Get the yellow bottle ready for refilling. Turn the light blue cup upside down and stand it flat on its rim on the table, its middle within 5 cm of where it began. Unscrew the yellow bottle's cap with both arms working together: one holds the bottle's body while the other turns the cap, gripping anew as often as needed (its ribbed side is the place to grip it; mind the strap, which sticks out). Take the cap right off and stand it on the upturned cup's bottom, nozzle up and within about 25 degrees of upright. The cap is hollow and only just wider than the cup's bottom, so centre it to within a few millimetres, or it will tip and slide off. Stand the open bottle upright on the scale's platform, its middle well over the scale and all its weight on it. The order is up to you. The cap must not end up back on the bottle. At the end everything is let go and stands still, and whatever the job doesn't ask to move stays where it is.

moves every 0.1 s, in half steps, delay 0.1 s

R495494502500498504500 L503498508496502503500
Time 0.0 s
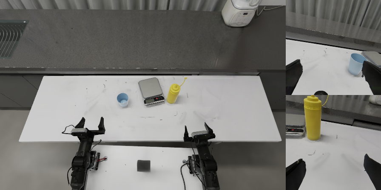C562 R577727322497532595598484508099 L437714328507513599598482496099

R487488505501496512500 L508494515491504505500
R475476510502494523500 L518490531487510509500
R468462516504492533500 L529478547486514511500
R462446519507492541500 L541474562489520515500
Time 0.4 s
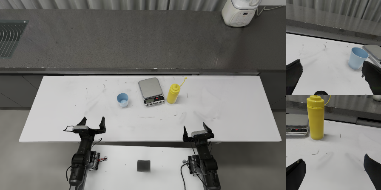C562 R575728322493535594599490511099 L439718331509523597599484495099

R460432523508492544500 L549478570488522516500
R470432521510496534500 L539478557494518513500
R472430522510496534500 L545488555496518513500
R472430522510496534500 L553498556496520513500
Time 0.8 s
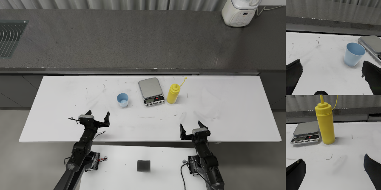C562 R568724324481534592598511516099 L445719340517536592598490486099

R472430522509496533500 L556502558496522513500
R471428524508498535500 L562506556498522513500
R470428526507498537500 L565514553497522510500
R472428526508498535500 L565514549498522508500
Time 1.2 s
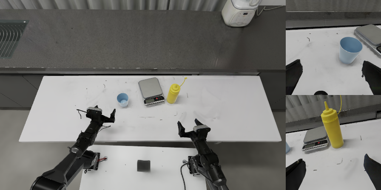C562 R563720326474532591594528517099 L454725348524546585597495475099

R467426528507498541500 L562514543501520507500
R465424532506498543500 L560512537502520505500
R474432527506500534500 L544498528505514503500
R475432528506502534500 L533488520506510501500
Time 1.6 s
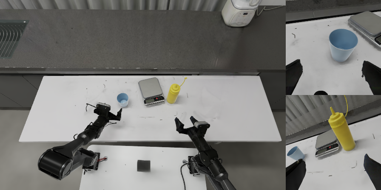C562 R558715329466529590586547518099 L462733352529554579594499467099

R474436527504502533500 L524480514509508500500
R473436529504502533500 L521478512510506498500
R476438526506502529500 L516474512510506498500
R480442524506502525500 L515470511511504496500
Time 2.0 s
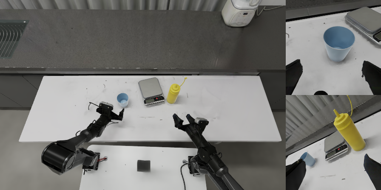C562 R554711332462527589578560515099 L463735353530555578594499465099

R483444523508502521500 L513468511511504496500
R485446522508502520500 L511470510511502496500
R489448519507502517500 L510470511511502496500
R487448518507502517500 L510470511511502496500
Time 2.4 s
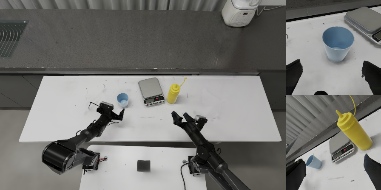C562 R552710333461526588573567513099 L464735353530555578593500464099

R486450520507502517500 L508470511511502496500
R490452517509502513500 L508468511511502496500
R493452514511502510500 L509468509511502496500
R495454511511500505500 L508470511511502496500
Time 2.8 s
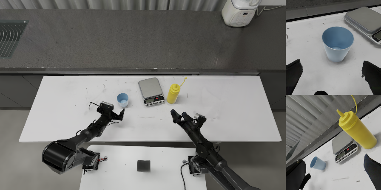C562 R550709335460526588569572511099 L464735353530555578593500464099

R497456512512500503500 L508470511511502496500
R497456512512500503500 L509470509511502496500
R496458509512500503500 L508470511509502495500
R496456509513500502500 L509470509509502495500
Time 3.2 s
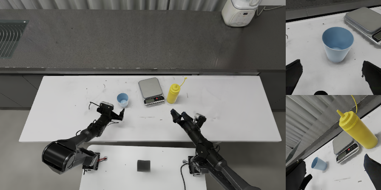C562 R550709335460525588568573510099 L464735353530554578593500464099

R497458510513500500500 L509470509511502496500
R497458510513500500500 L508470511510502498500
R497456510513500502500 L506470510510502498500
R497456510513500502500 L506470510510502498500
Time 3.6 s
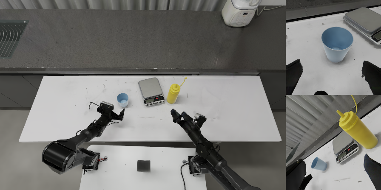C562 R550709335460525588568573510099 L464735353531554578593500464099

R497458510513500502500 L506470510510502498500
R496458509513498502500 L506470510508500497500
R496458509513498502500 L506470510509500495500
R496458509513498502500 L507472508508502497500
R497458510513500502500 L507472508508502497500
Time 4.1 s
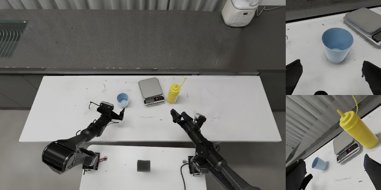C562 R549708335459525588567573511099 L464734353531554578593500464099

R499460511511500501500 L507472508508502497500
R499460511512500499500 L507474508508502497500
R499460511512500499500 L507472508508502497500
R498460508511500501500 L507472508508502497500
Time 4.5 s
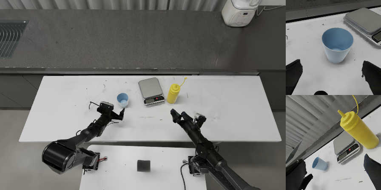C562 R550708335459525588568573511099 L464734353531554578593499464099

R498460508511500501500 L507474508508502497500
R498462508511500501500 L507472508508502497500
R498460508511500501500 L507472508508502497500
R500460509511500501500 L507472508508502497500
R498460508511500501500 L507472508508502497500
R498460508511500501500 L507474508508502497500
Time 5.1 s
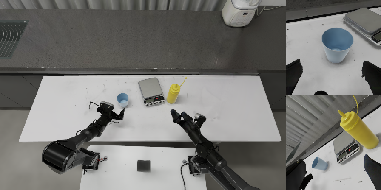C562 R550708335459525588568573511099 L464734354531554578593499464099

R498460508511500501500 L504476506508500497500
R497460510511500501500 L503484504
R497460510511500501500 L503486504
R497460510513500502500 L504486502
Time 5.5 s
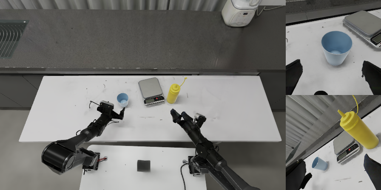C562 R550708335459525588568573511099 L465733354531553579593500464099

R498460508511500501500 L504486502
R498460508511500501500 L504486502
R498460508511500501500 L504486502
R498460508513500502500 L504488502
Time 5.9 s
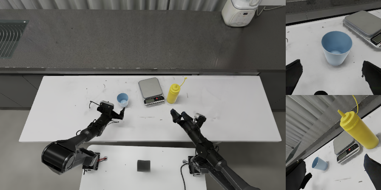C562 R550708335459525588568573511099 L465733354531553579593500464099

R498460508511500501500 L504488502
R498460508511500501500 L504488502
R498460508511500501500 L504488502
R498460508513500502500 L503486504
R500500500500500500500 L500500500500500500500
hold
R499494502
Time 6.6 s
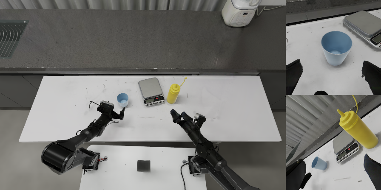C562 R550711334459527587568573509099 L465733354531553579593500464099

R497480505
R497476505506500501500
R497474505506500501500
R497474505506500501500
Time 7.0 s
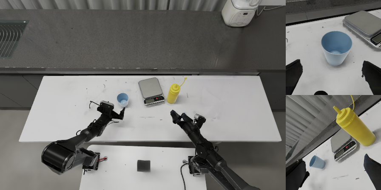C562 R550711334460528587568573508099 L465733354531553579593500464099

R496474505507498499500
R496474505509498500500
R495474506509498500500
R497472507509498500500
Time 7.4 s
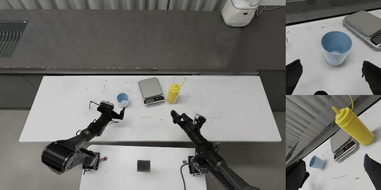C562 R550712334460528587568573507099 L465733354531553579593500464099

R497470507509498500500
R497470507509498500500
R497470507509498500500
R498470508509500500500
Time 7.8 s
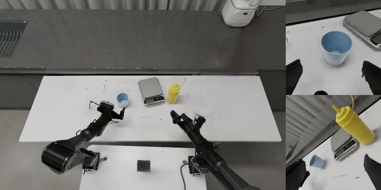C562 R550712334459528587568573508099 L465733354531553579593500464099

R498472508509500500500
R498472508509500500500
R499472506509500500500
R498472508509500500500 L506496510503502499500
R498472508509500500500 L520494527509504495500
R498470508509500500500 L526492534512504494500
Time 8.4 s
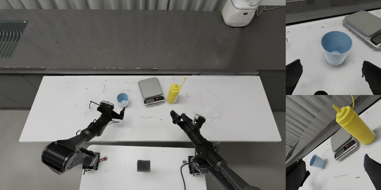C562 R550712334459528587568573508099 L465733355531553579593499464099

R498470508509500500500 L520490527511504496500
R498472508509500500500 L513488515508504497500
R498470508509500500500 L508490506
R498470508510500498500 L507492503
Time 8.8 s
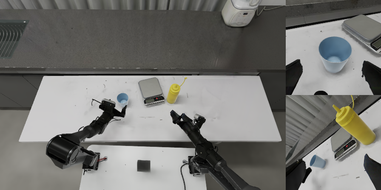C562 R550712334459528587567574508099 L468733358533549580593499462099

R498470508510500498500 L505492504
R498470508510500498500 L503492504
R498470508509500500500 L503492504
R497470507509500500500 L503492504
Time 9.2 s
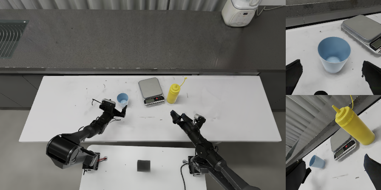C562 R550712334460528587568573507099 L468733358533549580593498462099

R497470507509498500500 L503492504
R497470507509498500500 L503492504
R497470507509498500500 L503494504
R495470506509498500500 L503496504
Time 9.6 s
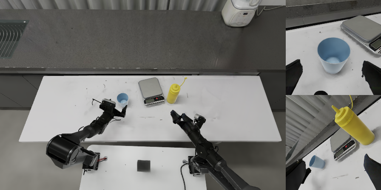C562 R550712334460528587567573507099 L468732358534548581592499462099

R497470507509498500500 L501498503
R498470508509500500500
R498470508509500500500
R498470508510500498500
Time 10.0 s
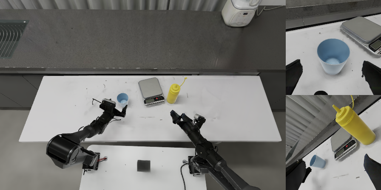C562 R550712334459528587567574508099 L468732358534548581592499462099

R498470508510500498500
R498470508510500498500 L508506520
R498470508509500500500 L519514540
R497470507509500500500 L522520551
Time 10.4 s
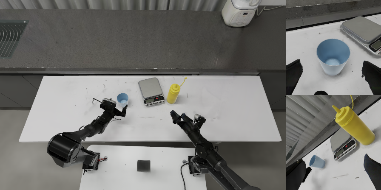C562 R550712334460528587568573508099 L469734361534549580592499462099

R497470507509498500500 L522522552
R497470507509498500500 L517520544
R497470507509498500500 L516516536
R497470507509498500500 L509508522
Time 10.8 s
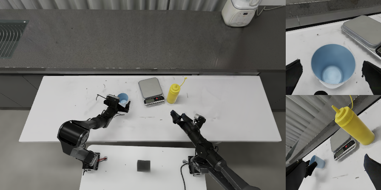C562 R550712334459528587567573508099 L473739369534549580592499461099

R497470507509500500500 L505500513
R498470508509500500500 L502494505
R498470508509500500500 L501490503
R498470508510500498500 L501490503503498499493
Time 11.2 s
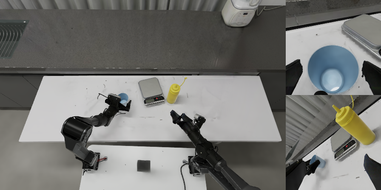C562 R550712334459528587567574508099 L473740370534549580592499461099

R498470508510500498500 L502490501503498499493
R497470507510500498500 L500490500503498499486
R497470507509498500500 L500490500503498499486
R497470507509500500500 L500490500503500499486
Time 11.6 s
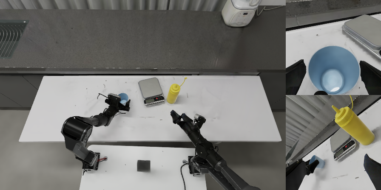C562 R550712334460528587568573507099 L473740371534549580592499462081

R497468507509498500500 L500490500502500501486
R497470507509498500500 L500490500502500501486
R497470507509498500500 L500492500503500499486
R495468506509498500500 L500492500502500501493
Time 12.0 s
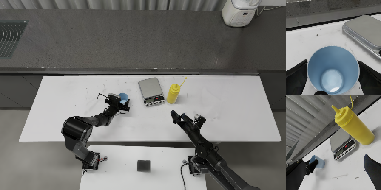C562 R550712334460528587568573507099 L473740371534549580593499462075

R497470507509498500500 L500490500502500501493
R497470507509500500500 L500484500503500499493
R498470508509500500500 L502478501
R498470508509500500500 L501454503
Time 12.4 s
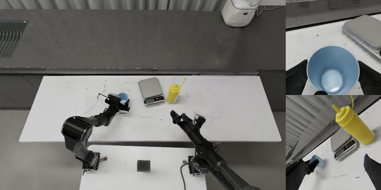C562 R550712334459528587567573508099 L473740371534549580592499462075

R498470508509500500500 L503432504
R497470507510500498500 L511414501500496487490
R497470507510500498500 L520406496496492476490
R497468507510498498500 L528424493493488463490
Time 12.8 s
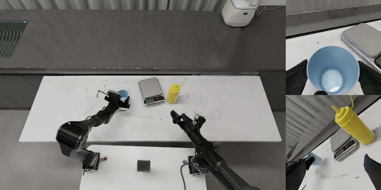C562 R550712334460529587568573507099 L475729372535547581593495463075

R498468508509500500500 L535442492489488457490
R497468507511498501500 L534460494489486453490
R497468507511498501500 L536466495488486452490
R497468507511498501500 L536468495490486451490
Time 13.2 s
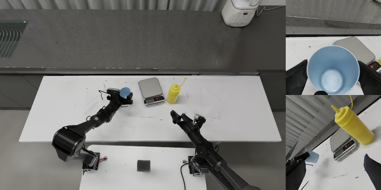C562 R550712334460529587568573507099 L480723372539544581592471472075

R497468507509498500500 L537466498490484451490
R498468508509500500500 L537468498491484449490
R498470508509500500500 L534470498490486451490
R498470508509500500500 L532472498490486451490
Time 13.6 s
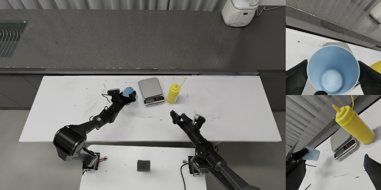C562 R550712334459528587568573508099 L486720371541540582583447484075

R498468508509500500500 L532470498492486452490
R498468508509500500500 L533470496490486451490
R498470508509500500500 L531470495490486451490
R498470508510500498500 L531470495490488451490
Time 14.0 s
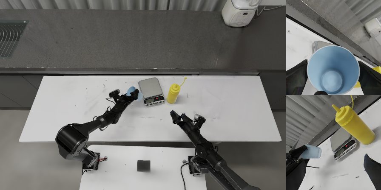C562 R550712334459529587567573508099 L491719371543535583568427496075

R498468508510500498500 L531470495490488451490
R498468508510500498500 L529470494489488453490
R497468507511500501500 L528470493489488453490
R497468507511498501500 L526472492489488453490
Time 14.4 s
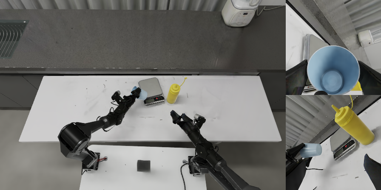C562 R550712334460529587568573507099 L495717370544531584547412507075

R497468507511500501500 L526472492489490453490
R498468508511500501500 L519474493494494466490
R497468507511498501500 L517474493495494469490
R498468508512500499500 L517474493495494469490
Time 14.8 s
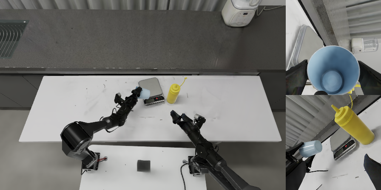C562 R550712334460529587568573507099 L498716370545528585530406516075

R498468508511500501500 L517476493495494469490
R498468508512498499500 L517476493495494469490
R498468508512498499500 L518476491495494469490
R497468507511498501500 L515476492497494474490
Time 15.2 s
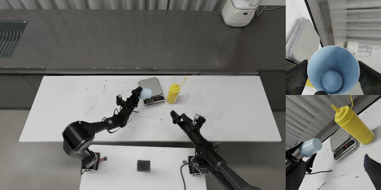C562 R550712334459529587568573508099 L500716369544525586512403523075

R498468508509500500500 L512476493499496479490
R500468509509500500500 L507478495502498487490
R500470509509500500500 L504480495503502493490
R498470508509500500500 L504480495504502495490
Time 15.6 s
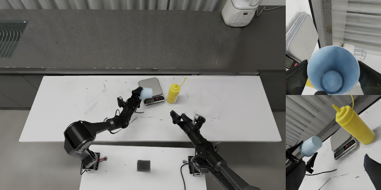C562 R550712334459528587568573508099 L501715369543524587503403525075

R498468508509500500500 L504480495
R500470509509500500500 L504480495505504498490
R500470509509500500500 L504480495505504498490
R498470508509500500500 L504480495505504498490
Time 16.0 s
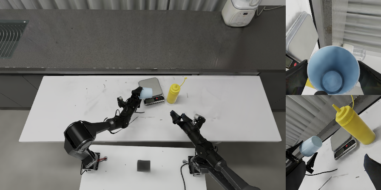C562 R550712334459528587568573508099 L501715369543524587502403526075

R498470508509500500500 L504480495504504500490
R498468508509500500500 L504480495506504501490
R498470508509500500500 L505480494506504501490
R498470508509500500500 L504480495506504501490
R498470508509500500500 L504480495506504501490
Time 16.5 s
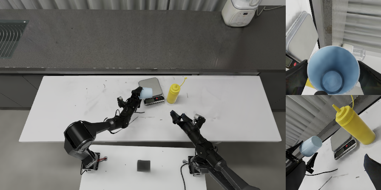C562 R550712334459528587567573508099 L501715369543524587502403526075

R498470508510500498500 L504480495506504501490
R498470508510500498500 L504480495506504501490
R498468508509500500500 L504480495506504501490
R498468508509500500500 L504482495
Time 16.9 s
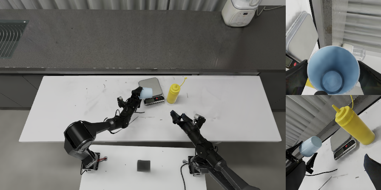C562 R550712334460529587568573508099 L501715369544524587502403525075

R497468507509500500500 L503484495
R497468507509498500500 L502488496
R497468507509498500500 L502490496
R497468507511498501500 L502492496
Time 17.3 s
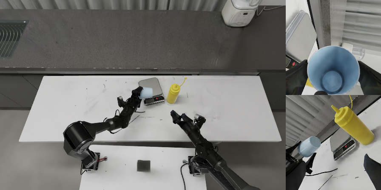C562 R550712334460529587568573507099 L502714369544523587503403524075

R495468506511498501500 L501492498
R497468507509498500500 L502492496
R498468508509500500500 L502492496
R498468508509500500500 L501492498
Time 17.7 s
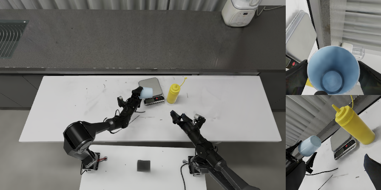C562 R550712334459529587568573508099 L502714368544523587503403524075

R498468508509500500500 L501492498
R498468508510500498500 L501494498
R498468508510500498500 L501492498
R498468508512500499500 L501492498
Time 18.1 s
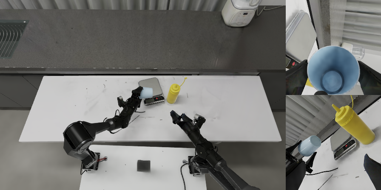C562 R550712334459529587568573508099 L502714368544523587503403524075

R498468508511500501500 L501494498
R497468507511500501500 L501494498
R498468508511500501500 L501492498
R498466508511500501500 L501492498
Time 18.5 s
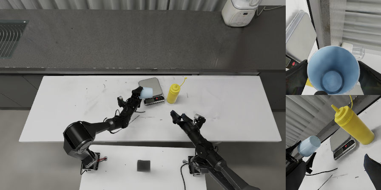C562 R550712334460529587568573507099 L502714368544523587503403524075

R498466508512500499500 L501494498
R498466508512500499500 L501494498
R498466508512500499500 L501492498
R498466508511500501500 L501494498
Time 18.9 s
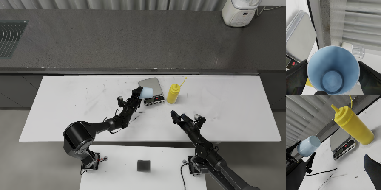C562 R550712334460529587568573507099 L502714368544523587503403524075

R497466507511500501500 L501494498
R497466507511498501500 L501494498
R497466507512498499500 L501494498
R498466508511498501500 L501492498
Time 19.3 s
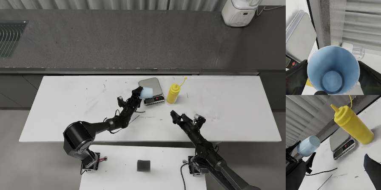C562 R550712334460529587568573507099 L502714368544523587503403524075

R497466507511498501500 L501494498
R497466507511500501500 L501494498
R498466508511500501500 L501496498
R500468509511500501500 L501496498
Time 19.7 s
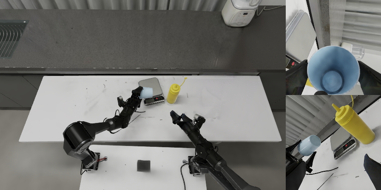C562 R550712334459529587568573508099 L502713368544522587503403524075

R498466508511500501500
R500466509511500501500 L501496498
R500468509512500499500
R498468508511500501500
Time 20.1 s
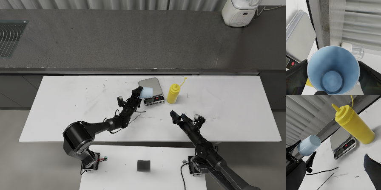C562 R550712334459529587568573508099 L502713368544522587502403524075

R500468509511500501500
R500468509511500501500
R500468509511500501500
R500468509511500501500
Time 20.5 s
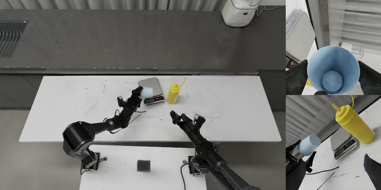C562 R550712334459529586567573508099 L502713368545522587502403523075

R500468509509502500500
R500468509509502500500
R500468509510502498500
R500468509510500498500
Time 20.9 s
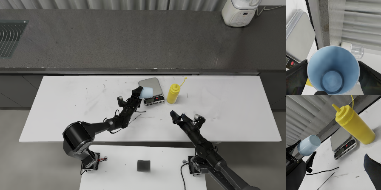C562 R550712334459529587568573507099 L502713368545522587502403523075

R498468508512500499500
R497468507511500501500
R497466507511500501500
R498466508511500501500
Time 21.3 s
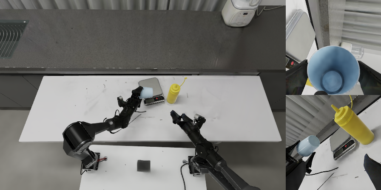C562 R550712334460529587568573507099 L502713368545522587502403523075

R498466508512500499500
R498466508512500499500
R498466508511498501500
R497466507511498501500
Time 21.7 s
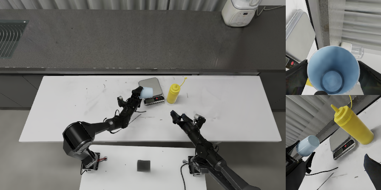C562 R550713334460529587568573507099 L502713368545522587502403523075

R497466507511498501500
R497466507511498501500
R498466508511500501500
R500466509511500501500
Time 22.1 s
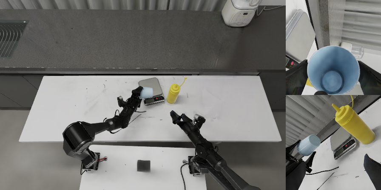C562 R550712334459529587568573508099 L502713368545522587502403523075

R500468509511500501500
R500468509511500501500
R500468509511500501500
R500468509511500501500
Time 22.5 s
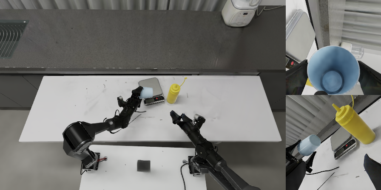C562 R550712334459529586567573508099 L502713368545522587502403523075

R500468509509500500500
R500468509510500498500
R500468509509502500500
R500468509509500500500
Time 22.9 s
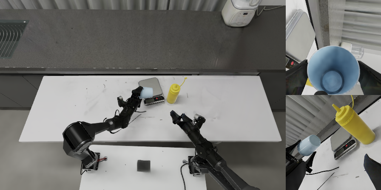C562 R550712334459529587568573508099 L502713368545522587502403523075

R498468508511500501500
R498468508511500501500
R498468508511500501500
R498468508511500501500
R498468508511500501500
R498468508512500499500
R498468508511500501500
R498468508509500500500
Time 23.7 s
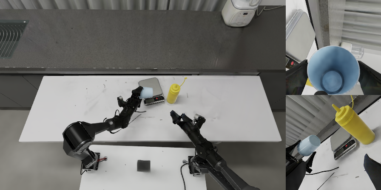C562 R550712334459529587568573508099 L502713368545522587502403523075

R498470508509500500500
R498470508509500500500
R498470508509500500500
R498470508508500502500
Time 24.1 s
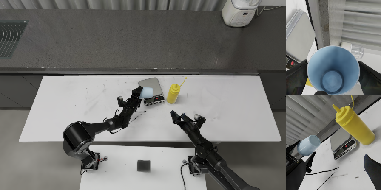C562 R550712334459529587568573508099 L502713368545522587502403523075

R498470508508500502500
R498470508508500502500
R498470508508500502500
R498470508508500502500
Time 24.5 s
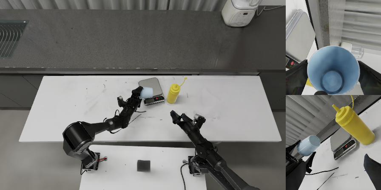C562 R550712334459529587568573508099 L502713368545522587502403523075

R498470508508500502500
R498470508508500502500
R498470508508500502500
R498470508508502502500
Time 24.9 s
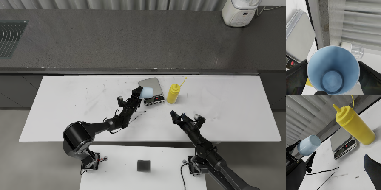C562 R550712334459528587568573508099 L502713368545522587502403523075

R500470509509502500500
R500470509509500500500
R498470508509500500500
R497470507508500502500
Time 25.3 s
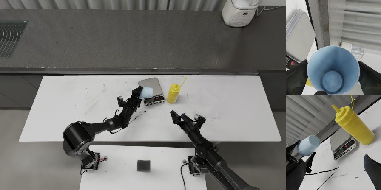C562 R550712334459529587568573508099 L502713368545522587502403523075

R497470507508500502500
R497470507509500500500
R497470507509500500500
R497470507509500500500
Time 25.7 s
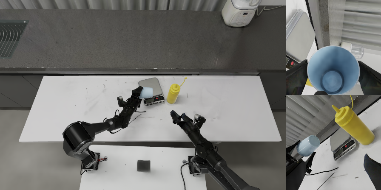C562 R550712334460529587568573508099 L502713368545522587502403523075

R497468507508500502500
R497468507510500503500
R497468507510500503500
R497468507511500501500
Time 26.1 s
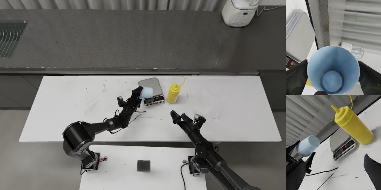C562 R550712334460529587568573507099 L502713368545522587502403523075

R498470508509500500500
R498470508509500500500
R497470507509500500500
R497470507508498502500
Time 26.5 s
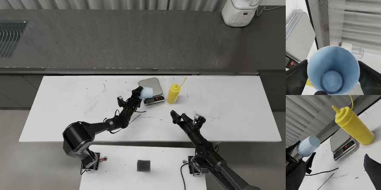C562 R550712334460528587568573508099 L502713368545522587502403523075

R497470507508498502500
R497470507508498502500
R497470507508498502500
R499472506508500502500
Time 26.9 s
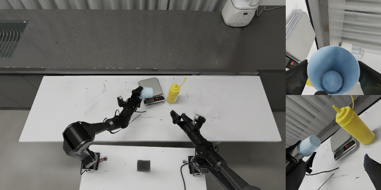C562 R550712334459528587568573508099 L502713368545522587502403523075

R499472506508500502500
R499472506509500500500
R499474506507500499500
R499474506507500499500
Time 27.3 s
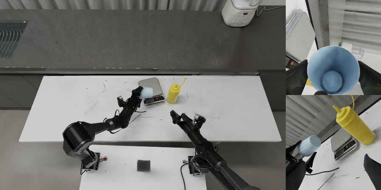C562 R550712334459528587568573509099 L502713368545522587502403523075

R499474506507500499500
R499474506507500499500
R499474506506500501500
R499474506506500501500
R499474506506500501500
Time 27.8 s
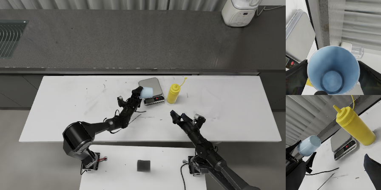C562 R550712334459528587568573509099 L502713368545522587502403523075

R499474506506500501500
R499474506508500502500
R499474506508500502500
R499474506506500501500
R499472506506500501500
R499474506506500501500
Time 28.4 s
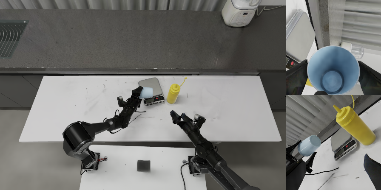C562 R550712334459528587568573508099 L502713368545522587502403523075

R498474508508500502500
R498472508508500502500
R499472506508500502500
R499472506509500500500
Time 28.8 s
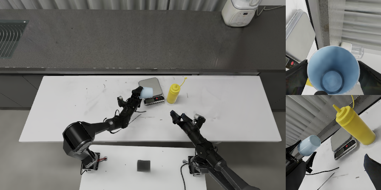C562 R550712334459528587568573508099 L502713368545522587502403523075

R501472507509502500500
R501472507509502500500
R501472507509502500500
R498472508508500502500
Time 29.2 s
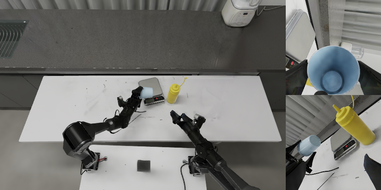C562 R550712334460528587568573508099 L502713368545522587502403523075

R497472507508500502500
R497470507508500502500
R497470507508500502500
R497470507509500500500
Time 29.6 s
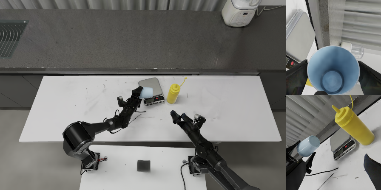C562 R550712334460529587568573508099 L502713368545522587502403523075

R497470507509500500500
R497470507509500500500
R497470507510500503500
R497468507510500503500
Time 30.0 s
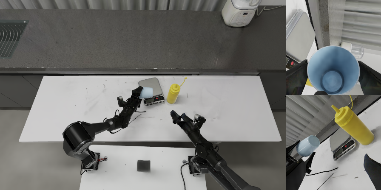C562 R550712334460529587568573507099 L502713368545522587502403523075

R498468508511500501500
R499472506509500500500
R497472505509498500500
R497472507509498500500
R497472507508498502500
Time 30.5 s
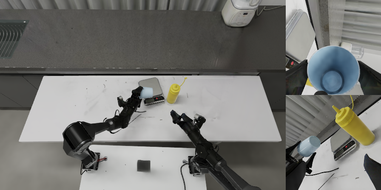C562 R550712334460528587568573508099 L502713368545522587502403523075

R497472505508500502500
R499472506508500502500
R499474506507500499500
R499474506507500499500
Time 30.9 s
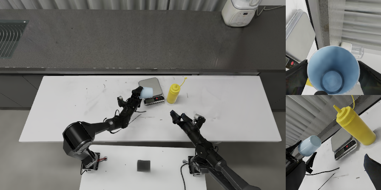C562 R550712334459528587568573509099 L502713368545522587502403523075

R499474506507500499500
R499474506507500499500
R499474506506500501500
R499474506506500501500
R499474506506500501500
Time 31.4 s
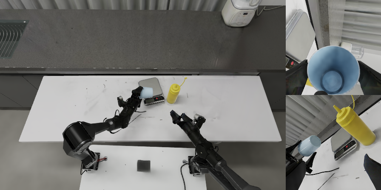C562 R550712334459528587568573509099 L502713368545522587502403523075

R499474506506500501500
R499474506506500501500
R499474506506500501500
R499474506506500501500
R497474505506500501500
R497474505506500501500
R497474505506500501500
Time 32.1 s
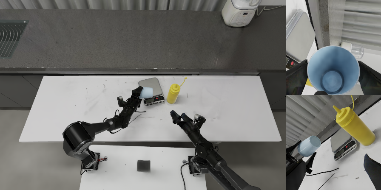C562 R550712334460528587568573508099 L502713368545522587502403523075

R497474505506500501500
R497474505507498499500
R496472505509498500500
R495472506509498500500
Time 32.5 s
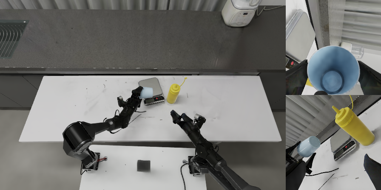C562 R550712334460528587568573508099 L502713368545522587502403523075

R495474506506498501500
R496472505508498502500
R496472505508498502500
R497472505508498502500
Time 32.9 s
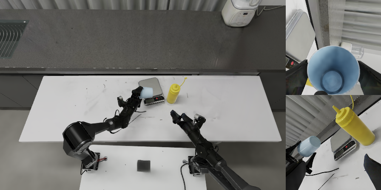C562 R550712334460528587568573508099 L502713368545522587502403523075

R497474505506500501500
R499474506506500501500
R499474506507500499500
R499474506507500499500
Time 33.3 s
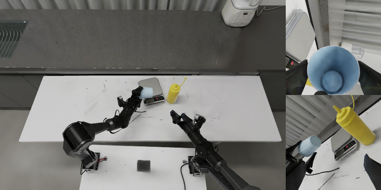C562 R550712334459528587568573509099 L502713368545522587502403523075

R499474506507500499500
R499474506506500501500
R499474506506500501500
R499474506506500501500
R499474506506500501500
R499474506506500501500
R497474505506500501500
R497474505506500501500
R497474505506500501500
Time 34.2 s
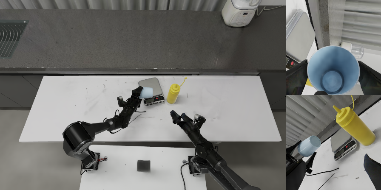C562 R550712334459528587568573508099 L502713368545522587502403523075

R497474505506500501500
R497474505507498499500
R496474505507498499500
R495474506509498500500
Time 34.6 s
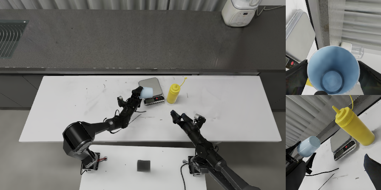C562 R550712334460528587568573508099 L502713368545522587502403523075

R495474506508498502500
R496472505508498502500
R497472505508500502500
R497474505507500499500
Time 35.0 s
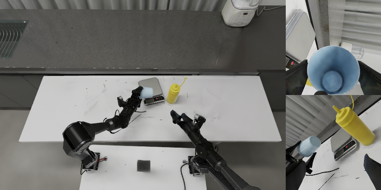C562 R550712334459528587568573508099 L502713368545522587502403523075

R497474505507500499500
R497474505507500499500
R497472505508498502500
R496472505508498502500
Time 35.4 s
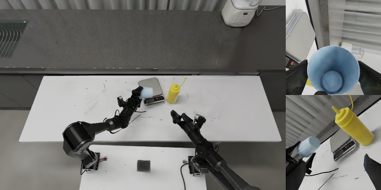C562 R550712334460528587568573508099 L502713368545522587502403523075

R495472506508498502500
R495472506508498502500
R496472505508498502500
R497474505509498500500
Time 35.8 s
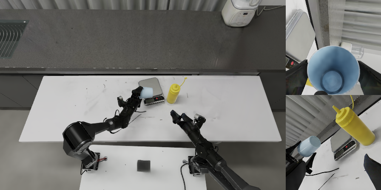C562 R550712334459528587568573508099 L502713368545522587502403523075

R497474505507500499500
R499474506506500501500
R499474506506500501500
R499474506506500501500
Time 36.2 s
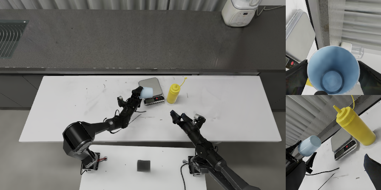C562 R550712334459528587568573509099 L502713368545522587502403523075

R499474506506500501500
R499474506506500501500
R499474506506500501500
R499474506506500501500
R499474506506500501500
R499474506509500500500
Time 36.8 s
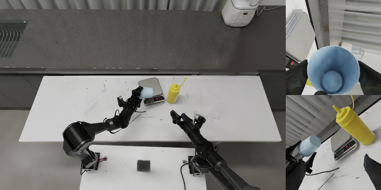C562 R550712334459528587568573508099 L502713368545522587502403523075

R499474506509500500500
R499472506508500502500
R499472506508500502500
R499472506509500500500
R499474506507500499500
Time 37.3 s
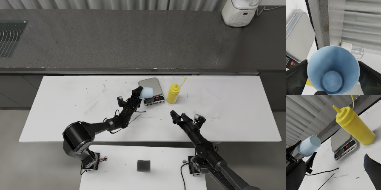C562 R550712334459528587568573508099 L502713368545522587502403523075

R499474506507500499500
R499474506507500499500
R499474506507500499500
R499474506506500501500
R499474506506500501500
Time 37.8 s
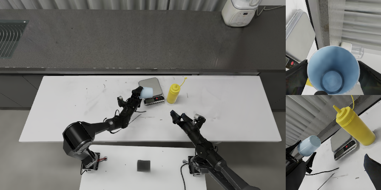C562 R550712334459528587568573509099 L502713368545522587502403523075

R497474505506500501500
R497474505506500501500
R497474505508500502500
R497472505508500502500
R497472505508500502500
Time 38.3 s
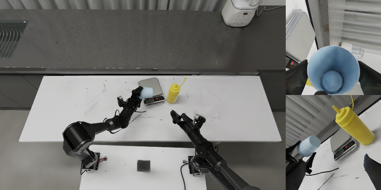C562 R550712334460528587568573508099 L502713368545522587502403523075

R497472507509500500500
R497472507509500500500
R497472505509500500500
R499472506509500500500
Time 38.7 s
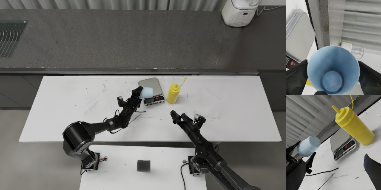C562 R550712334460528587568573508099 L502713368545522587502403523075

R498472508509500500500
R497470507509500500500
R497470507508498502500
R497470507508500502500
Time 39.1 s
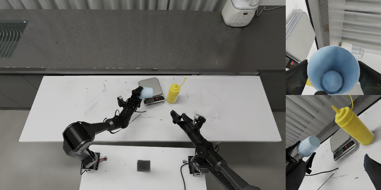C562 R550712334460528587568573508099 L502713368545522587502403523075

R497470507508500502500
R495470506509498500500
R497470507509498500500
R497472507509498500500
R497470507508498502500
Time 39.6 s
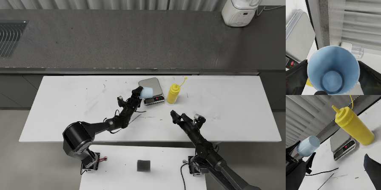C562 R550712334460528587568573508099 L502713368545522587502403523075

R497470507508500502500
R499472506508500502500
R499472506508500502500
R499472506508500502500
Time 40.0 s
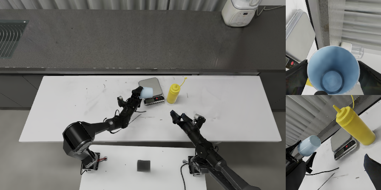C562 R550712334459528587568573508099 L502713368545522587502403523075

R499472506508500502500
R499474506507500499500
R499474506507500499500
R499474506507500499500
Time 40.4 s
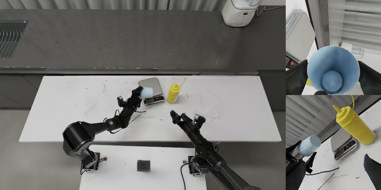C562 R550712334459528587568573508099 L502713368545522587502403523075

R499474506507500499500
R499474506506500501500
R499474506508500502500
R499474506508500502500
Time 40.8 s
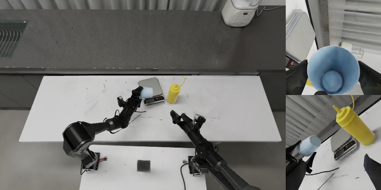C562 R550712334459528587568573508099 L502713368545522587502403523075

R499474506506500501500
R499474506506500501500
R499474506508500502500
R499474506506500501500
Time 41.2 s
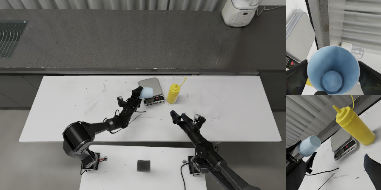C562 R550712334459528587568573508099 L502713368545522587502403523075

R499474506507500499500
R499474506507500499500
R497474505507500499500
R497474505507500499500
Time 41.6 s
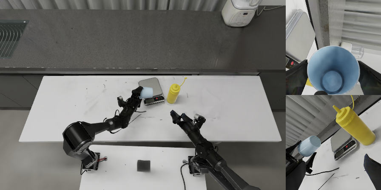C562 R550712334459528587568573508099 L502713368545522587502403523075

R497474505506500501500
R497474505508500502500
R497472507508498502500
R497472507509498500500
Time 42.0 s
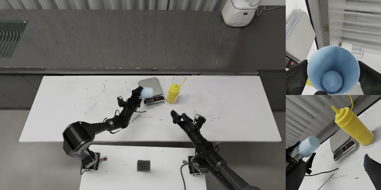C562 R550712334460528587568573507099 L502713368545522587502403523075

R497472505509498500500
R497472505509498500500
R499472506508500502500
R499474506506500501500
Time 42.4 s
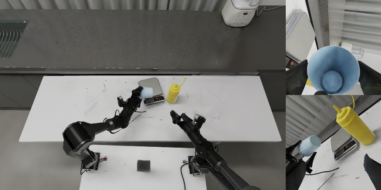C562 R550712334459528587568573509099 L502713368545522587502403523075

R499474506506500501500
R499474506506500501500
R499474506506500501500
R499474506506500501500
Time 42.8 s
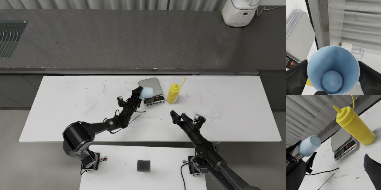C562 R550712334459528587568573509099 L502713368545522587502403523075

R499474506506500501500
R499474506506500501500
R499474506506500501500
R499474506506500501500
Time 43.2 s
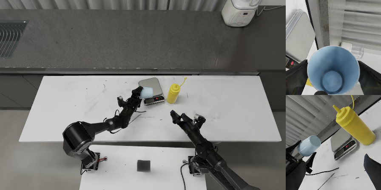C562 R550712334459528587568573508099 L502713368545522587502403523075

R499474506506500501500
R499474506508500502500
R498474508509500500500
R499472506509500500500
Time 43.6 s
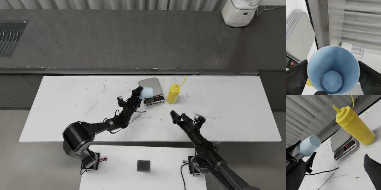C562 R550712334459528587568573508099 L502713368545522587502403523075

R499472506509500500500
R499472506508500502500
R499472506509500500500
R499474506508500502500
R499474506509500500500
R499472506509500500500
R499472506508500502500
R499472506509500500500
R498472508509500500500
R499474506507500499500
R499472506509500500500
R499472506509500500500
R499472506508500502500
R499472506508500502500
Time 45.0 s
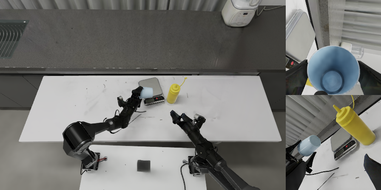C562 R550712334459528587568573509099 L502713368545522587502403523075

R499474506508500502500
R498474508506500501500
R499474506506500501500
R499472506508500502500
R499472506508500502500
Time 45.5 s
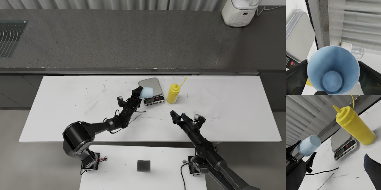C562 R550712334459528587568573509099 L502713368545522587502403523075

R499474506508500502500
R499474506507500499500
R501474507507502499500
R501474507509502500500
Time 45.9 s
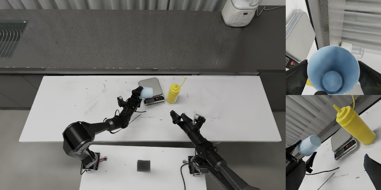C562 R550712334459528587568573509099 L502713368545522587502403523075

R499474506509500500500
R499472506508500502500
R499472506508500502500
R497472505508500502500
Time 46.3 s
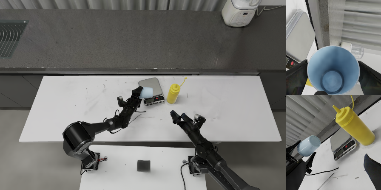C562 R550712334459528587568573508099 L502713368545522587502403523075

R497472507508500502500
R497472507508500502500
R497472505508500502500
R497472505509500500500
R497472505509500500500
R497472507509500500500
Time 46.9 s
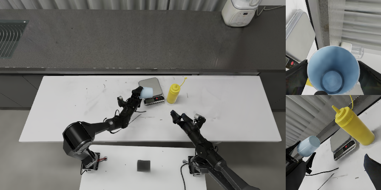C562 R550712334460528587568573508099 L502713368545522587502403523075

R497470507508500502500
R498470508508500502500
R498470508509500500500
R497470507509500500500
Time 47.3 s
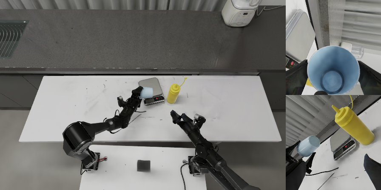C562 R550712334460529587568573507099 L502713368545522587502403523075

R497470507509498500500
R497470507509498500500
R497470507508498502500
R495470506508498502500
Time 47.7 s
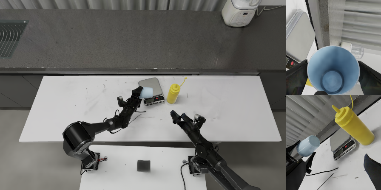C562 R550712334459528587568573508099 L502713368545522587502403523075

R497470507508500502500
R499472506508500502500
R499472506508500502500
R498472508508500502500
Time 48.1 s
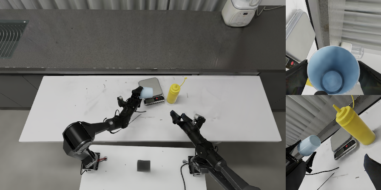C562 R550712334459528587568573508099 L502713368545522587502403523075

R498472508508500502500
R499472506508500502500
R501472507509500500500
R501472507509502500500
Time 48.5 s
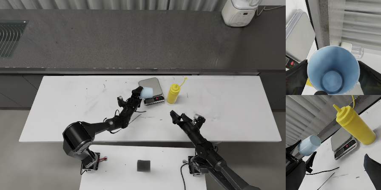C562 R550712334459528587568573509099 L502713368545522587502403523075

R501472507508502502500
R499472506508500502500
R498472508508500502500
R498472508509500500500
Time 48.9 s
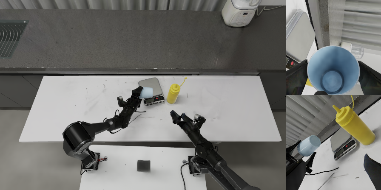C562 R550712334459528587568573508099 L502713368545522587502403523075

R499472506509500500500
R499472506509500500500
R499472506509500500500
R498472508509500500500
R498472508509500500500
R499472506509500500500
R499472506509500500500
R498472508508500502500
R499472506508500502500
R499472506508500502500
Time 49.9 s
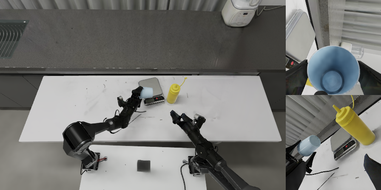C562 R550712334459528587568573508099 L502713368545522587502403523075

R499472506508500502500
R498472508508500502500
R498472508508500502500
R499472506508500502500
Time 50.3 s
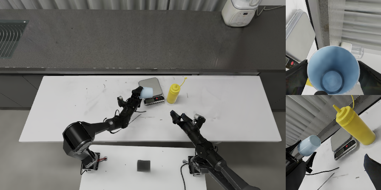C562 R550712334459528587568573508099 L502713368545522587502403523075

R499472506509500500500
R501472507509500500500
R501472507509502500500
R501472507508502502500
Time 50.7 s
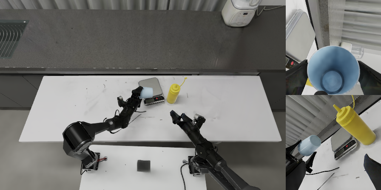C562 R550712334459528587568573509099 L502713368545522587502403523075

R499474506506500501500
R498472508508500502500
R499472506509500500500
R499472506509500500500
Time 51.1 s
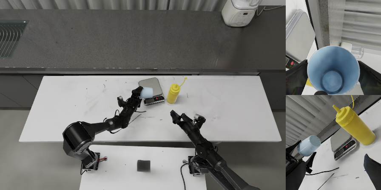C562 R550712334459528587568573508099 L502713368545522587502403523075

R499472506509500500500
R498472508509500500500
R498472508509500500500
R499472506509500500500
R499472506509500500500
R499472506509500500500
R499472506508500502500
R498472508508500502500
R498472508508500502500
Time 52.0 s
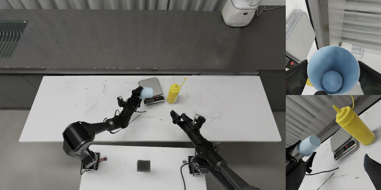C562 R550712334459528587568573508099 L502713368545522587502403523075

R499472506508500502500
R499472506508500502500
R499472506508500502500
R499472506508500502500
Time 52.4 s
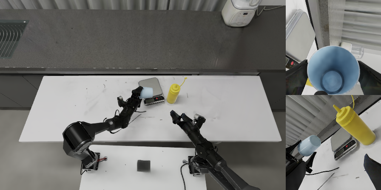C562 R550712334459528587568573509099 L502713368545522587502403523075

R499472506508500502500
R501474507507500499500
R501474507507502499500
R499474506506502501500
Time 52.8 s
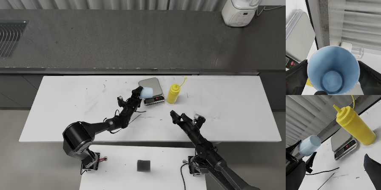C562 R550712334459528587568573509099 L502713368545522587502403523075

R499474506506500501500
R497474505508500502500
R497472507509500500500
R497472507509500500500
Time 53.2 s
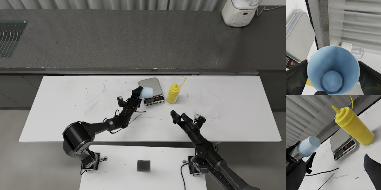C562 R550712334460528587568573508099 L502713368545522587502403523075

R497472505509500500500
R497470507509500500500
R497470507509500500500
R497470507508500502500
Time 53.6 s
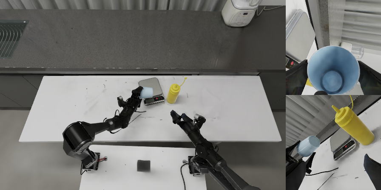C562 R550712334460529587568573508099 L502713368545522587502403523075

R497470507508500502500
R498470508510500503500
R497468507511500501500
R497468507509498500500
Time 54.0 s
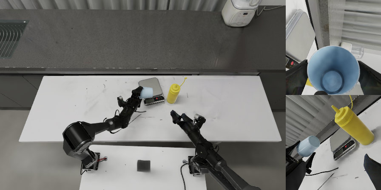C562 R550712334460528587568573507099 L502713368545522587502403523075

R497472505509498500500
R497472505509498500500
R496472505508498502500
R497474505506500501500
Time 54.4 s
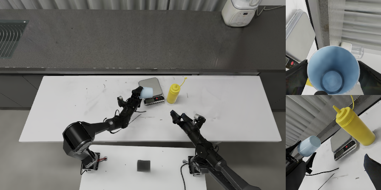C562 R550712334459528587568573508099 L502713368545522587502403523075

R499474506506500501500
R499474506506500501500
R499474506506500501500
R499474506506500501500
R499474506506500501500
R497474505506500501500
R497474505506500501500
R497474505507500499500
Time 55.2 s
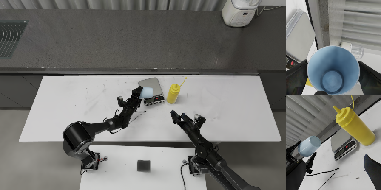C562 R550712334460528587568573508099 L502713368545522587502403523075

R497474505507498499500
R497474505507498499500
R496474505506498501500
R496474505506498501500
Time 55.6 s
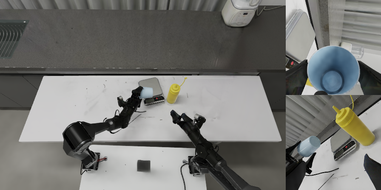C562 R550712334460528587568573508099 L502713368545522587502403523075

R497474505506500501500
R497474505506500501500
R497474505506500501500
R497474505506500501500
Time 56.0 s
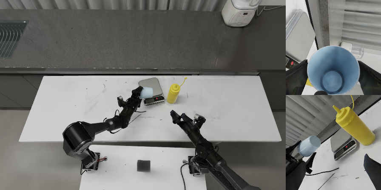C562 R550712334460528587568573508099 L502713368545522587502403523075

R497474505507498499500
R495474506509498500500
R495474506509498500500
R496472505508498502500
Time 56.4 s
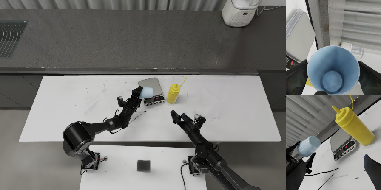C562 R550712334460528587568573508099 L502713368545522587502403523075

R497472505508498502500
R497474505508498502500
R497474505506500501500
R499474506506500501500
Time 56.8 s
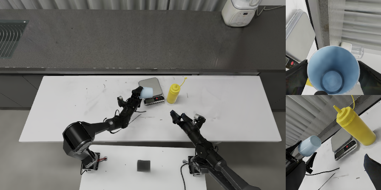C562 R550711334459528587568573509099 L502713368545522587502403523075

R499476506507500499500
R499476506507500499500
R499474506507500499500
R499474506506500501500
R499474506506500501500
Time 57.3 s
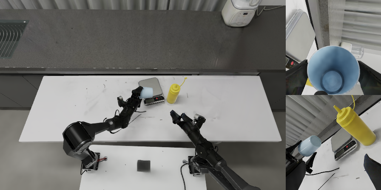C562 R550711334459528587568573509099 L502713368545522587502403523075

R499474506506500501500
R499474506506500501500
R499474506506500501500
R499474506506500501500
R499474506506500501500
R499474506506500501500
R499474506506500501500
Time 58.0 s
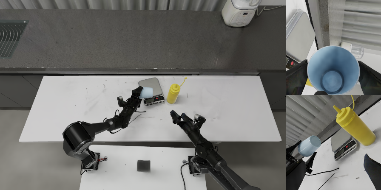C562 R550712334459528587568573508099 L502713368545522587502403523075

R499474506506500501500
R497474505506500501500
R497474505506500501500
R497474505507500499500
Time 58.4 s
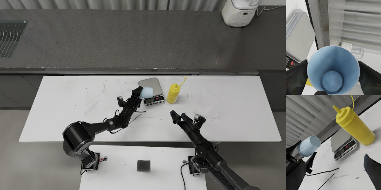C562 R550712334459528587568573508099 L502713368545522587502403523075

R497474505507500499500
R497474505509500500500
R497472505508498502500
R497472505508498502500
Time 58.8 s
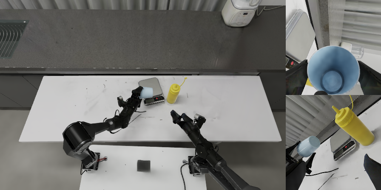C562 R550712334460528587568573508099 L502713368545522587502403523075

R497472505508498502500
R497474507508500502500
R499474506506500501500
R499474506507500499500
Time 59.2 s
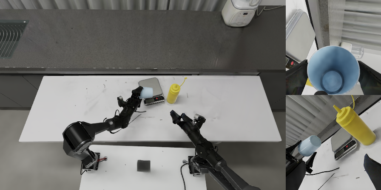C562 R550712334459528587568573509099 L502713368545522587502403523075

R499474506507500499500
R499474506507500499500
R499474506506500501500
R499474506506500501500
R499474506506500501500
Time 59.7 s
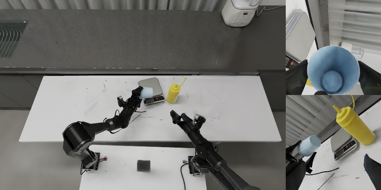C562 R550712334459528587568573509099 L502713368545522587502403523075

R499474506506500501500
R499474506508500502500
R499474506508500502500
R499474506506500501500
R499474506508500502500
R499474506508500502500
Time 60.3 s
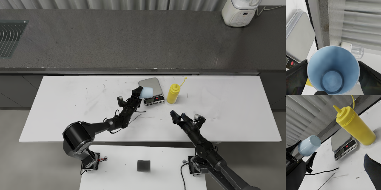C562 R550712334459528587568573509099 L502713368545522587502403523075

R499474506506500501500
R499474506507500499500
R499474506507500499500
R499474506507500499500
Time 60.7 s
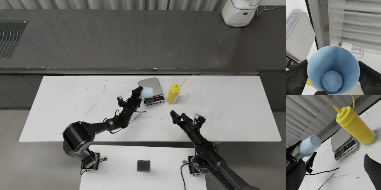C562 R550712334459528587568573509099 L502713368545522587502403523075

R499474506507500499500
R499474506508500502500
R499474506506500501500
R499474506506500501500
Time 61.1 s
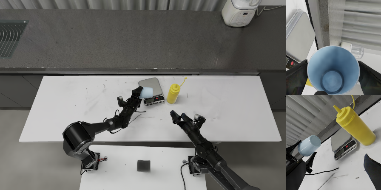C562 R550712334459528587568573509099 L502713368545522587502403523075

R499474506508500502500
R499474506508500502500
R499474506508500502500
R499474506506500501500
R501474507506502501500
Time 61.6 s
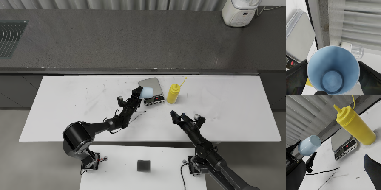C562 R550712334459528587568573509099 L502713368545522587502403523075

R501474507506502501500
R499474506507500499500
R499474506509500500500
R499472506509500500500
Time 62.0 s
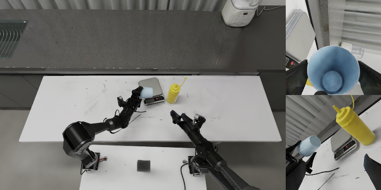C562 R550712334459528587568573509099 L502713368545522587502403523075

R497474505508500502500
R497474505508500502500
R497472505508500502500
R499472506509500500500
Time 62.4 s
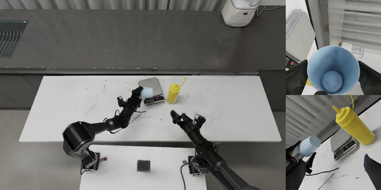C562 R550712334460528587568573508099 L502713368545522587502403523075

R499472506509500500500
R497472505509500500500
R497472505508500502500
R497472507508500502500
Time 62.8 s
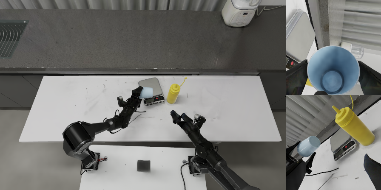C562 R550712334460528587568573508099 L502713368545522587502403523075

R497472507508500502500
R497472505509500500500
R499472506509500500500
R498472508509500500500
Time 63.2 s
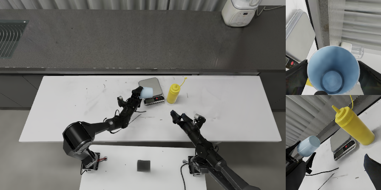C562 R550712334460528587568573507099 L502713368545522587502403523075

R497470507509500500500
R497470507509498500500
R497470507509500500500
R497470507508500502500
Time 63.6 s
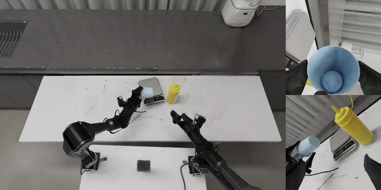C562 R550712334460529587568573508099 L502713368545522587502403523075

R497470507508498502500
R497470507508498502500
R497470507508498502500
R495470506509498500500
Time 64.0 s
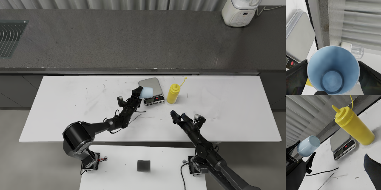C562 R550712334460528587568573508099 L502713368545522587502403523075

R497472505509500500500
R499472506508500502500
R499472506508500502500
R498472508508500502500
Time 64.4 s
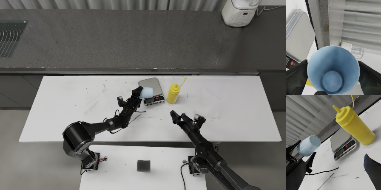C562 R550712334459528587568573508099 L502713368545522587502403523075

R498472508508500502500
R499472506508500502500
R499472506509500500500
R499472506509500500500
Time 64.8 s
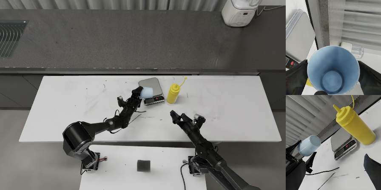C562 R550712334459528587568573508099 L502713368545522587502403523075

R499472506509500500500
R499474506509500500500
R499472506509500500500
R499472506509500500500
R499474506509500500500
R499474506508500502500
R499472506508500502500
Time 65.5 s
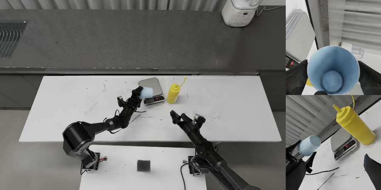C562 R550712334459528587568573509099 L502713368545522587502403523075

R499472506508500502500
R501474507508500502500
R501474507506500501500
R501474507506500501500
R499474506506500501500
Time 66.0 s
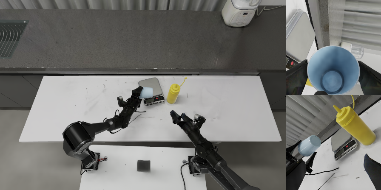C562 R550712334459528587568573508099 L502713368545522587502403523075

R499474506507500499500
R498474508509500500500
R498474508509500500500
R499472506509500500500
R499472506509500500500
R499472506509500500500
R499472506509500500500
R499472506508500502500
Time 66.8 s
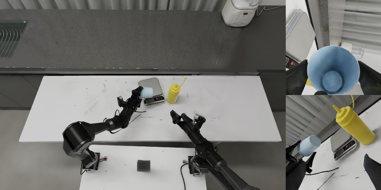C562 R550712334459528587568573509099 L502713368545522587502403523075

R499472506508500502500
R499472506508500502500
R499474506508500502500
R498474508506500501500
R498474508508500502500
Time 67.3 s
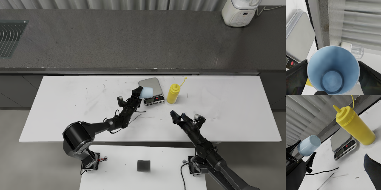C562 R550712334459528587568573509099 L502713368545522587502403523075

R499472506508500502500
R499472506508502502500
R501472507509502500500
R499472506509500500500
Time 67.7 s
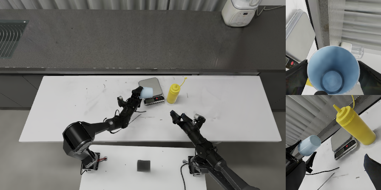C562 R550712334459528587568573508099 L502713368545522587502403523075

R499472506509500500500
R497472505508500502500
R497472507508500502500
R497472507508500502500
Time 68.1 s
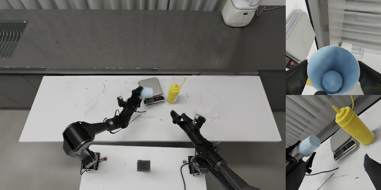C562 R550712334460528587568573508099 L502713368545522587502403523075

R499472506509500500500
R499472506509500500500
R497470507509500500500
R497470507508500502500
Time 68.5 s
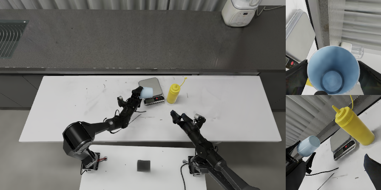C562 R550712334460528587568573508099 L502713368545522587502403523075

R497472505508500502500
R497470507508500502500
R497470507509500500500
R497470507509498500500
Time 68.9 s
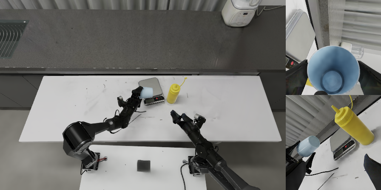C562 R550712334460529587568573507099 L502713368545522587502403523075

R497470507511498501500
R497470507510500503500
R497470507508500502500
R497472505509500500500
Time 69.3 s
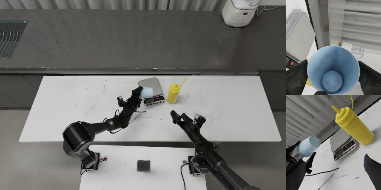C562 R550712334460528587568573508099 L502713368545522587502403523075

R497472505509498500500
R497472505509498500500
R497472507508500502500
R495472506508498502500
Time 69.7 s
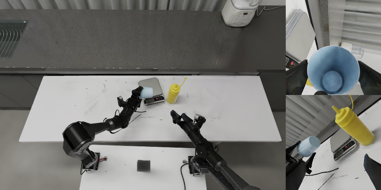C562 R550712334460528587568573508099 L502713368545522587502403523075

R496472505508498502500
R497472505508498502500
R497472505508500502500
R497474505508500502500
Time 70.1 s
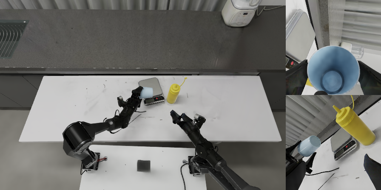C562 R550712334459528587568573508099 L502713368545522587502403523075

R499474506507500499500
R499474506507500499500
R499474506509500500500
R499474506506500501500
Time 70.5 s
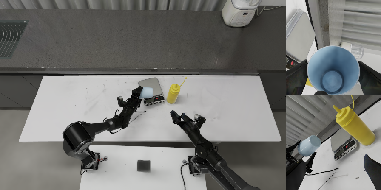C562 R550712334459528587568573508099 L502713368545522587502403523075

R497474505506500501500
R497474505508500502500
R497474505508500502500
R497472505509500500500
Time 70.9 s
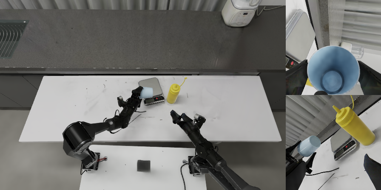C562 R550712334460528587568573508099 L502713368545522587502403523075

R499472506509500500500
R499472506509500500500
R497472505508500502500
R497472507508500502500
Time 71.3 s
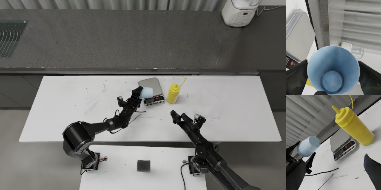C562 R550712334460528587568573508099 L502713368545522587502403523075

R497472507509500500500
R497472505509498500500
R497472505509500500500
R497472505508500502500
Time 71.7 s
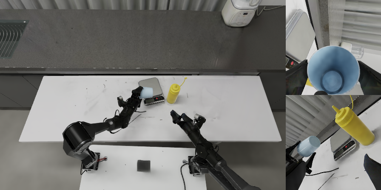C562 R550712334460528587568573508099 L502713368545522587502403523075

R497472507509498500500
R497472507509498500500
R497472507509498500500
R497472505508498502500
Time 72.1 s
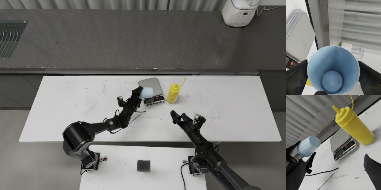C562 R550712334459528587568573508099 L502713368545522587502403523075

R497472505508500502500
R499474506508500502500
R499474506506500501500
R499474506506500501500
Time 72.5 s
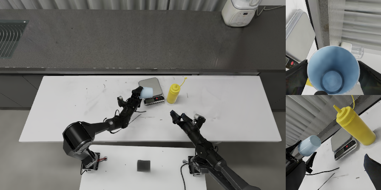C562 R550712334459528587568573509099 L502713368545522587502403523075

R499474506508500502500
R499474506506500501500
R499474506506500501500
R499474506507500499500
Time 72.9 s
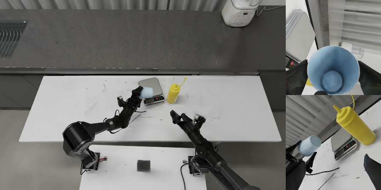C562 R550712334459528587568573508099 L502713368545522587502403523075

R499474506507500499500
R499474506507500499500
R499474506507500499500
R499474506508500502500
R499474506506500501500
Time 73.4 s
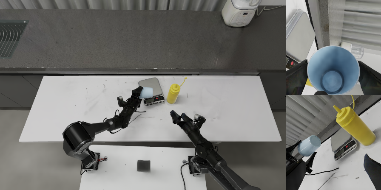C562 R550712334459528587568573509099 L502713368545522587502403523075

R499474506506500501500
R499474506508500502500
R499474506508500502500
R499474506506500501500
R499474506506500501500
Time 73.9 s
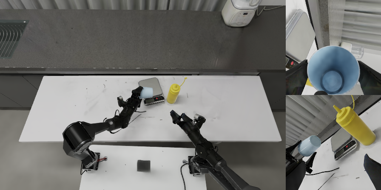C562 R550712334459528587568573509099 L502713368545522587502403523075

R499474506506500501500
R499474506506500501500
R499474506506500501500
R499474506509500500500
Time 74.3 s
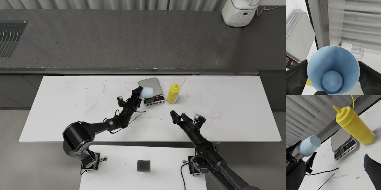C562 R550712334459528587568573508099 L502713368545522587502403523075

R499474506509500500500
R499472506508500502500
R499474506508500502500
R499474506508500502500
R499474506507500499500
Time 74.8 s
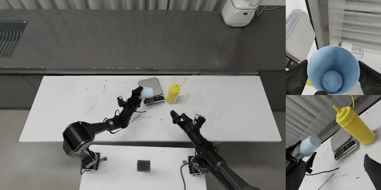C562 R550712334459528587568573508099 L502713368545522587502403523075

R499474506507500499500
R499474506509500500500
R499474506509500500500
R499474506507500499500
R499474506507500499500
R499474506509500500500
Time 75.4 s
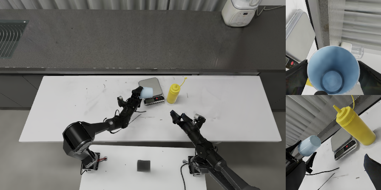C562 R550712334459528587568573509099 L502713368545522587502403523075

R499474506508500502500
R499474506506500501500
R499472506508500502500
R499474506508500502500
R499474506506500501500
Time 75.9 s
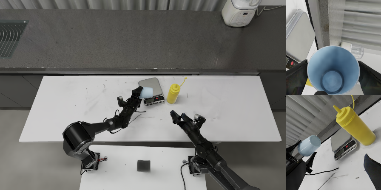C562 R550712334459528587568573509099 L502713368545522587502403523075

R499474506506500501500
R499474506506500501500
R499474506508500502500
R499474506508500502500
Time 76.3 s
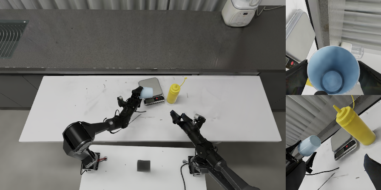C562 R550712334459528587568573509099 L502713368545522587502403523075

R499474506508500502500
R499474506507500499500
R501474507507502499500
R501474507507502499500
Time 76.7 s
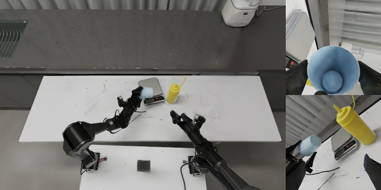C562 R550712334459528587568573509099 L502713368545522587502403523075

R491466514505502509500
R466450530499502530500
R436434551493506556500
R411426570486512575500
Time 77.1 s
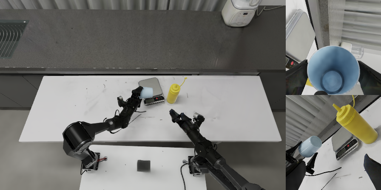C562 R545710337457528586560580504099 L502713368545522587502403523075

R402434575483520583500
R411450566483522574500
R436460545490518553500
R466462526501510531500
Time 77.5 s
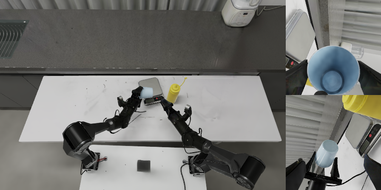C562 R532708346457526586529595486099 L502713368545522587502403523075

R483462512506504516500
R490460506509500509500
R491458505511498505500
R489460504511496505500
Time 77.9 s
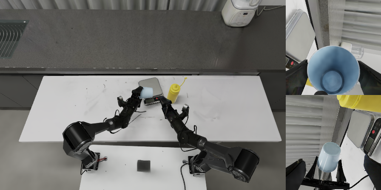C562 R530708348460525588520596482099 L502713368545522587502403523075

R490460502512496503500
R490460502512496503500
R490460502512496503500
R490458502512496503500
R490458502512496503500
R490460502512496503500
R490460502512496503500
R490458502512496503500
R490458502512496503500
R500500500500500500500
hold
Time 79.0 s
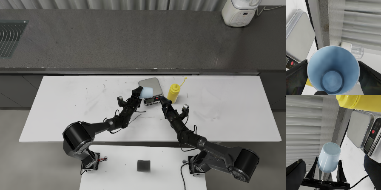C562 R530708349460526588520596480099 L502713368545522587502403523075

R498494499
R496480500505498503500
R493474501507496503500
R493472501508496502500
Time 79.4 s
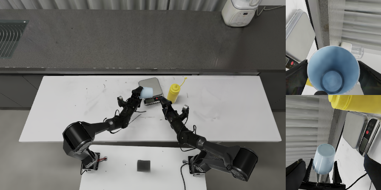C562 R531711348462529588520595477099 L502713368545522587502403523075

R493472501508496502500
R491472500508496502500
R491472500508496502500
R491472500508494502500
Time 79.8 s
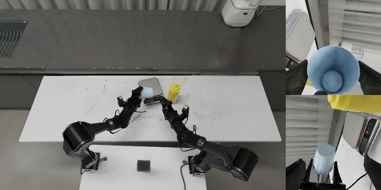C562 R531711349462529588519595477099 L502713368545522587502403523075

R491470500511494501500
R489470499511494501500
R489472499509494500500
R491472500509494500500
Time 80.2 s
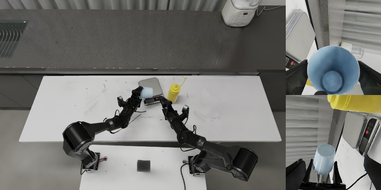C562 R531711349462529588520595477099 L502713368545522587502403523075

R491472500509494500500
R489472499509494500500
R489472499509494500500
R489472499509494500500
R489472499509494500500
R491472500509494500500
R491472500509494500500
R489472499509494500500
R489472499509494500500
R489472499509494500500
R489472499509494500500
R489472499509494500500
R492472498508496502500
R494474499508496502500
R496482500505498503500
R496486500
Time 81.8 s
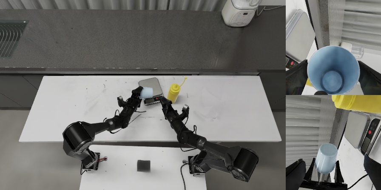C562 R531710348461527588520596479099 L502713368545522587502403523075

R497486501
R497488501
R497488501
R497488501
R499488502
R499488502
R499488502
R499488502
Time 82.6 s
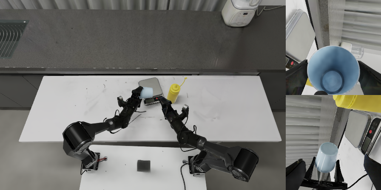C562 R530709348460527588521596480099 L502713368545522587502403523075

R499488502
R487488509499502511500
R462488524496508527500
R438494537493512543500
R441498536493514543500
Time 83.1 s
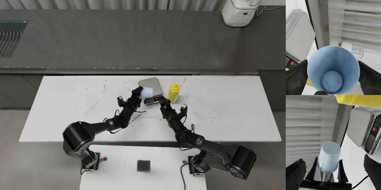C562 R525709351460525588511597477099 L502713368545522587502403523075

R465496521497510530500
R487490509499506515500
R500488504501504507500
R502488505502502505500
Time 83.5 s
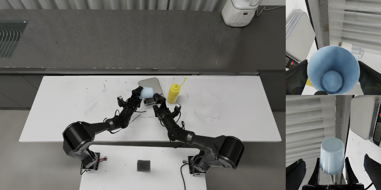C562 R521710353461523589499597475099 L502713368545522587502403523075

R503490504
R503490504
R501490503
R501492503
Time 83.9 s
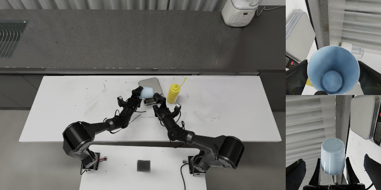C562 R520710353461523589499597475099 L502713368545522587502403523075

R501492503
R501492503
R503490504
R503490504
R503490504
R503490504
R496492522
R489494541504504506500
R488496534
R486498533
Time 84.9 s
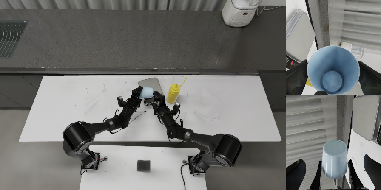C562 R519710358461522589497597475099 L502713368545522587502403523075

R490496535
R491494538
R492494531
R491496524
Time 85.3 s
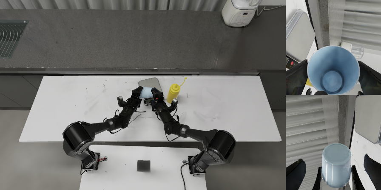C562 R517710363462521590496597476099 L502713368545522587502403523075

R493498519
R494500517
R495498515
R497496512
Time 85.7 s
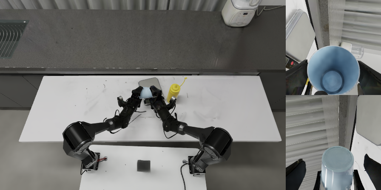C562 R515711366461521590497597476099 L502713368545522587502403523075

R499494511500500504500
R498494513
R500492509
R500492504
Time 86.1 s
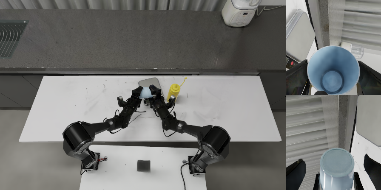C562 R515711368461521590496597476099 L502713368545522587502403523075

R502490501501502503493
R504490502501502503493
R504490502501502503486
R504488502501502503486
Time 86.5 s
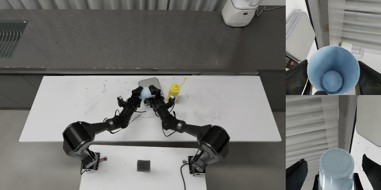C562 R515712368461521590497597476088 L502713368545522587502403523075

R504488502501502503486
R504488502501502503486
R504490502501502503486
R504490500501502503486
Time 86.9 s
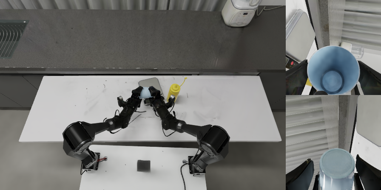C562 R514712368461521590497597476069 L502713368545522587502403523075

R504488502503502504486
R504486502503502504486 L500504500
R504486502503502504486 L500504500
R504486502503502504493
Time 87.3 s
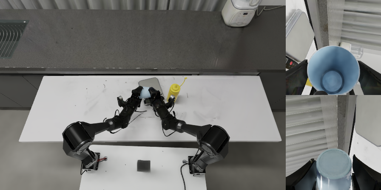C562 R514712368461522589497597475060 L502712368545521587502403523075

R504484502503502504493 L500504500
R504486502503502504493 L500504500
R504486502
R504486502
R504486502
R504486502
R504486502
R504486502
R504488502
R504488502
R504488502
R504488502
R504488502
R504488502
R504488502
R504488502
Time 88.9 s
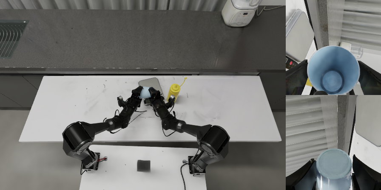C562 R514712368461522589497597475060 L502712368545521587502403523075

R502490501
R502492501
R502490501
R502490501
R502492501
R502490501
R502492501
R502492501
R502490501
R502490501
R502492501 L500502500500500500524
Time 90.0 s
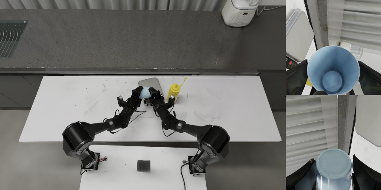C562 R515712368461522589497597475060 L502712368545521587502403523075

R502492501 L500502500500500500524
R502494501 L500500500500500500515
L502494501
L502494501
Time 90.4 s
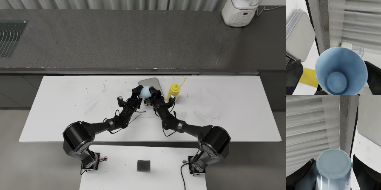C562 R515710368461520590496597476060 L502713368545522587503403523097

L500494500
L495490482
L490486466
L482480440498502499500
L474478425
L474478425498504499500
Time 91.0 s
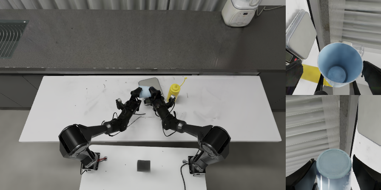C562 R515710368461520590494597476060 L499711360545523586504403524098

L492462438491516500500
R496506498 L513442451485528499500
R492506498501496494490 L522428464482536505500
R487506498500494491490 L523418475485538508500
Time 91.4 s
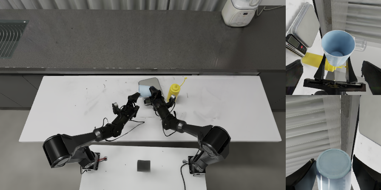C562 R515710368462519590494597477060 L499706352553528580506405529098

R475504501504490482490 L509416480490536515500
R463506502508484473490 L495420478492536521500
R451512501511478463490 L473428474493530528500
R444516497512474457490 L457434469494526535500
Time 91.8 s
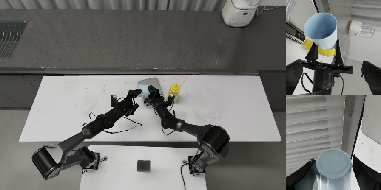C562 R512709370460518590501598481060 L500693349565537566520408533098

R455514496507480466490 L465458476495516524500
R456514495509480467490 L455468474496510527500
R454514494509480467490 L444470473495508529500
R459512494509482471490 L451472477497506525500
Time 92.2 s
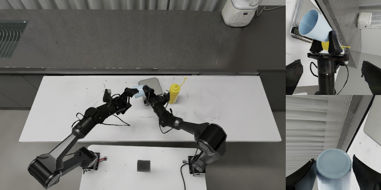C562 R506710371454520587521597489060 L491685344563551559542414530098

R454512494511480468490 L445476476499508530500
R448512493514476462490 L438480472502508534500
R458510491510480469490 L455486478500506524500
R456510490513480468490 L458488480502508528500
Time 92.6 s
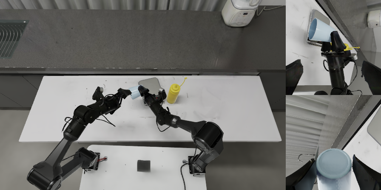C562 R500711371449521583537593499060 L480681341554561558558423526098

R453510491515478465490 L458490482505510531500
R449512491519474460490 L460492485511516536500
R447512490520474458490 L467496491515520538500
R447512490522474459490 L479498499519524535500
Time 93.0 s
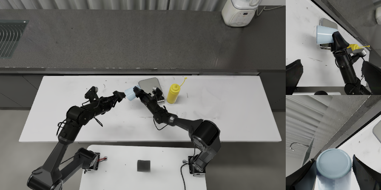C562 R494712371444523579553584512060 L472680338546566559574435516098

R447510490523474458490 L487500505519526534500
R450510489524474458490 L490500506519526534500
R452508488524474458490 L492500507519526534500
R454508489523474460490 L492500507518526533500
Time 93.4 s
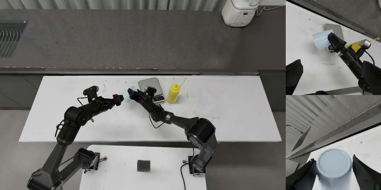C562 R486715371439526575567568531060 L469680339541568561587450496098

R454506489525476461490 L492500507518526533500
R456506490524476463490 L494498508518526533500
R459506489526476464490 L494498508519526534500
R460506490526476464490 L491498509519526535500
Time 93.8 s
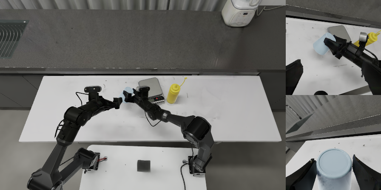C562 R480717371435529570573548548060 L467681340537568563593470478098

R460504490526476464490 L491498509519526535500
R463506489526476464490 L494498508517528535500
R463506489528478465490 L494498508517528535500
R465516490528478465490 L493498510517528535500
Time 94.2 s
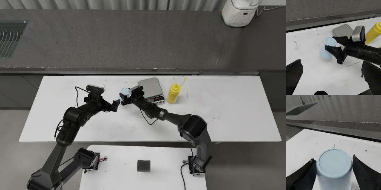C562 R475720370432532566573524564060 L465681340533568566592493461098

R467526491528478465490 L493498510516526536500
R473542492521482475490 L493498510516526536500
R482550491514488485490 L493498510513522533500
R488532492507494495490 L498498508509518522500
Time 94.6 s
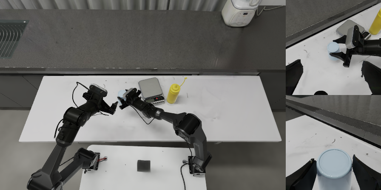C562 R471730370431537562568504573060 L462681341528568568584517448098

R492514494 L501498507507514517500
R496508494 L501496507506514516500
R497510492 L501498507505510513500
R498514490500500500490 L502498505503506508500
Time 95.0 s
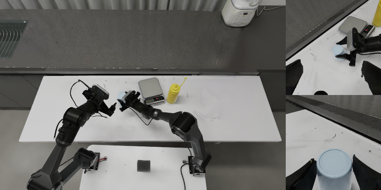C562 R470735370430536562567502574060 L461680342527567569576529442098

R500512491 L504498506
R500502491 L506498505498502499500
R498498490500500500490 L509500504
R498498490 L509500504
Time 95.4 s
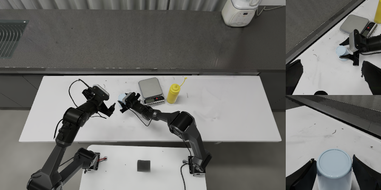C562 R470739370431538561567501575060 L460680342526567570574532441098

R498502490498498499490 L509500504
R499508488497498496490 L509498504
R501510489 L509500504
R501510489 L509500504
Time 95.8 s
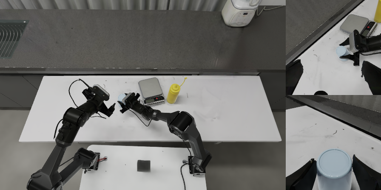C562 R470739370430537561565499576060 L460680342526567570574533441098

R503510490 L509500504
R503510490495502497490 L509500504
R503508490495502497490 L509498504
R503508490495502497490 L509500504
R503508490495502497490 L509500504
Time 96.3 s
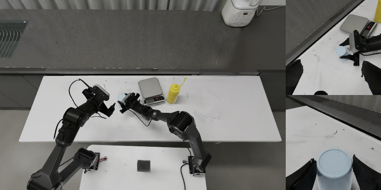C562 R470739370430537561565499576060 L460680342526567570574533441098

R503510490495502497490 L509500504
R503510490495502497490 L509500504
R503508490495502497490 L507500503
R504508491495502497490 L507502503
R504510491495502497490 L507502503
R503510490493502497490 L507502503
R504508491493502497490 L507502503
R503486499498502504540 L509502504
R502462505502504510540 L509502504
R509458495503504508528 L511502505498502499500
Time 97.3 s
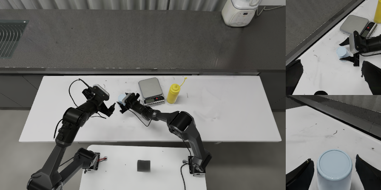C562 R470739370430536561565498576081 L460680342526567570574533441098

R519456483501502507508 L513502506498506504500
R541452466 L519500507498512508500
R556450453498502504500 L525498508501518512500
R547456462 L523500509499516511500
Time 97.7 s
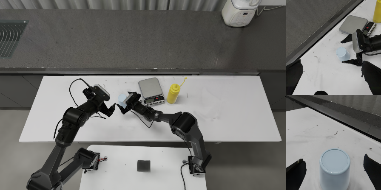C562 R473735366429536561565498576098 L461679342527566570571535439098

R558466468498506504500 L523504509500518513495
R571474472498508504500 L527504508499520515495
R585480470498510504500 L531504508500524518500
R563482479498510504500 L525504508498518513500
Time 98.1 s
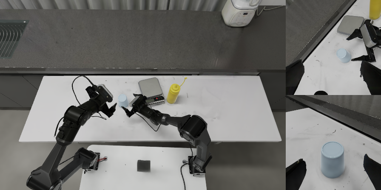C562 R484731360430536562566498575098 L465679343530567568560542432093

R565488480498510504500 L525504508500518513500
R573494482498512504500 L526502506501520516500
R589500481496516503500 L531502506500524518500
R569500486496512503500 L523504507500518513500
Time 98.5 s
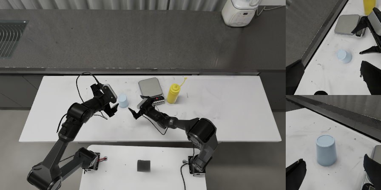C562 R495730357433535565569498572098 L468679343531568566547549427093

R569502484496512503500 L524504505500520513500
R577506482496514503500 L527504504500522513500
R587512475496516503500 L531502504501524516500
R567512481496514503500 L528504502499520511500
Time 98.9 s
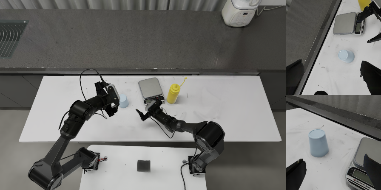C562 R507730354436535569573498568098 L470679344532569564533555424093

R567512481496514503500 L530504501499520511495
R576514481496516503500 L530504501500522513495
R591518477495520502500 L536504499502524514500
R569518482495516502500 L529504500499518511500
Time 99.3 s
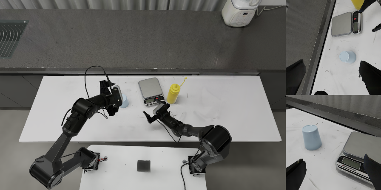C562 R518730351441533573577498564098 L474679344534570562520559422089

R569518482495518502500 L527504500499518511500
R578520484496520503500 L529502500500520513500
R593524482497524501500 L532504498501526516500
R572522488496520500500 L528504498501520512500
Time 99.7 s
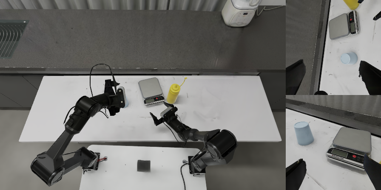C562 R529731348447532578582498557098 L477679345536572560506562422089

R572520499495524502500 L528504498501520512495
R579522511495528502500 L529504499503522512495
R593526518496534503500 L534504498504526515500
R594526531496536503500 L537504496505528518500
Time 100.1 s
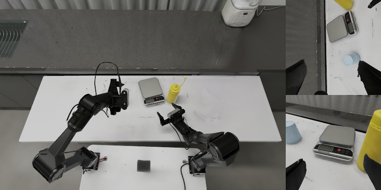C562 R540731350456530585589498546098 L481679345538572558491565424085

R588528542495536502500 L540504495505530518500
R575530538493532501500 L534504494503526517500
R560526533495526502500 L536506495504530520500
R549522528496522503500 L541506493508536521500
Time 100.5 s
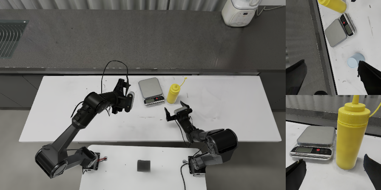C562 R551733356469529590595499533098 L486679345539574555472566430085

R534520516495516502500 L546506491508540524500
R523518509495510502500 L547506489510542525500
R514516502495508502500 L548506488508542524500
R513516502493508501500 L546508487511542523500
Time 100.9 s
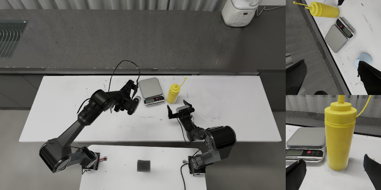C562 R555733358473529592596499529098 L493680344542576550448565445085

R509516500493506501500 L547508485511542523500
R509518500493506501500 L545508484509540522500
R507518499493504501500 L533504487506528516500
R507518499493506501500 L527504484505524513500
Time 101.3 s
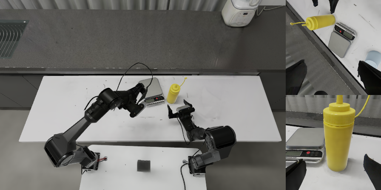C562 R555733358473528592596499528098 L500682343543578546430561463085

R509518500493506501500 L525504485504522511500
R507518499493506501500 L523502484504522511500
R507518499493504501500 L519502484502518510500
R508518497493504501500 L517502484501516507500
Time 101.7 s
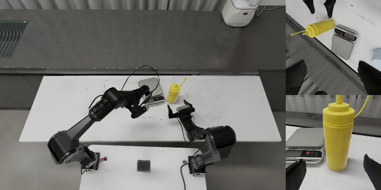C562 R555733359474528592596499528098 L504683343544578544422558474085

R507518499493504501500 L517502484501516507500
R507518499493504501500 L517502484501514507500
R507518499493504501500 L514500485501514507500
R507518499493504501500 L512502484499512506500
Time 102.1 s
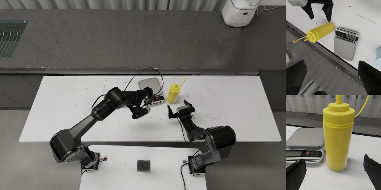C562 R555733359474528592596499528098 L507683342544579542418555483085

R507518499493504501500 L507500486498508504500
R507518499493506501500 L504498487
R507518499493506501500 L502496487
R507516499494504499500 L500496487
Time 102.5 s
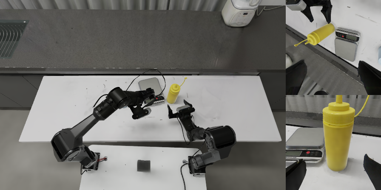C562 R555733359474529592596499527098 L507684342544579542417554486085

R505516498494504499500 L500498487
R504516497494502499500 L500498487
R504516497494502499500 L500498487
R504516497494502499500 L500498487
R504516497494502499500 L500498487
R504516497494502499500 L500498487
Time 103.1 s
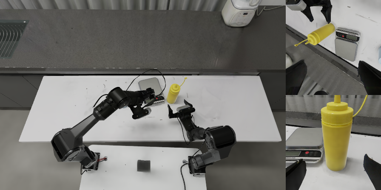C562 R555733359474529592596499527098 L507684342544580542417553486085

R504516497494502499500 L499498488
R504516497494502499500 L499496493
R504514497 L500496496
R504510497 L500496496
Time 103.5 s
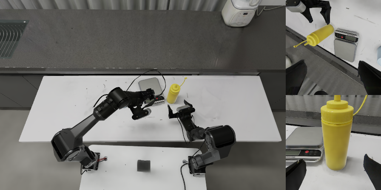C562 R555734359474530592596499527098 L507684341544580541416553486085

R503506499 L500498496
R503504499 L500498496
L500498496
L500498496
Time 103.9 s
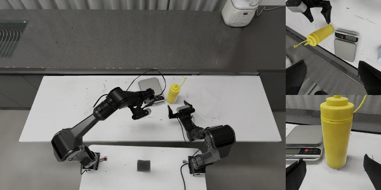C562 R556735358475531592596499527098 L507684341544580541416553486085

L500498496
L500498496
L500498496
L500498496
L500498496
L500498496
hold
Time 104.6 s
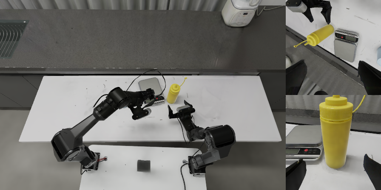C562 R556735358475531592596500526098 L507684341544580541416553485085

hold
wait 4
R494504522502500501500
R488508543504502502500
R483508567507502503500
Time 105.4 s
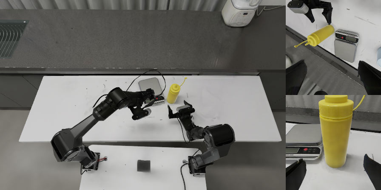C562 R555738361475533591597500526098 L507683341544580540417553485085

R479506581512502503500
R483498563512500503500
R485496550512500503500
R486494542512500503500
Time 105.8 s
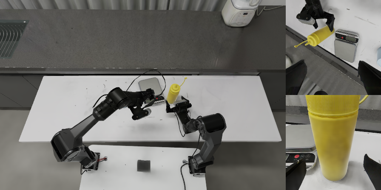C562 R554742371477532592597500524098 L507683341544580540417553485085

R486490542512498503500
R488482539514498502500
R489474528516498503500
R490470517516498503500
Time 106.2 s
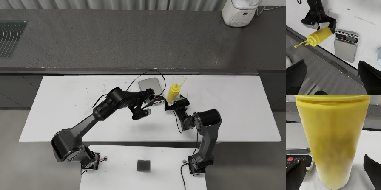C562 R552746375477533592597500524098 L507683341544580540417553485085

R492464512516498503500
R492458512518498504500
R492456512518498504460
R492456512518498504460
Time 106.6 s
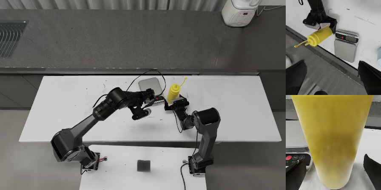C562 R552747375477534591597500524084 L507683341544580540417553485085

R492456512518498504460
R492456512518498504460
R492456512518498504460
R492456512518498504460
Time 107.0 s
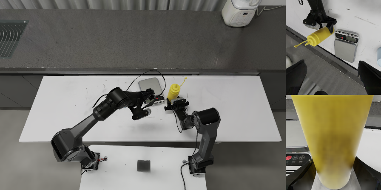C562 R552747375477534591597500524063 L507683341544580540417553485085

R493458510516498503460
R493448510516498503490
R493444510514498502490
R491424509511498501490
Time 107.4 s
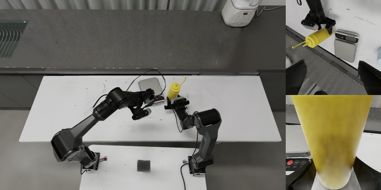C562 R552742377477529593597500524063 L507683341544580540417553485085

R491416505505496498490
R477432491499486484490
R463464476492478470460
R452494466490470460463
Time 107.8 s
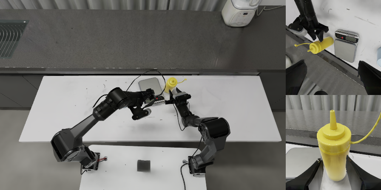C562 R549723378472518594596496529022 L507684341544580540417553485085

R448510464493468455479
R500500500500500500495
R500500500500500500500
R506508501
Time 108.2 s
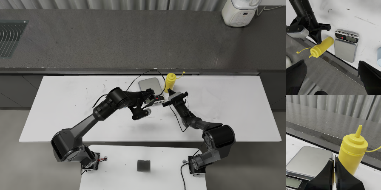C562 R543717376464514592592486537000 L507684341544580540417553485085

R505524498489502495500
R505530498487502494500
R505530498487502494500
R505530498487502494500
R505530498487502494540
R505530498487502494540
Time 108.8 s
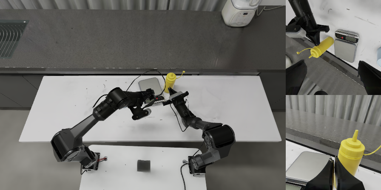C562 R543716376464513593592486537006 L507684341544580540417553485085

R505530498487500494540
R503526499489500495540
R504518500493502497540
R503514499495500497539
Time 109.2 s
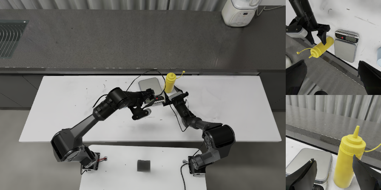C562 R543719375465516592592486538077 L507684341544580540417553485085

R503512499495500497522
R503512499495500497508
R504512500
R504510500
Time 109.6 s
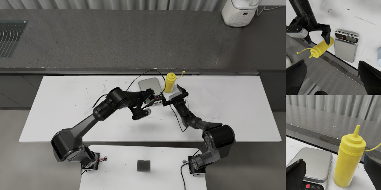C562 R543719375465517592591486538099 L507684341544580540417553485085

R502510501
R502510501
R503510499
R504510500
R502510501
R502510501
R503508499
R503510499
R502510501
R502510501
R503508499
R502508501
R502510501
R503508499
R518532509487510505500
R547578522468524516500
R560598527459532520500
R549578519467526518500
R527544508482514509500
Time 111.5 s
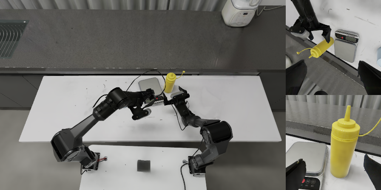C562 R550729378475528593596497527099 L507684341544580540417553485085

R512520503491506505500
R508514502495502502500
R506512501495502502500
R506512501495502502500
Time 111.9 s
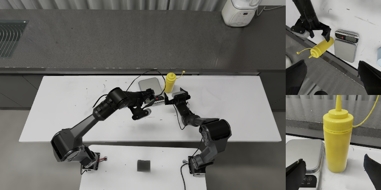C562 R551730378476529593597499526099 L507684341544580540417553485085

R504512500
R504512500
R504512500
R504512500
R504512502
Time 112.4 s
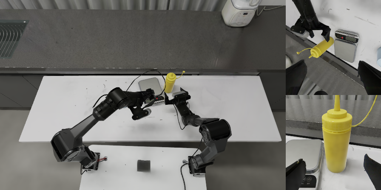C562 R551730378476529593597500525099 L507684341544580540417553485085

R502510501
R500506500
hold
hold
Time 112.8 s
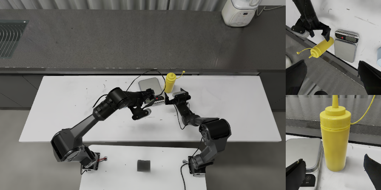C562 R551731379476531592597500525099 L507684341544580540417553485085

R495504520503500499500
R489504541506500501500
R488506558513500502496
R486502562516500503500
R488498557518500504500
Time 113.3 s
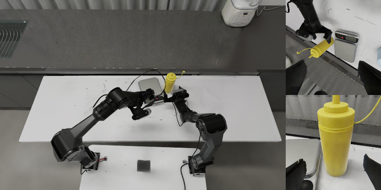C562 R549735386476529593597500525096 L507684341544580540417553485085

R492492540514500502500
R493490532514500502500
R495490529513500502500
R494488526513500502500
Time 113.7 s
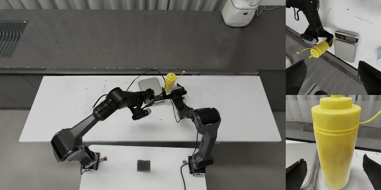C562 R548737392476525594597500525096 L507684341544580540417553485085

R497486521513500502500
R496484518512500503500
R496484518512500503500
R498482519513500502500
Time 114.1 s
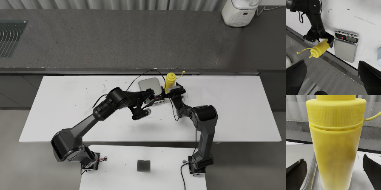C562 R547739395476523594597500525096 L507684341544580540417553485085

R498482519513500502500
R498480513510500503500
R498476508510500503500
R500474504510500503500
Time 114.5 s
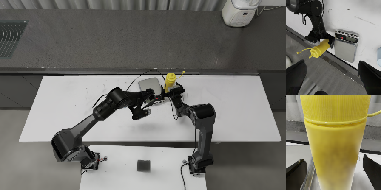C562 R547741397476522595597500525096 L507684341544580540417553485085

R498472504510500503500
R499472502508500502500
R499472502508500502500
R499472502508500502500
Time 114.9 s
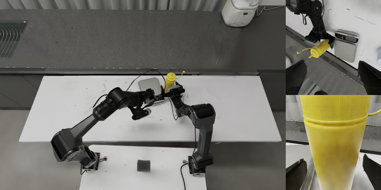C562 R547741397476521595597500525096 L507684341544580540417553485085

R499472502508500502500
R499472502508500502500
R499472502508500502500
R499474502508500502500
R499478502506500501500
R499488502
R500492500
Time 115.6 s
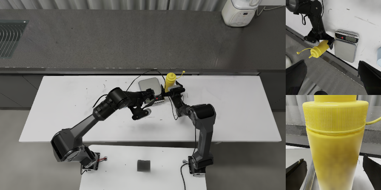C562 R547738398476519595597500525096 L507684341544580540417553485085

R500492500
R500492500
R500494500
R500494500
R500494500
R500494500
R500496500
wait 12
R500500500500500500460
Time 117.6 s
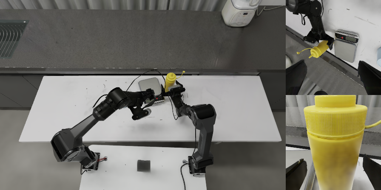C562 R547738398476518595597500525096 L507684341544580540417553485085

R500500500500500500460
R500500500500500500460
R500500500500500500460
R500500500500500500460
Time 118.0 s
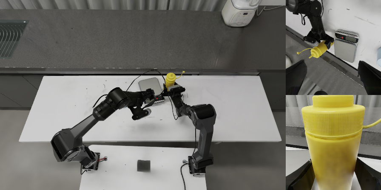C562 R547738398476518595597500525063 L507684341544580540417553485085

R500500500500500500460
R499490502 L500500500499496497500
R499478502 L500500500495492496500
R498458504 L500500500489482490500
R498446504 L501498503485474486500
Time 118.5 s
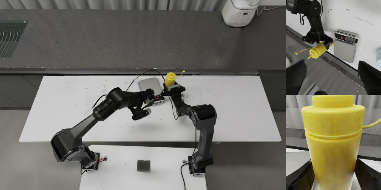C562 R547734398476517596597500525062 L507684340544580540418554481085

R484440488502496492490 L501498503482468482500
R468440469505492485490 L502498501482468482500
R464452463505490480490 L501498503484470483500
R456474448506486474490 L501498503484470483500
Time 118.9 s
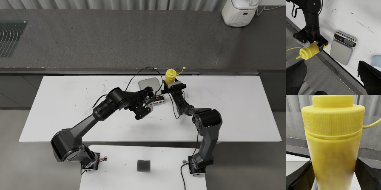C562 R544722395473514595596494528062 L507684340544580540427558463085

R452488439508484469490 L501498503482470482500
R459498443508486470490 L501498503483472485500
R459498438510484469490 L501498503484470483500
R457494433516484468490 L501498503482468482500
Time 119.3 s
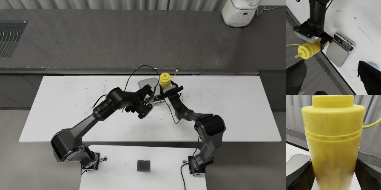C562 R536720385467514593591478536062 L507684340544580540439559448085

R465496443513486473490 L501498503485472486500
R467498440516486472490 L500498504484472483500
R468500438516486472490 L501496503484470483500
R473502445515488474490 L500496504485472486500
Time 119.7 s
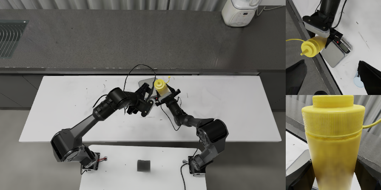C562 R532718376461512591584463540062 L508684340544581540451559435085

R477502451514488476490 L500498504486476487500
R482504458512490479490 L500496504490480489500
R485506462510492483490 L502496505491482491500
R489508468508494484490 L502496505493484492500
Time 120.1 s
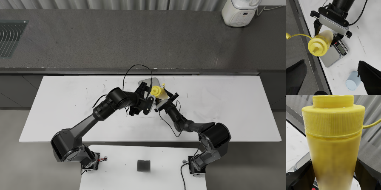C562 R528716367456509589574448542062 L508684340544581540464556425085

R489510472506496487490 L500496504495488493500
R493512483503498490490 L502496505496492494500
R493512486502498492490 L502496505497494496500
R495512487502496492490 L502496505497492496500
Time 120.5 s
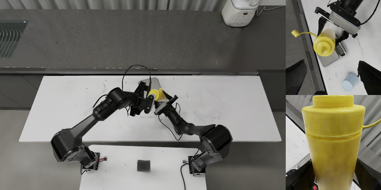C562 R527716364454507589571443541062 L508684340544581540469555422085

R494514484503496490490 L501496507497492496500
R493514481503496490490 L501498507496492494500
R491514482503496490490 L501498507497494496500
R494514490501496494490 L502498505499494497500
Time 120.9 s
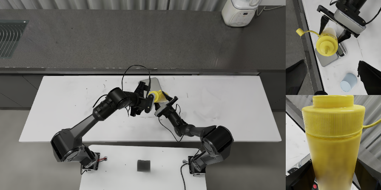C562 R527715361453506588568439541062 L508683340544581539472554421085

R495514496 L502498505
R496516498 L501498507
R495516497 L501498507
R495516497 L501498507
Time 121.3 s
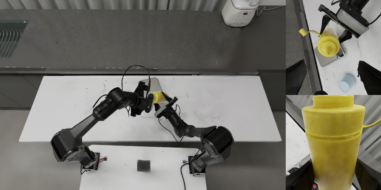C562 R526715361453506588567438541062 L508683340544581539473553420085

R495518497 L501498507
R495518497 L501498507
R495518497 L502498505
R495518497 L500498504
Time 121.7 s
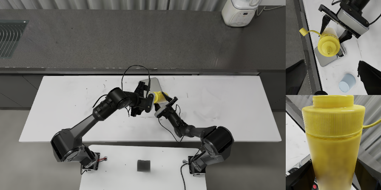C562 R526715361453506588567438540062 L508683340544581539474553419085

R495518497 L500498504
R496518498 L500498504
R496514498 L500498504
R496512498 L500498504
R497512501 L500500504
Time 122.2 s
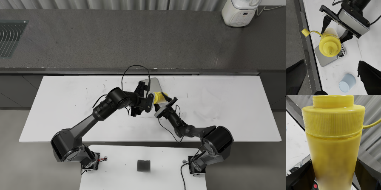C562 R526715361452506587567438541062 L508683340544581540474554420085

R497512501 L500500504
R497512501
R497512501
R497512501
R498508499
R500504500
hold
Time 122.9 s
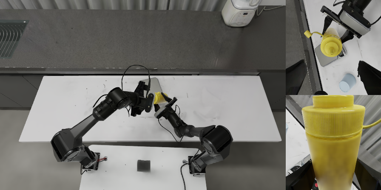C562 R526716361452507587566438542062 L508683340544581540474553420085

hold
L514512513504504497500
L526526524508508497500
L539546534508510497500
L546562538505508498500
L535550528
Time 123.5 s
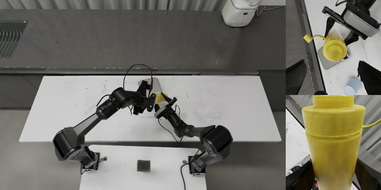C562 R526716361452507587566438542062 L513689345545579541471557423085

L528538520
L524530516
L522526515
L520526514
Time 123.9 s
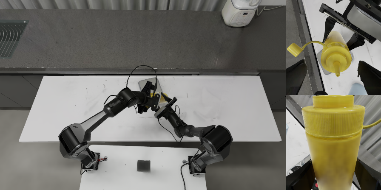C562 R526716361452507587566438542062 L517696349545579541471557423085

L514520509
L509512504
L504504500
L504498497
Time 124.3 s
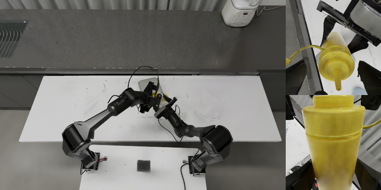C562 R526716361452507587566438542062 L519700350545579541470557423085

L502496496500500496491
L500496496500500496491
L500496496499500497482
L500496496499500497482
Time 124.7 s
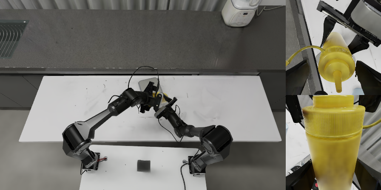C562 R526717361452507587567438542062 L519700350545579541470557423069

L500492496502500496482
R495502497 L499488497502500496482
R495500497 L499488497502500496482
L499488497502500496491
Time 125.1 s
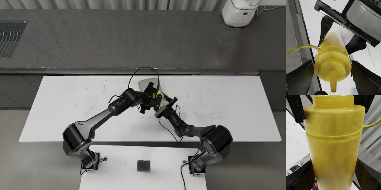C562 R527717361452507588567439542062 L519701350545580540470556423061

L499488497502500496491
L499488497502500496491
L499488497
L499490497
L499490497
L498490499478464476490
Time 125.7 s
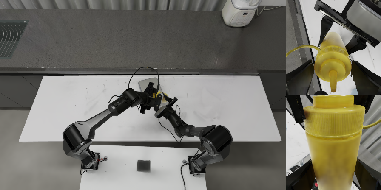C562 R526717361452507588567439542062 L519701350545580540470556423061

L498490499456430457490
L498488499436400439490
L500486500426386432490
R504498502 L500484500425382429490
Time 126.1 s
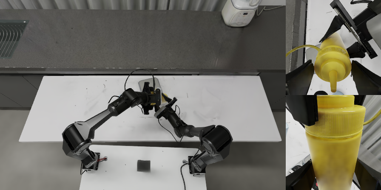C562 R526717361452508587566438542062 L519701350545580539519535408061

L500484500429384431490
L500484500430388433490
L500484500430388433490
L500484500432390434490
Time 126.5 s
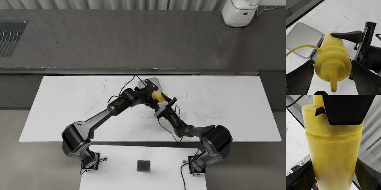C562 R526717361452507587566438542062 L518700350545580539578485440061

L501484498432390434490
L501484498432390434490
L502486501432390434490
L502490501432392434490
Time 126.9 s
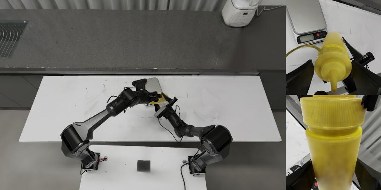C562 R526717361452507588567438542062 L518699350546580539586450501061

L500490500434392435490
L499486497451418450490
L497482496465444466490
L494478495480464477490
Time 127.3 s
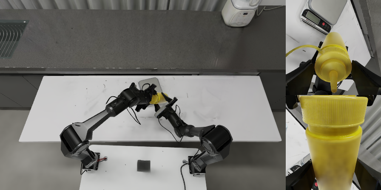C562 R526717361452507588567438542062 L517699350547579539546440565061

L488472492484470481490
L485468489488476483490
L485466489491480487490
L488472492496490494490
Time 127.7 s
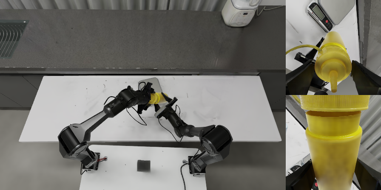C562 R526717361452507587566438542062 L516695349549578540529442576061

L488482492
L490494493
L492498494
L494500495
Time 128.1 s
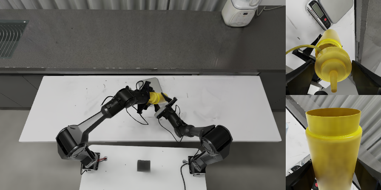C562 R526717361452507587566438542062 L515693349549577541526442577061

L493500497
L493500497
L494500495
L493502497
L493502497
L494502495
L495502497
L495502497
L493502497
L495502497
L479494492501504507490
L466488488503506512490
R496498505497500501490 L449500496508514524490
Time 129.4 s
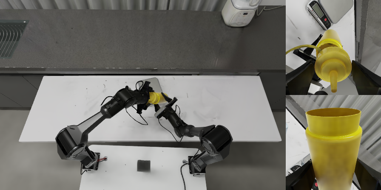C562 R526717361452507587566438542062 L514692347549577540528442577061

R495498511496502503490 L439518506513522533490
R485494531491502514490 L431534518514528540490
R474486550486502524490 L431548520514532544490
R467484569477502534490 L431552518512532545490
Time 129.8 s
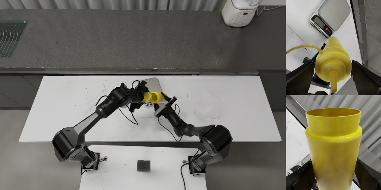C562 R524717364452509587569443544062 L505693350542581541545442568061

R467486579474504536490 L433552515509532542490
R475490561480502528490 L447540508504524533490
R476488564480502528490 L446540505504526533490
R477484571478504532490 L441544503503528535490
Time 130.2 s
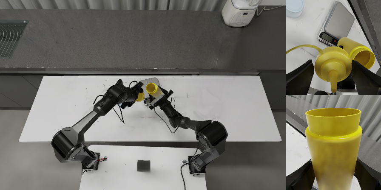C562 R519716374453513587578461548062 L497698353535585540563447557061

R483482558483504525490 L451540501501524529490
R485482564482504529490 L446542501500526533490
R485482573478506532490 L440544500499530535490
R488482558483504527490 L451538496497524530490
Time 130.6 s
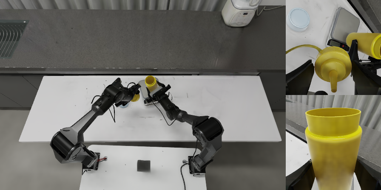C562 R516716385454517587585480549062 L489703355529588539577455545061

R492490558484506528490 L445542494496528531490
R492500563484508530490 L439546493497532534490
R496514554489506523490 L428552492494538539490
R500520533495504515490 L426554489492540540490
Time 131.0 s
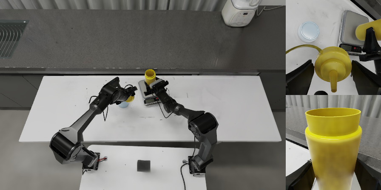C562 R514720394455521587589498546062 L482707356522590537589466531061

R501516516501502507490 L428554488491542538490
R499500511506500505490 L432556485491544538490
R502494510509500504490 L442560483490546535490
R503496508509500504490 L453560482489544532490
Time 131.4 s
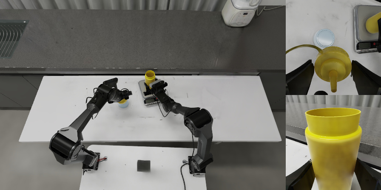C562 R514727395456524586589500546062 L473713356515593533597479513061

R504490506509500504490 L466548484489534523490
R505494504505500504490 L477546487491528518490
R507498503 L485546490490524515490
R508500502500500500490 L489548490490522515490
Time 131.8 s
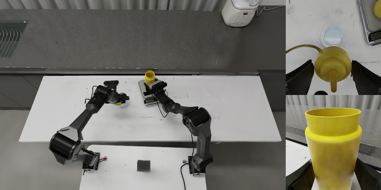C562 R514728396455521587589500546062 L469718355512595529599489493061

R506502501 L489546490489520515490
R507504499 L490542489489516513490
R507504499 L490540489490514511490
R507504499 L490540489490514511490
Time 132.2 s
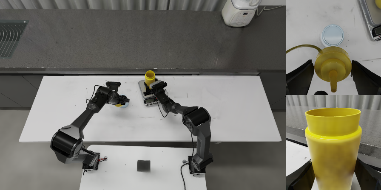C562 R514728396455521587589500546062 L469721355511595528599493486061

R507504499 L490540489490516511490
R507504499 L490536489490514511490
R507502499 L491530487491508509490
R506502501 L491526487489504508490
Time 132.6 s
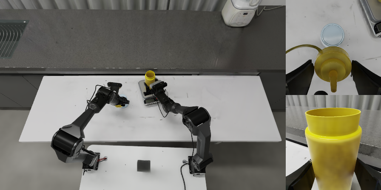C562 R514728396455520587589500546062 L469724355511595528598495479061

R504504500 L491524487490502506490
R504502500 L489522486490502506490
R504502500 L491522487490502506490
R504504500 L491522487489502508490
R504502500 L491522487490504506490
R504502500 L491522487490502506490
R504502500 L491522487490502506490
R504504500 L491522487490502506490
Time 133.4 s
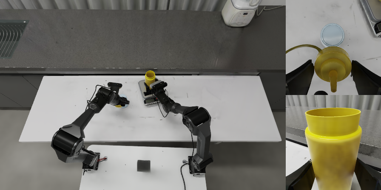C562 R514728396455520587589500546062 L469724355511595528598495479061

R504504500 L489522486490502506490
R504504500 L490522484489502508490
R504502500 L490522484489502508490
R502486501502500501537 L490522484490502506490
R496468500505500503537 L489522486490502506490
R500470491505500503531 L489522486490502506490
R502464486507500503511 L491520487490502506490
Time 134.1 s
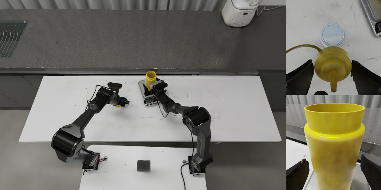C562 R515729395455522587589500546098 L469725355511595528598495479061

R511460468507500503500 L491520487490502506490
R519456456507500503500 L491520487490502506490
R521452450509500504500 L491520487490502506490
R519450456509500504500 L491520487490502506490
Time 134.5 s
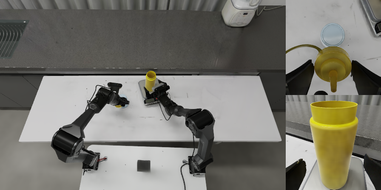C562 R519729388456525586589500546099 L469725355511595528598495479061

R515452465511500505500 L491518487490502506490
R511456472511500505500 L493514488491502505490
R507462481511500505500 L494508490494502504490
R504464487509500504500 L495506491
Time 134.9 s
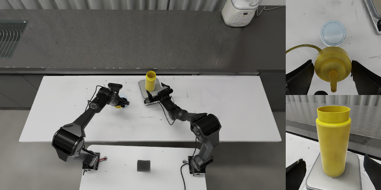C562 R522726382455525586589500546099 L468726355510596526597496478061

R503466488509500504500 L495506491
R503468488509500504500 L495506493
R503472488509498504500 L495506491
R503472490509498504500 L495504493
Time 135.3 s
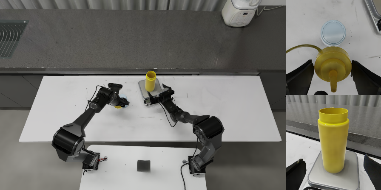C562 R524725379456525586589500546099 L468726354510596526597496477061

R501472494508500506500 L495506493
R497472496508500506500 L495506491
R495472502508500506500 L495504491
R494472504508500506500 L496504494
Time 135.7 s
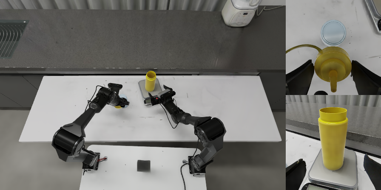C562 R525725377455525586589500546099 L468726354510596525597496477061

R493474505508500506500 L496504494
R493474505508500506500 L496504494
R493476505508500506500 L496504494
R493476505508500506500 L496504494
R493476505508500506500 L496504494
R493476505508500506500 L496502494
R494476504508500506500 L498502495
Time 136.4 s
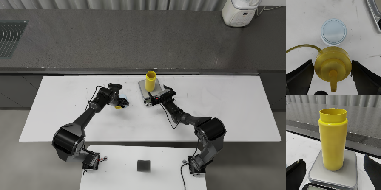C562 R525724377455524586589500546099 L468727354509597524597497477061

R494480504506500505500
R494482504505500504500
R494484504505500503500
R494484504505500503500
R494484504505500504500
R494484504505500504500
R494484504505500504500
R494484504
R494484504505500503500
R494484504505500503500
R494484504
R495486502
R495486502
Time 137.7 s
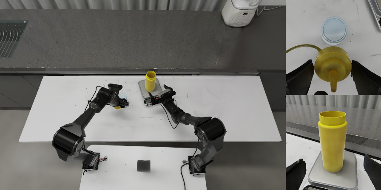C562 R525723378455523587589500546099 L468727353509597523597497477061

R494486504 L503498512
R494486504 L506496525500496500490
R495486502 L510492545
R495486502 L514488560503494499490
R494486504 L512490559504494500490
R494486504 L510494553505494498490
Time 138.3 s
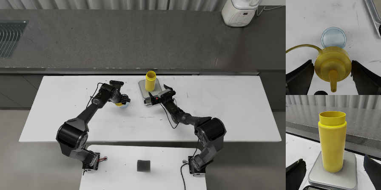C562 R525723378455523587589500546099 L470727360508597523598497479061

R495486502 L508500539
R495486502 L506504529
R494486504 L506502520
R495486502 L505498518505498498490
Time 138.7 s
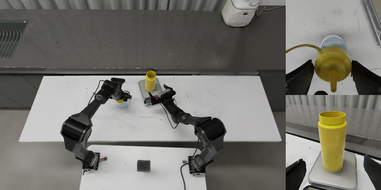C562 R525723378455523587589500546099 L470730364507597522598498480061

R495486502 L504496515506498496490
R494486504 L504496515506498496490
R495486502 L504498515508498497490
R495486502 L503502512506498496490
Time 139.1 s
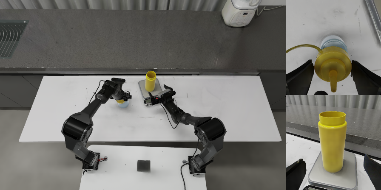C562 R525723378455523587589500546099 L471730365507597522598498480061

R494486504 L504502515506498496490
R494486504 L506500516505500498490
R495486502 L507496519505500498490
R495486502 L508492521506498496490
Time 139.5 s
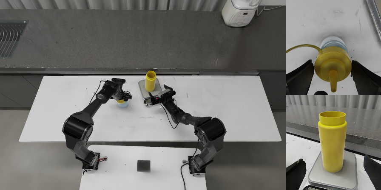C562 R525723378455523587589500546099 L471732365506597522598498481061

R495486502 L508488524504496497490
R495486502 L508490524502494496490
R495486502 L506494516496490498490
R496488503 L501498507491488500490
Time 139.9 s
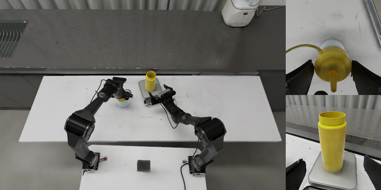C562 R525723378456522587589500545099 L472733368506598521598498482061

R495490502 L499498502488486503490
R496492503 L500498500488484503490
R496494503 L498498499488484503490
R496494503 L498498499488486503490
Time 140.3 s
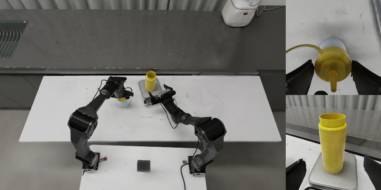C562 R525722378456521587589500545099 L472735368503599514600499490061

R496494503 L499496497490490502490
R496494503 L498498495490492502490
R498494504 L498498495493494501490
R498494504 L498498495496496500490
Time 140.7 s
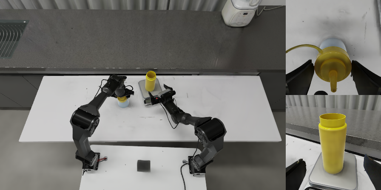C562 R525722378456521587589500545099 L472735369501599511600499494061

R498496504 L498498495
R497496501 L498498495
R497496501 L498498495
L498498495
L498498495
L498498495
L499496497
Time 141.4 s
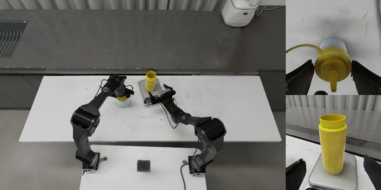C562 R524722378455521587589500545099 L472735369501600510600500495061

L500496500
L500496500
L500496500
L502496501
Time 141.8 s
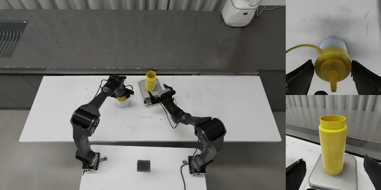C562 R524721378455521587589500546099 L471735368501600509600500495061

L502500501
L502502501
L502504501
L501506503
L502506501
L502506501
L500506500
L500506500
L500506500
L501506498
L501506498
L500506500
L500506500
L500506500
L500506500
L500506500
L500504500
L501500498
L500494500
L502490501
L504488502
L503488504
L505488509
L505488509
L504488506
L503488504
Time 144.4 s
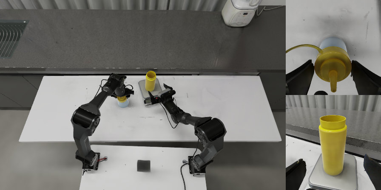C562 R524721378455521587589500546099 L472735369501600509600500495061

L503488504
L503488504
L503488504
L503488504
L503490504
L503490504
L503492504
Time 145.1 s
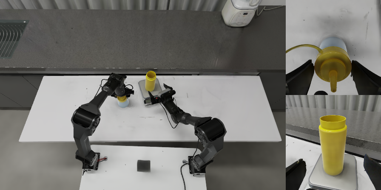C562 R524721378455521587589500546099 L472735369501600508600500495061

L502492501
L502494501
L502494501
L502494501
L502494501
L502494501
L502494501
L502494501
L502494501
L502496501
L502496501
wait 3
L500502500
L500506500
L500508500
L501510498
L499510497
L499508497
L500508500
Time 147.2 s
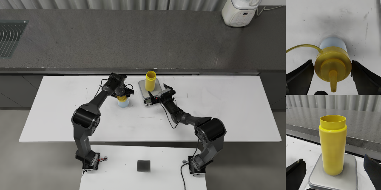C562 R524721378455521587589500546099 L472735369500600508600500495061

L500508500
L500506500
L500506500
L500506500
L502506501
L502506501
L500506500
L500506500
L500506500
L500506500
L500506500500500500525
L502506501500500500525
L502504501500500500516
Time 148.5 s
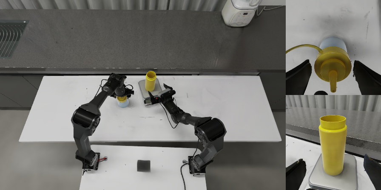C562 R524721378455521587589500546099 L472735369500600508600500495084

L501504503
L499504502
L499504502
L502504501
L502494501503502499500
L502486501505506498500
L500474500508508497500
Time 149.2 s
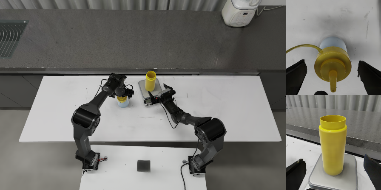C562 R524721378455521587589500546099 L472734369501600509600500495085

L500466500510512498500
L499444493515516496500
L496424485522520495500
L486408469528520493500
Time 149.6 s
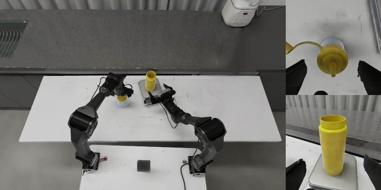C562 R524721378455521587589500546099 L471725368504599516599498488085

L480400457533518491500
L480418459530514492500
L482436469526510492500
L491466487515506496500
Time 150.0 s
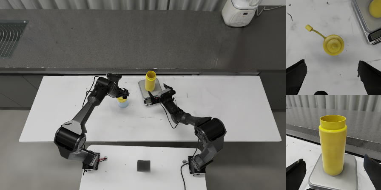C562 R524721378455521587589500546099 L468709359511594531598496479085

L498490504508502497500
L503504512
L504510515
L504508515
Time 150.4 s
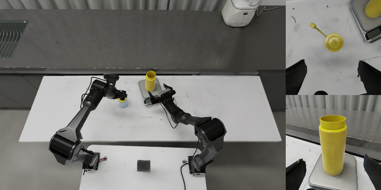C562 R524721378455521587589500546099 L467707358511594533597496478085

L504506515
L504506515
L506506516
L506506516
L504506515
L503508512
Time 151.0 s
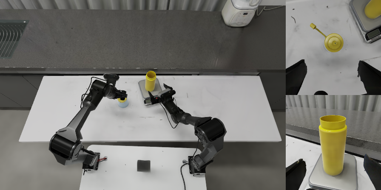C562 R524721378455521587589500546099 L467707358512593534597496478085

L503508512
L505508513
L503506512
L503506512
L505506513
L505506513
L505506513
L503506512
L505506513
L504506511
L504506511
L502506510
L502506510
L504506511
L504506511
L504506511
L504506511
L504506511
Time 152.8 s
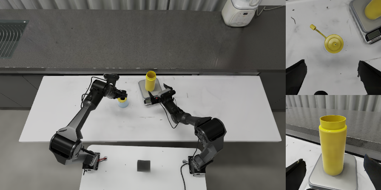C562 R524721378455521587589500546099 L467707359512593534597496478085

done
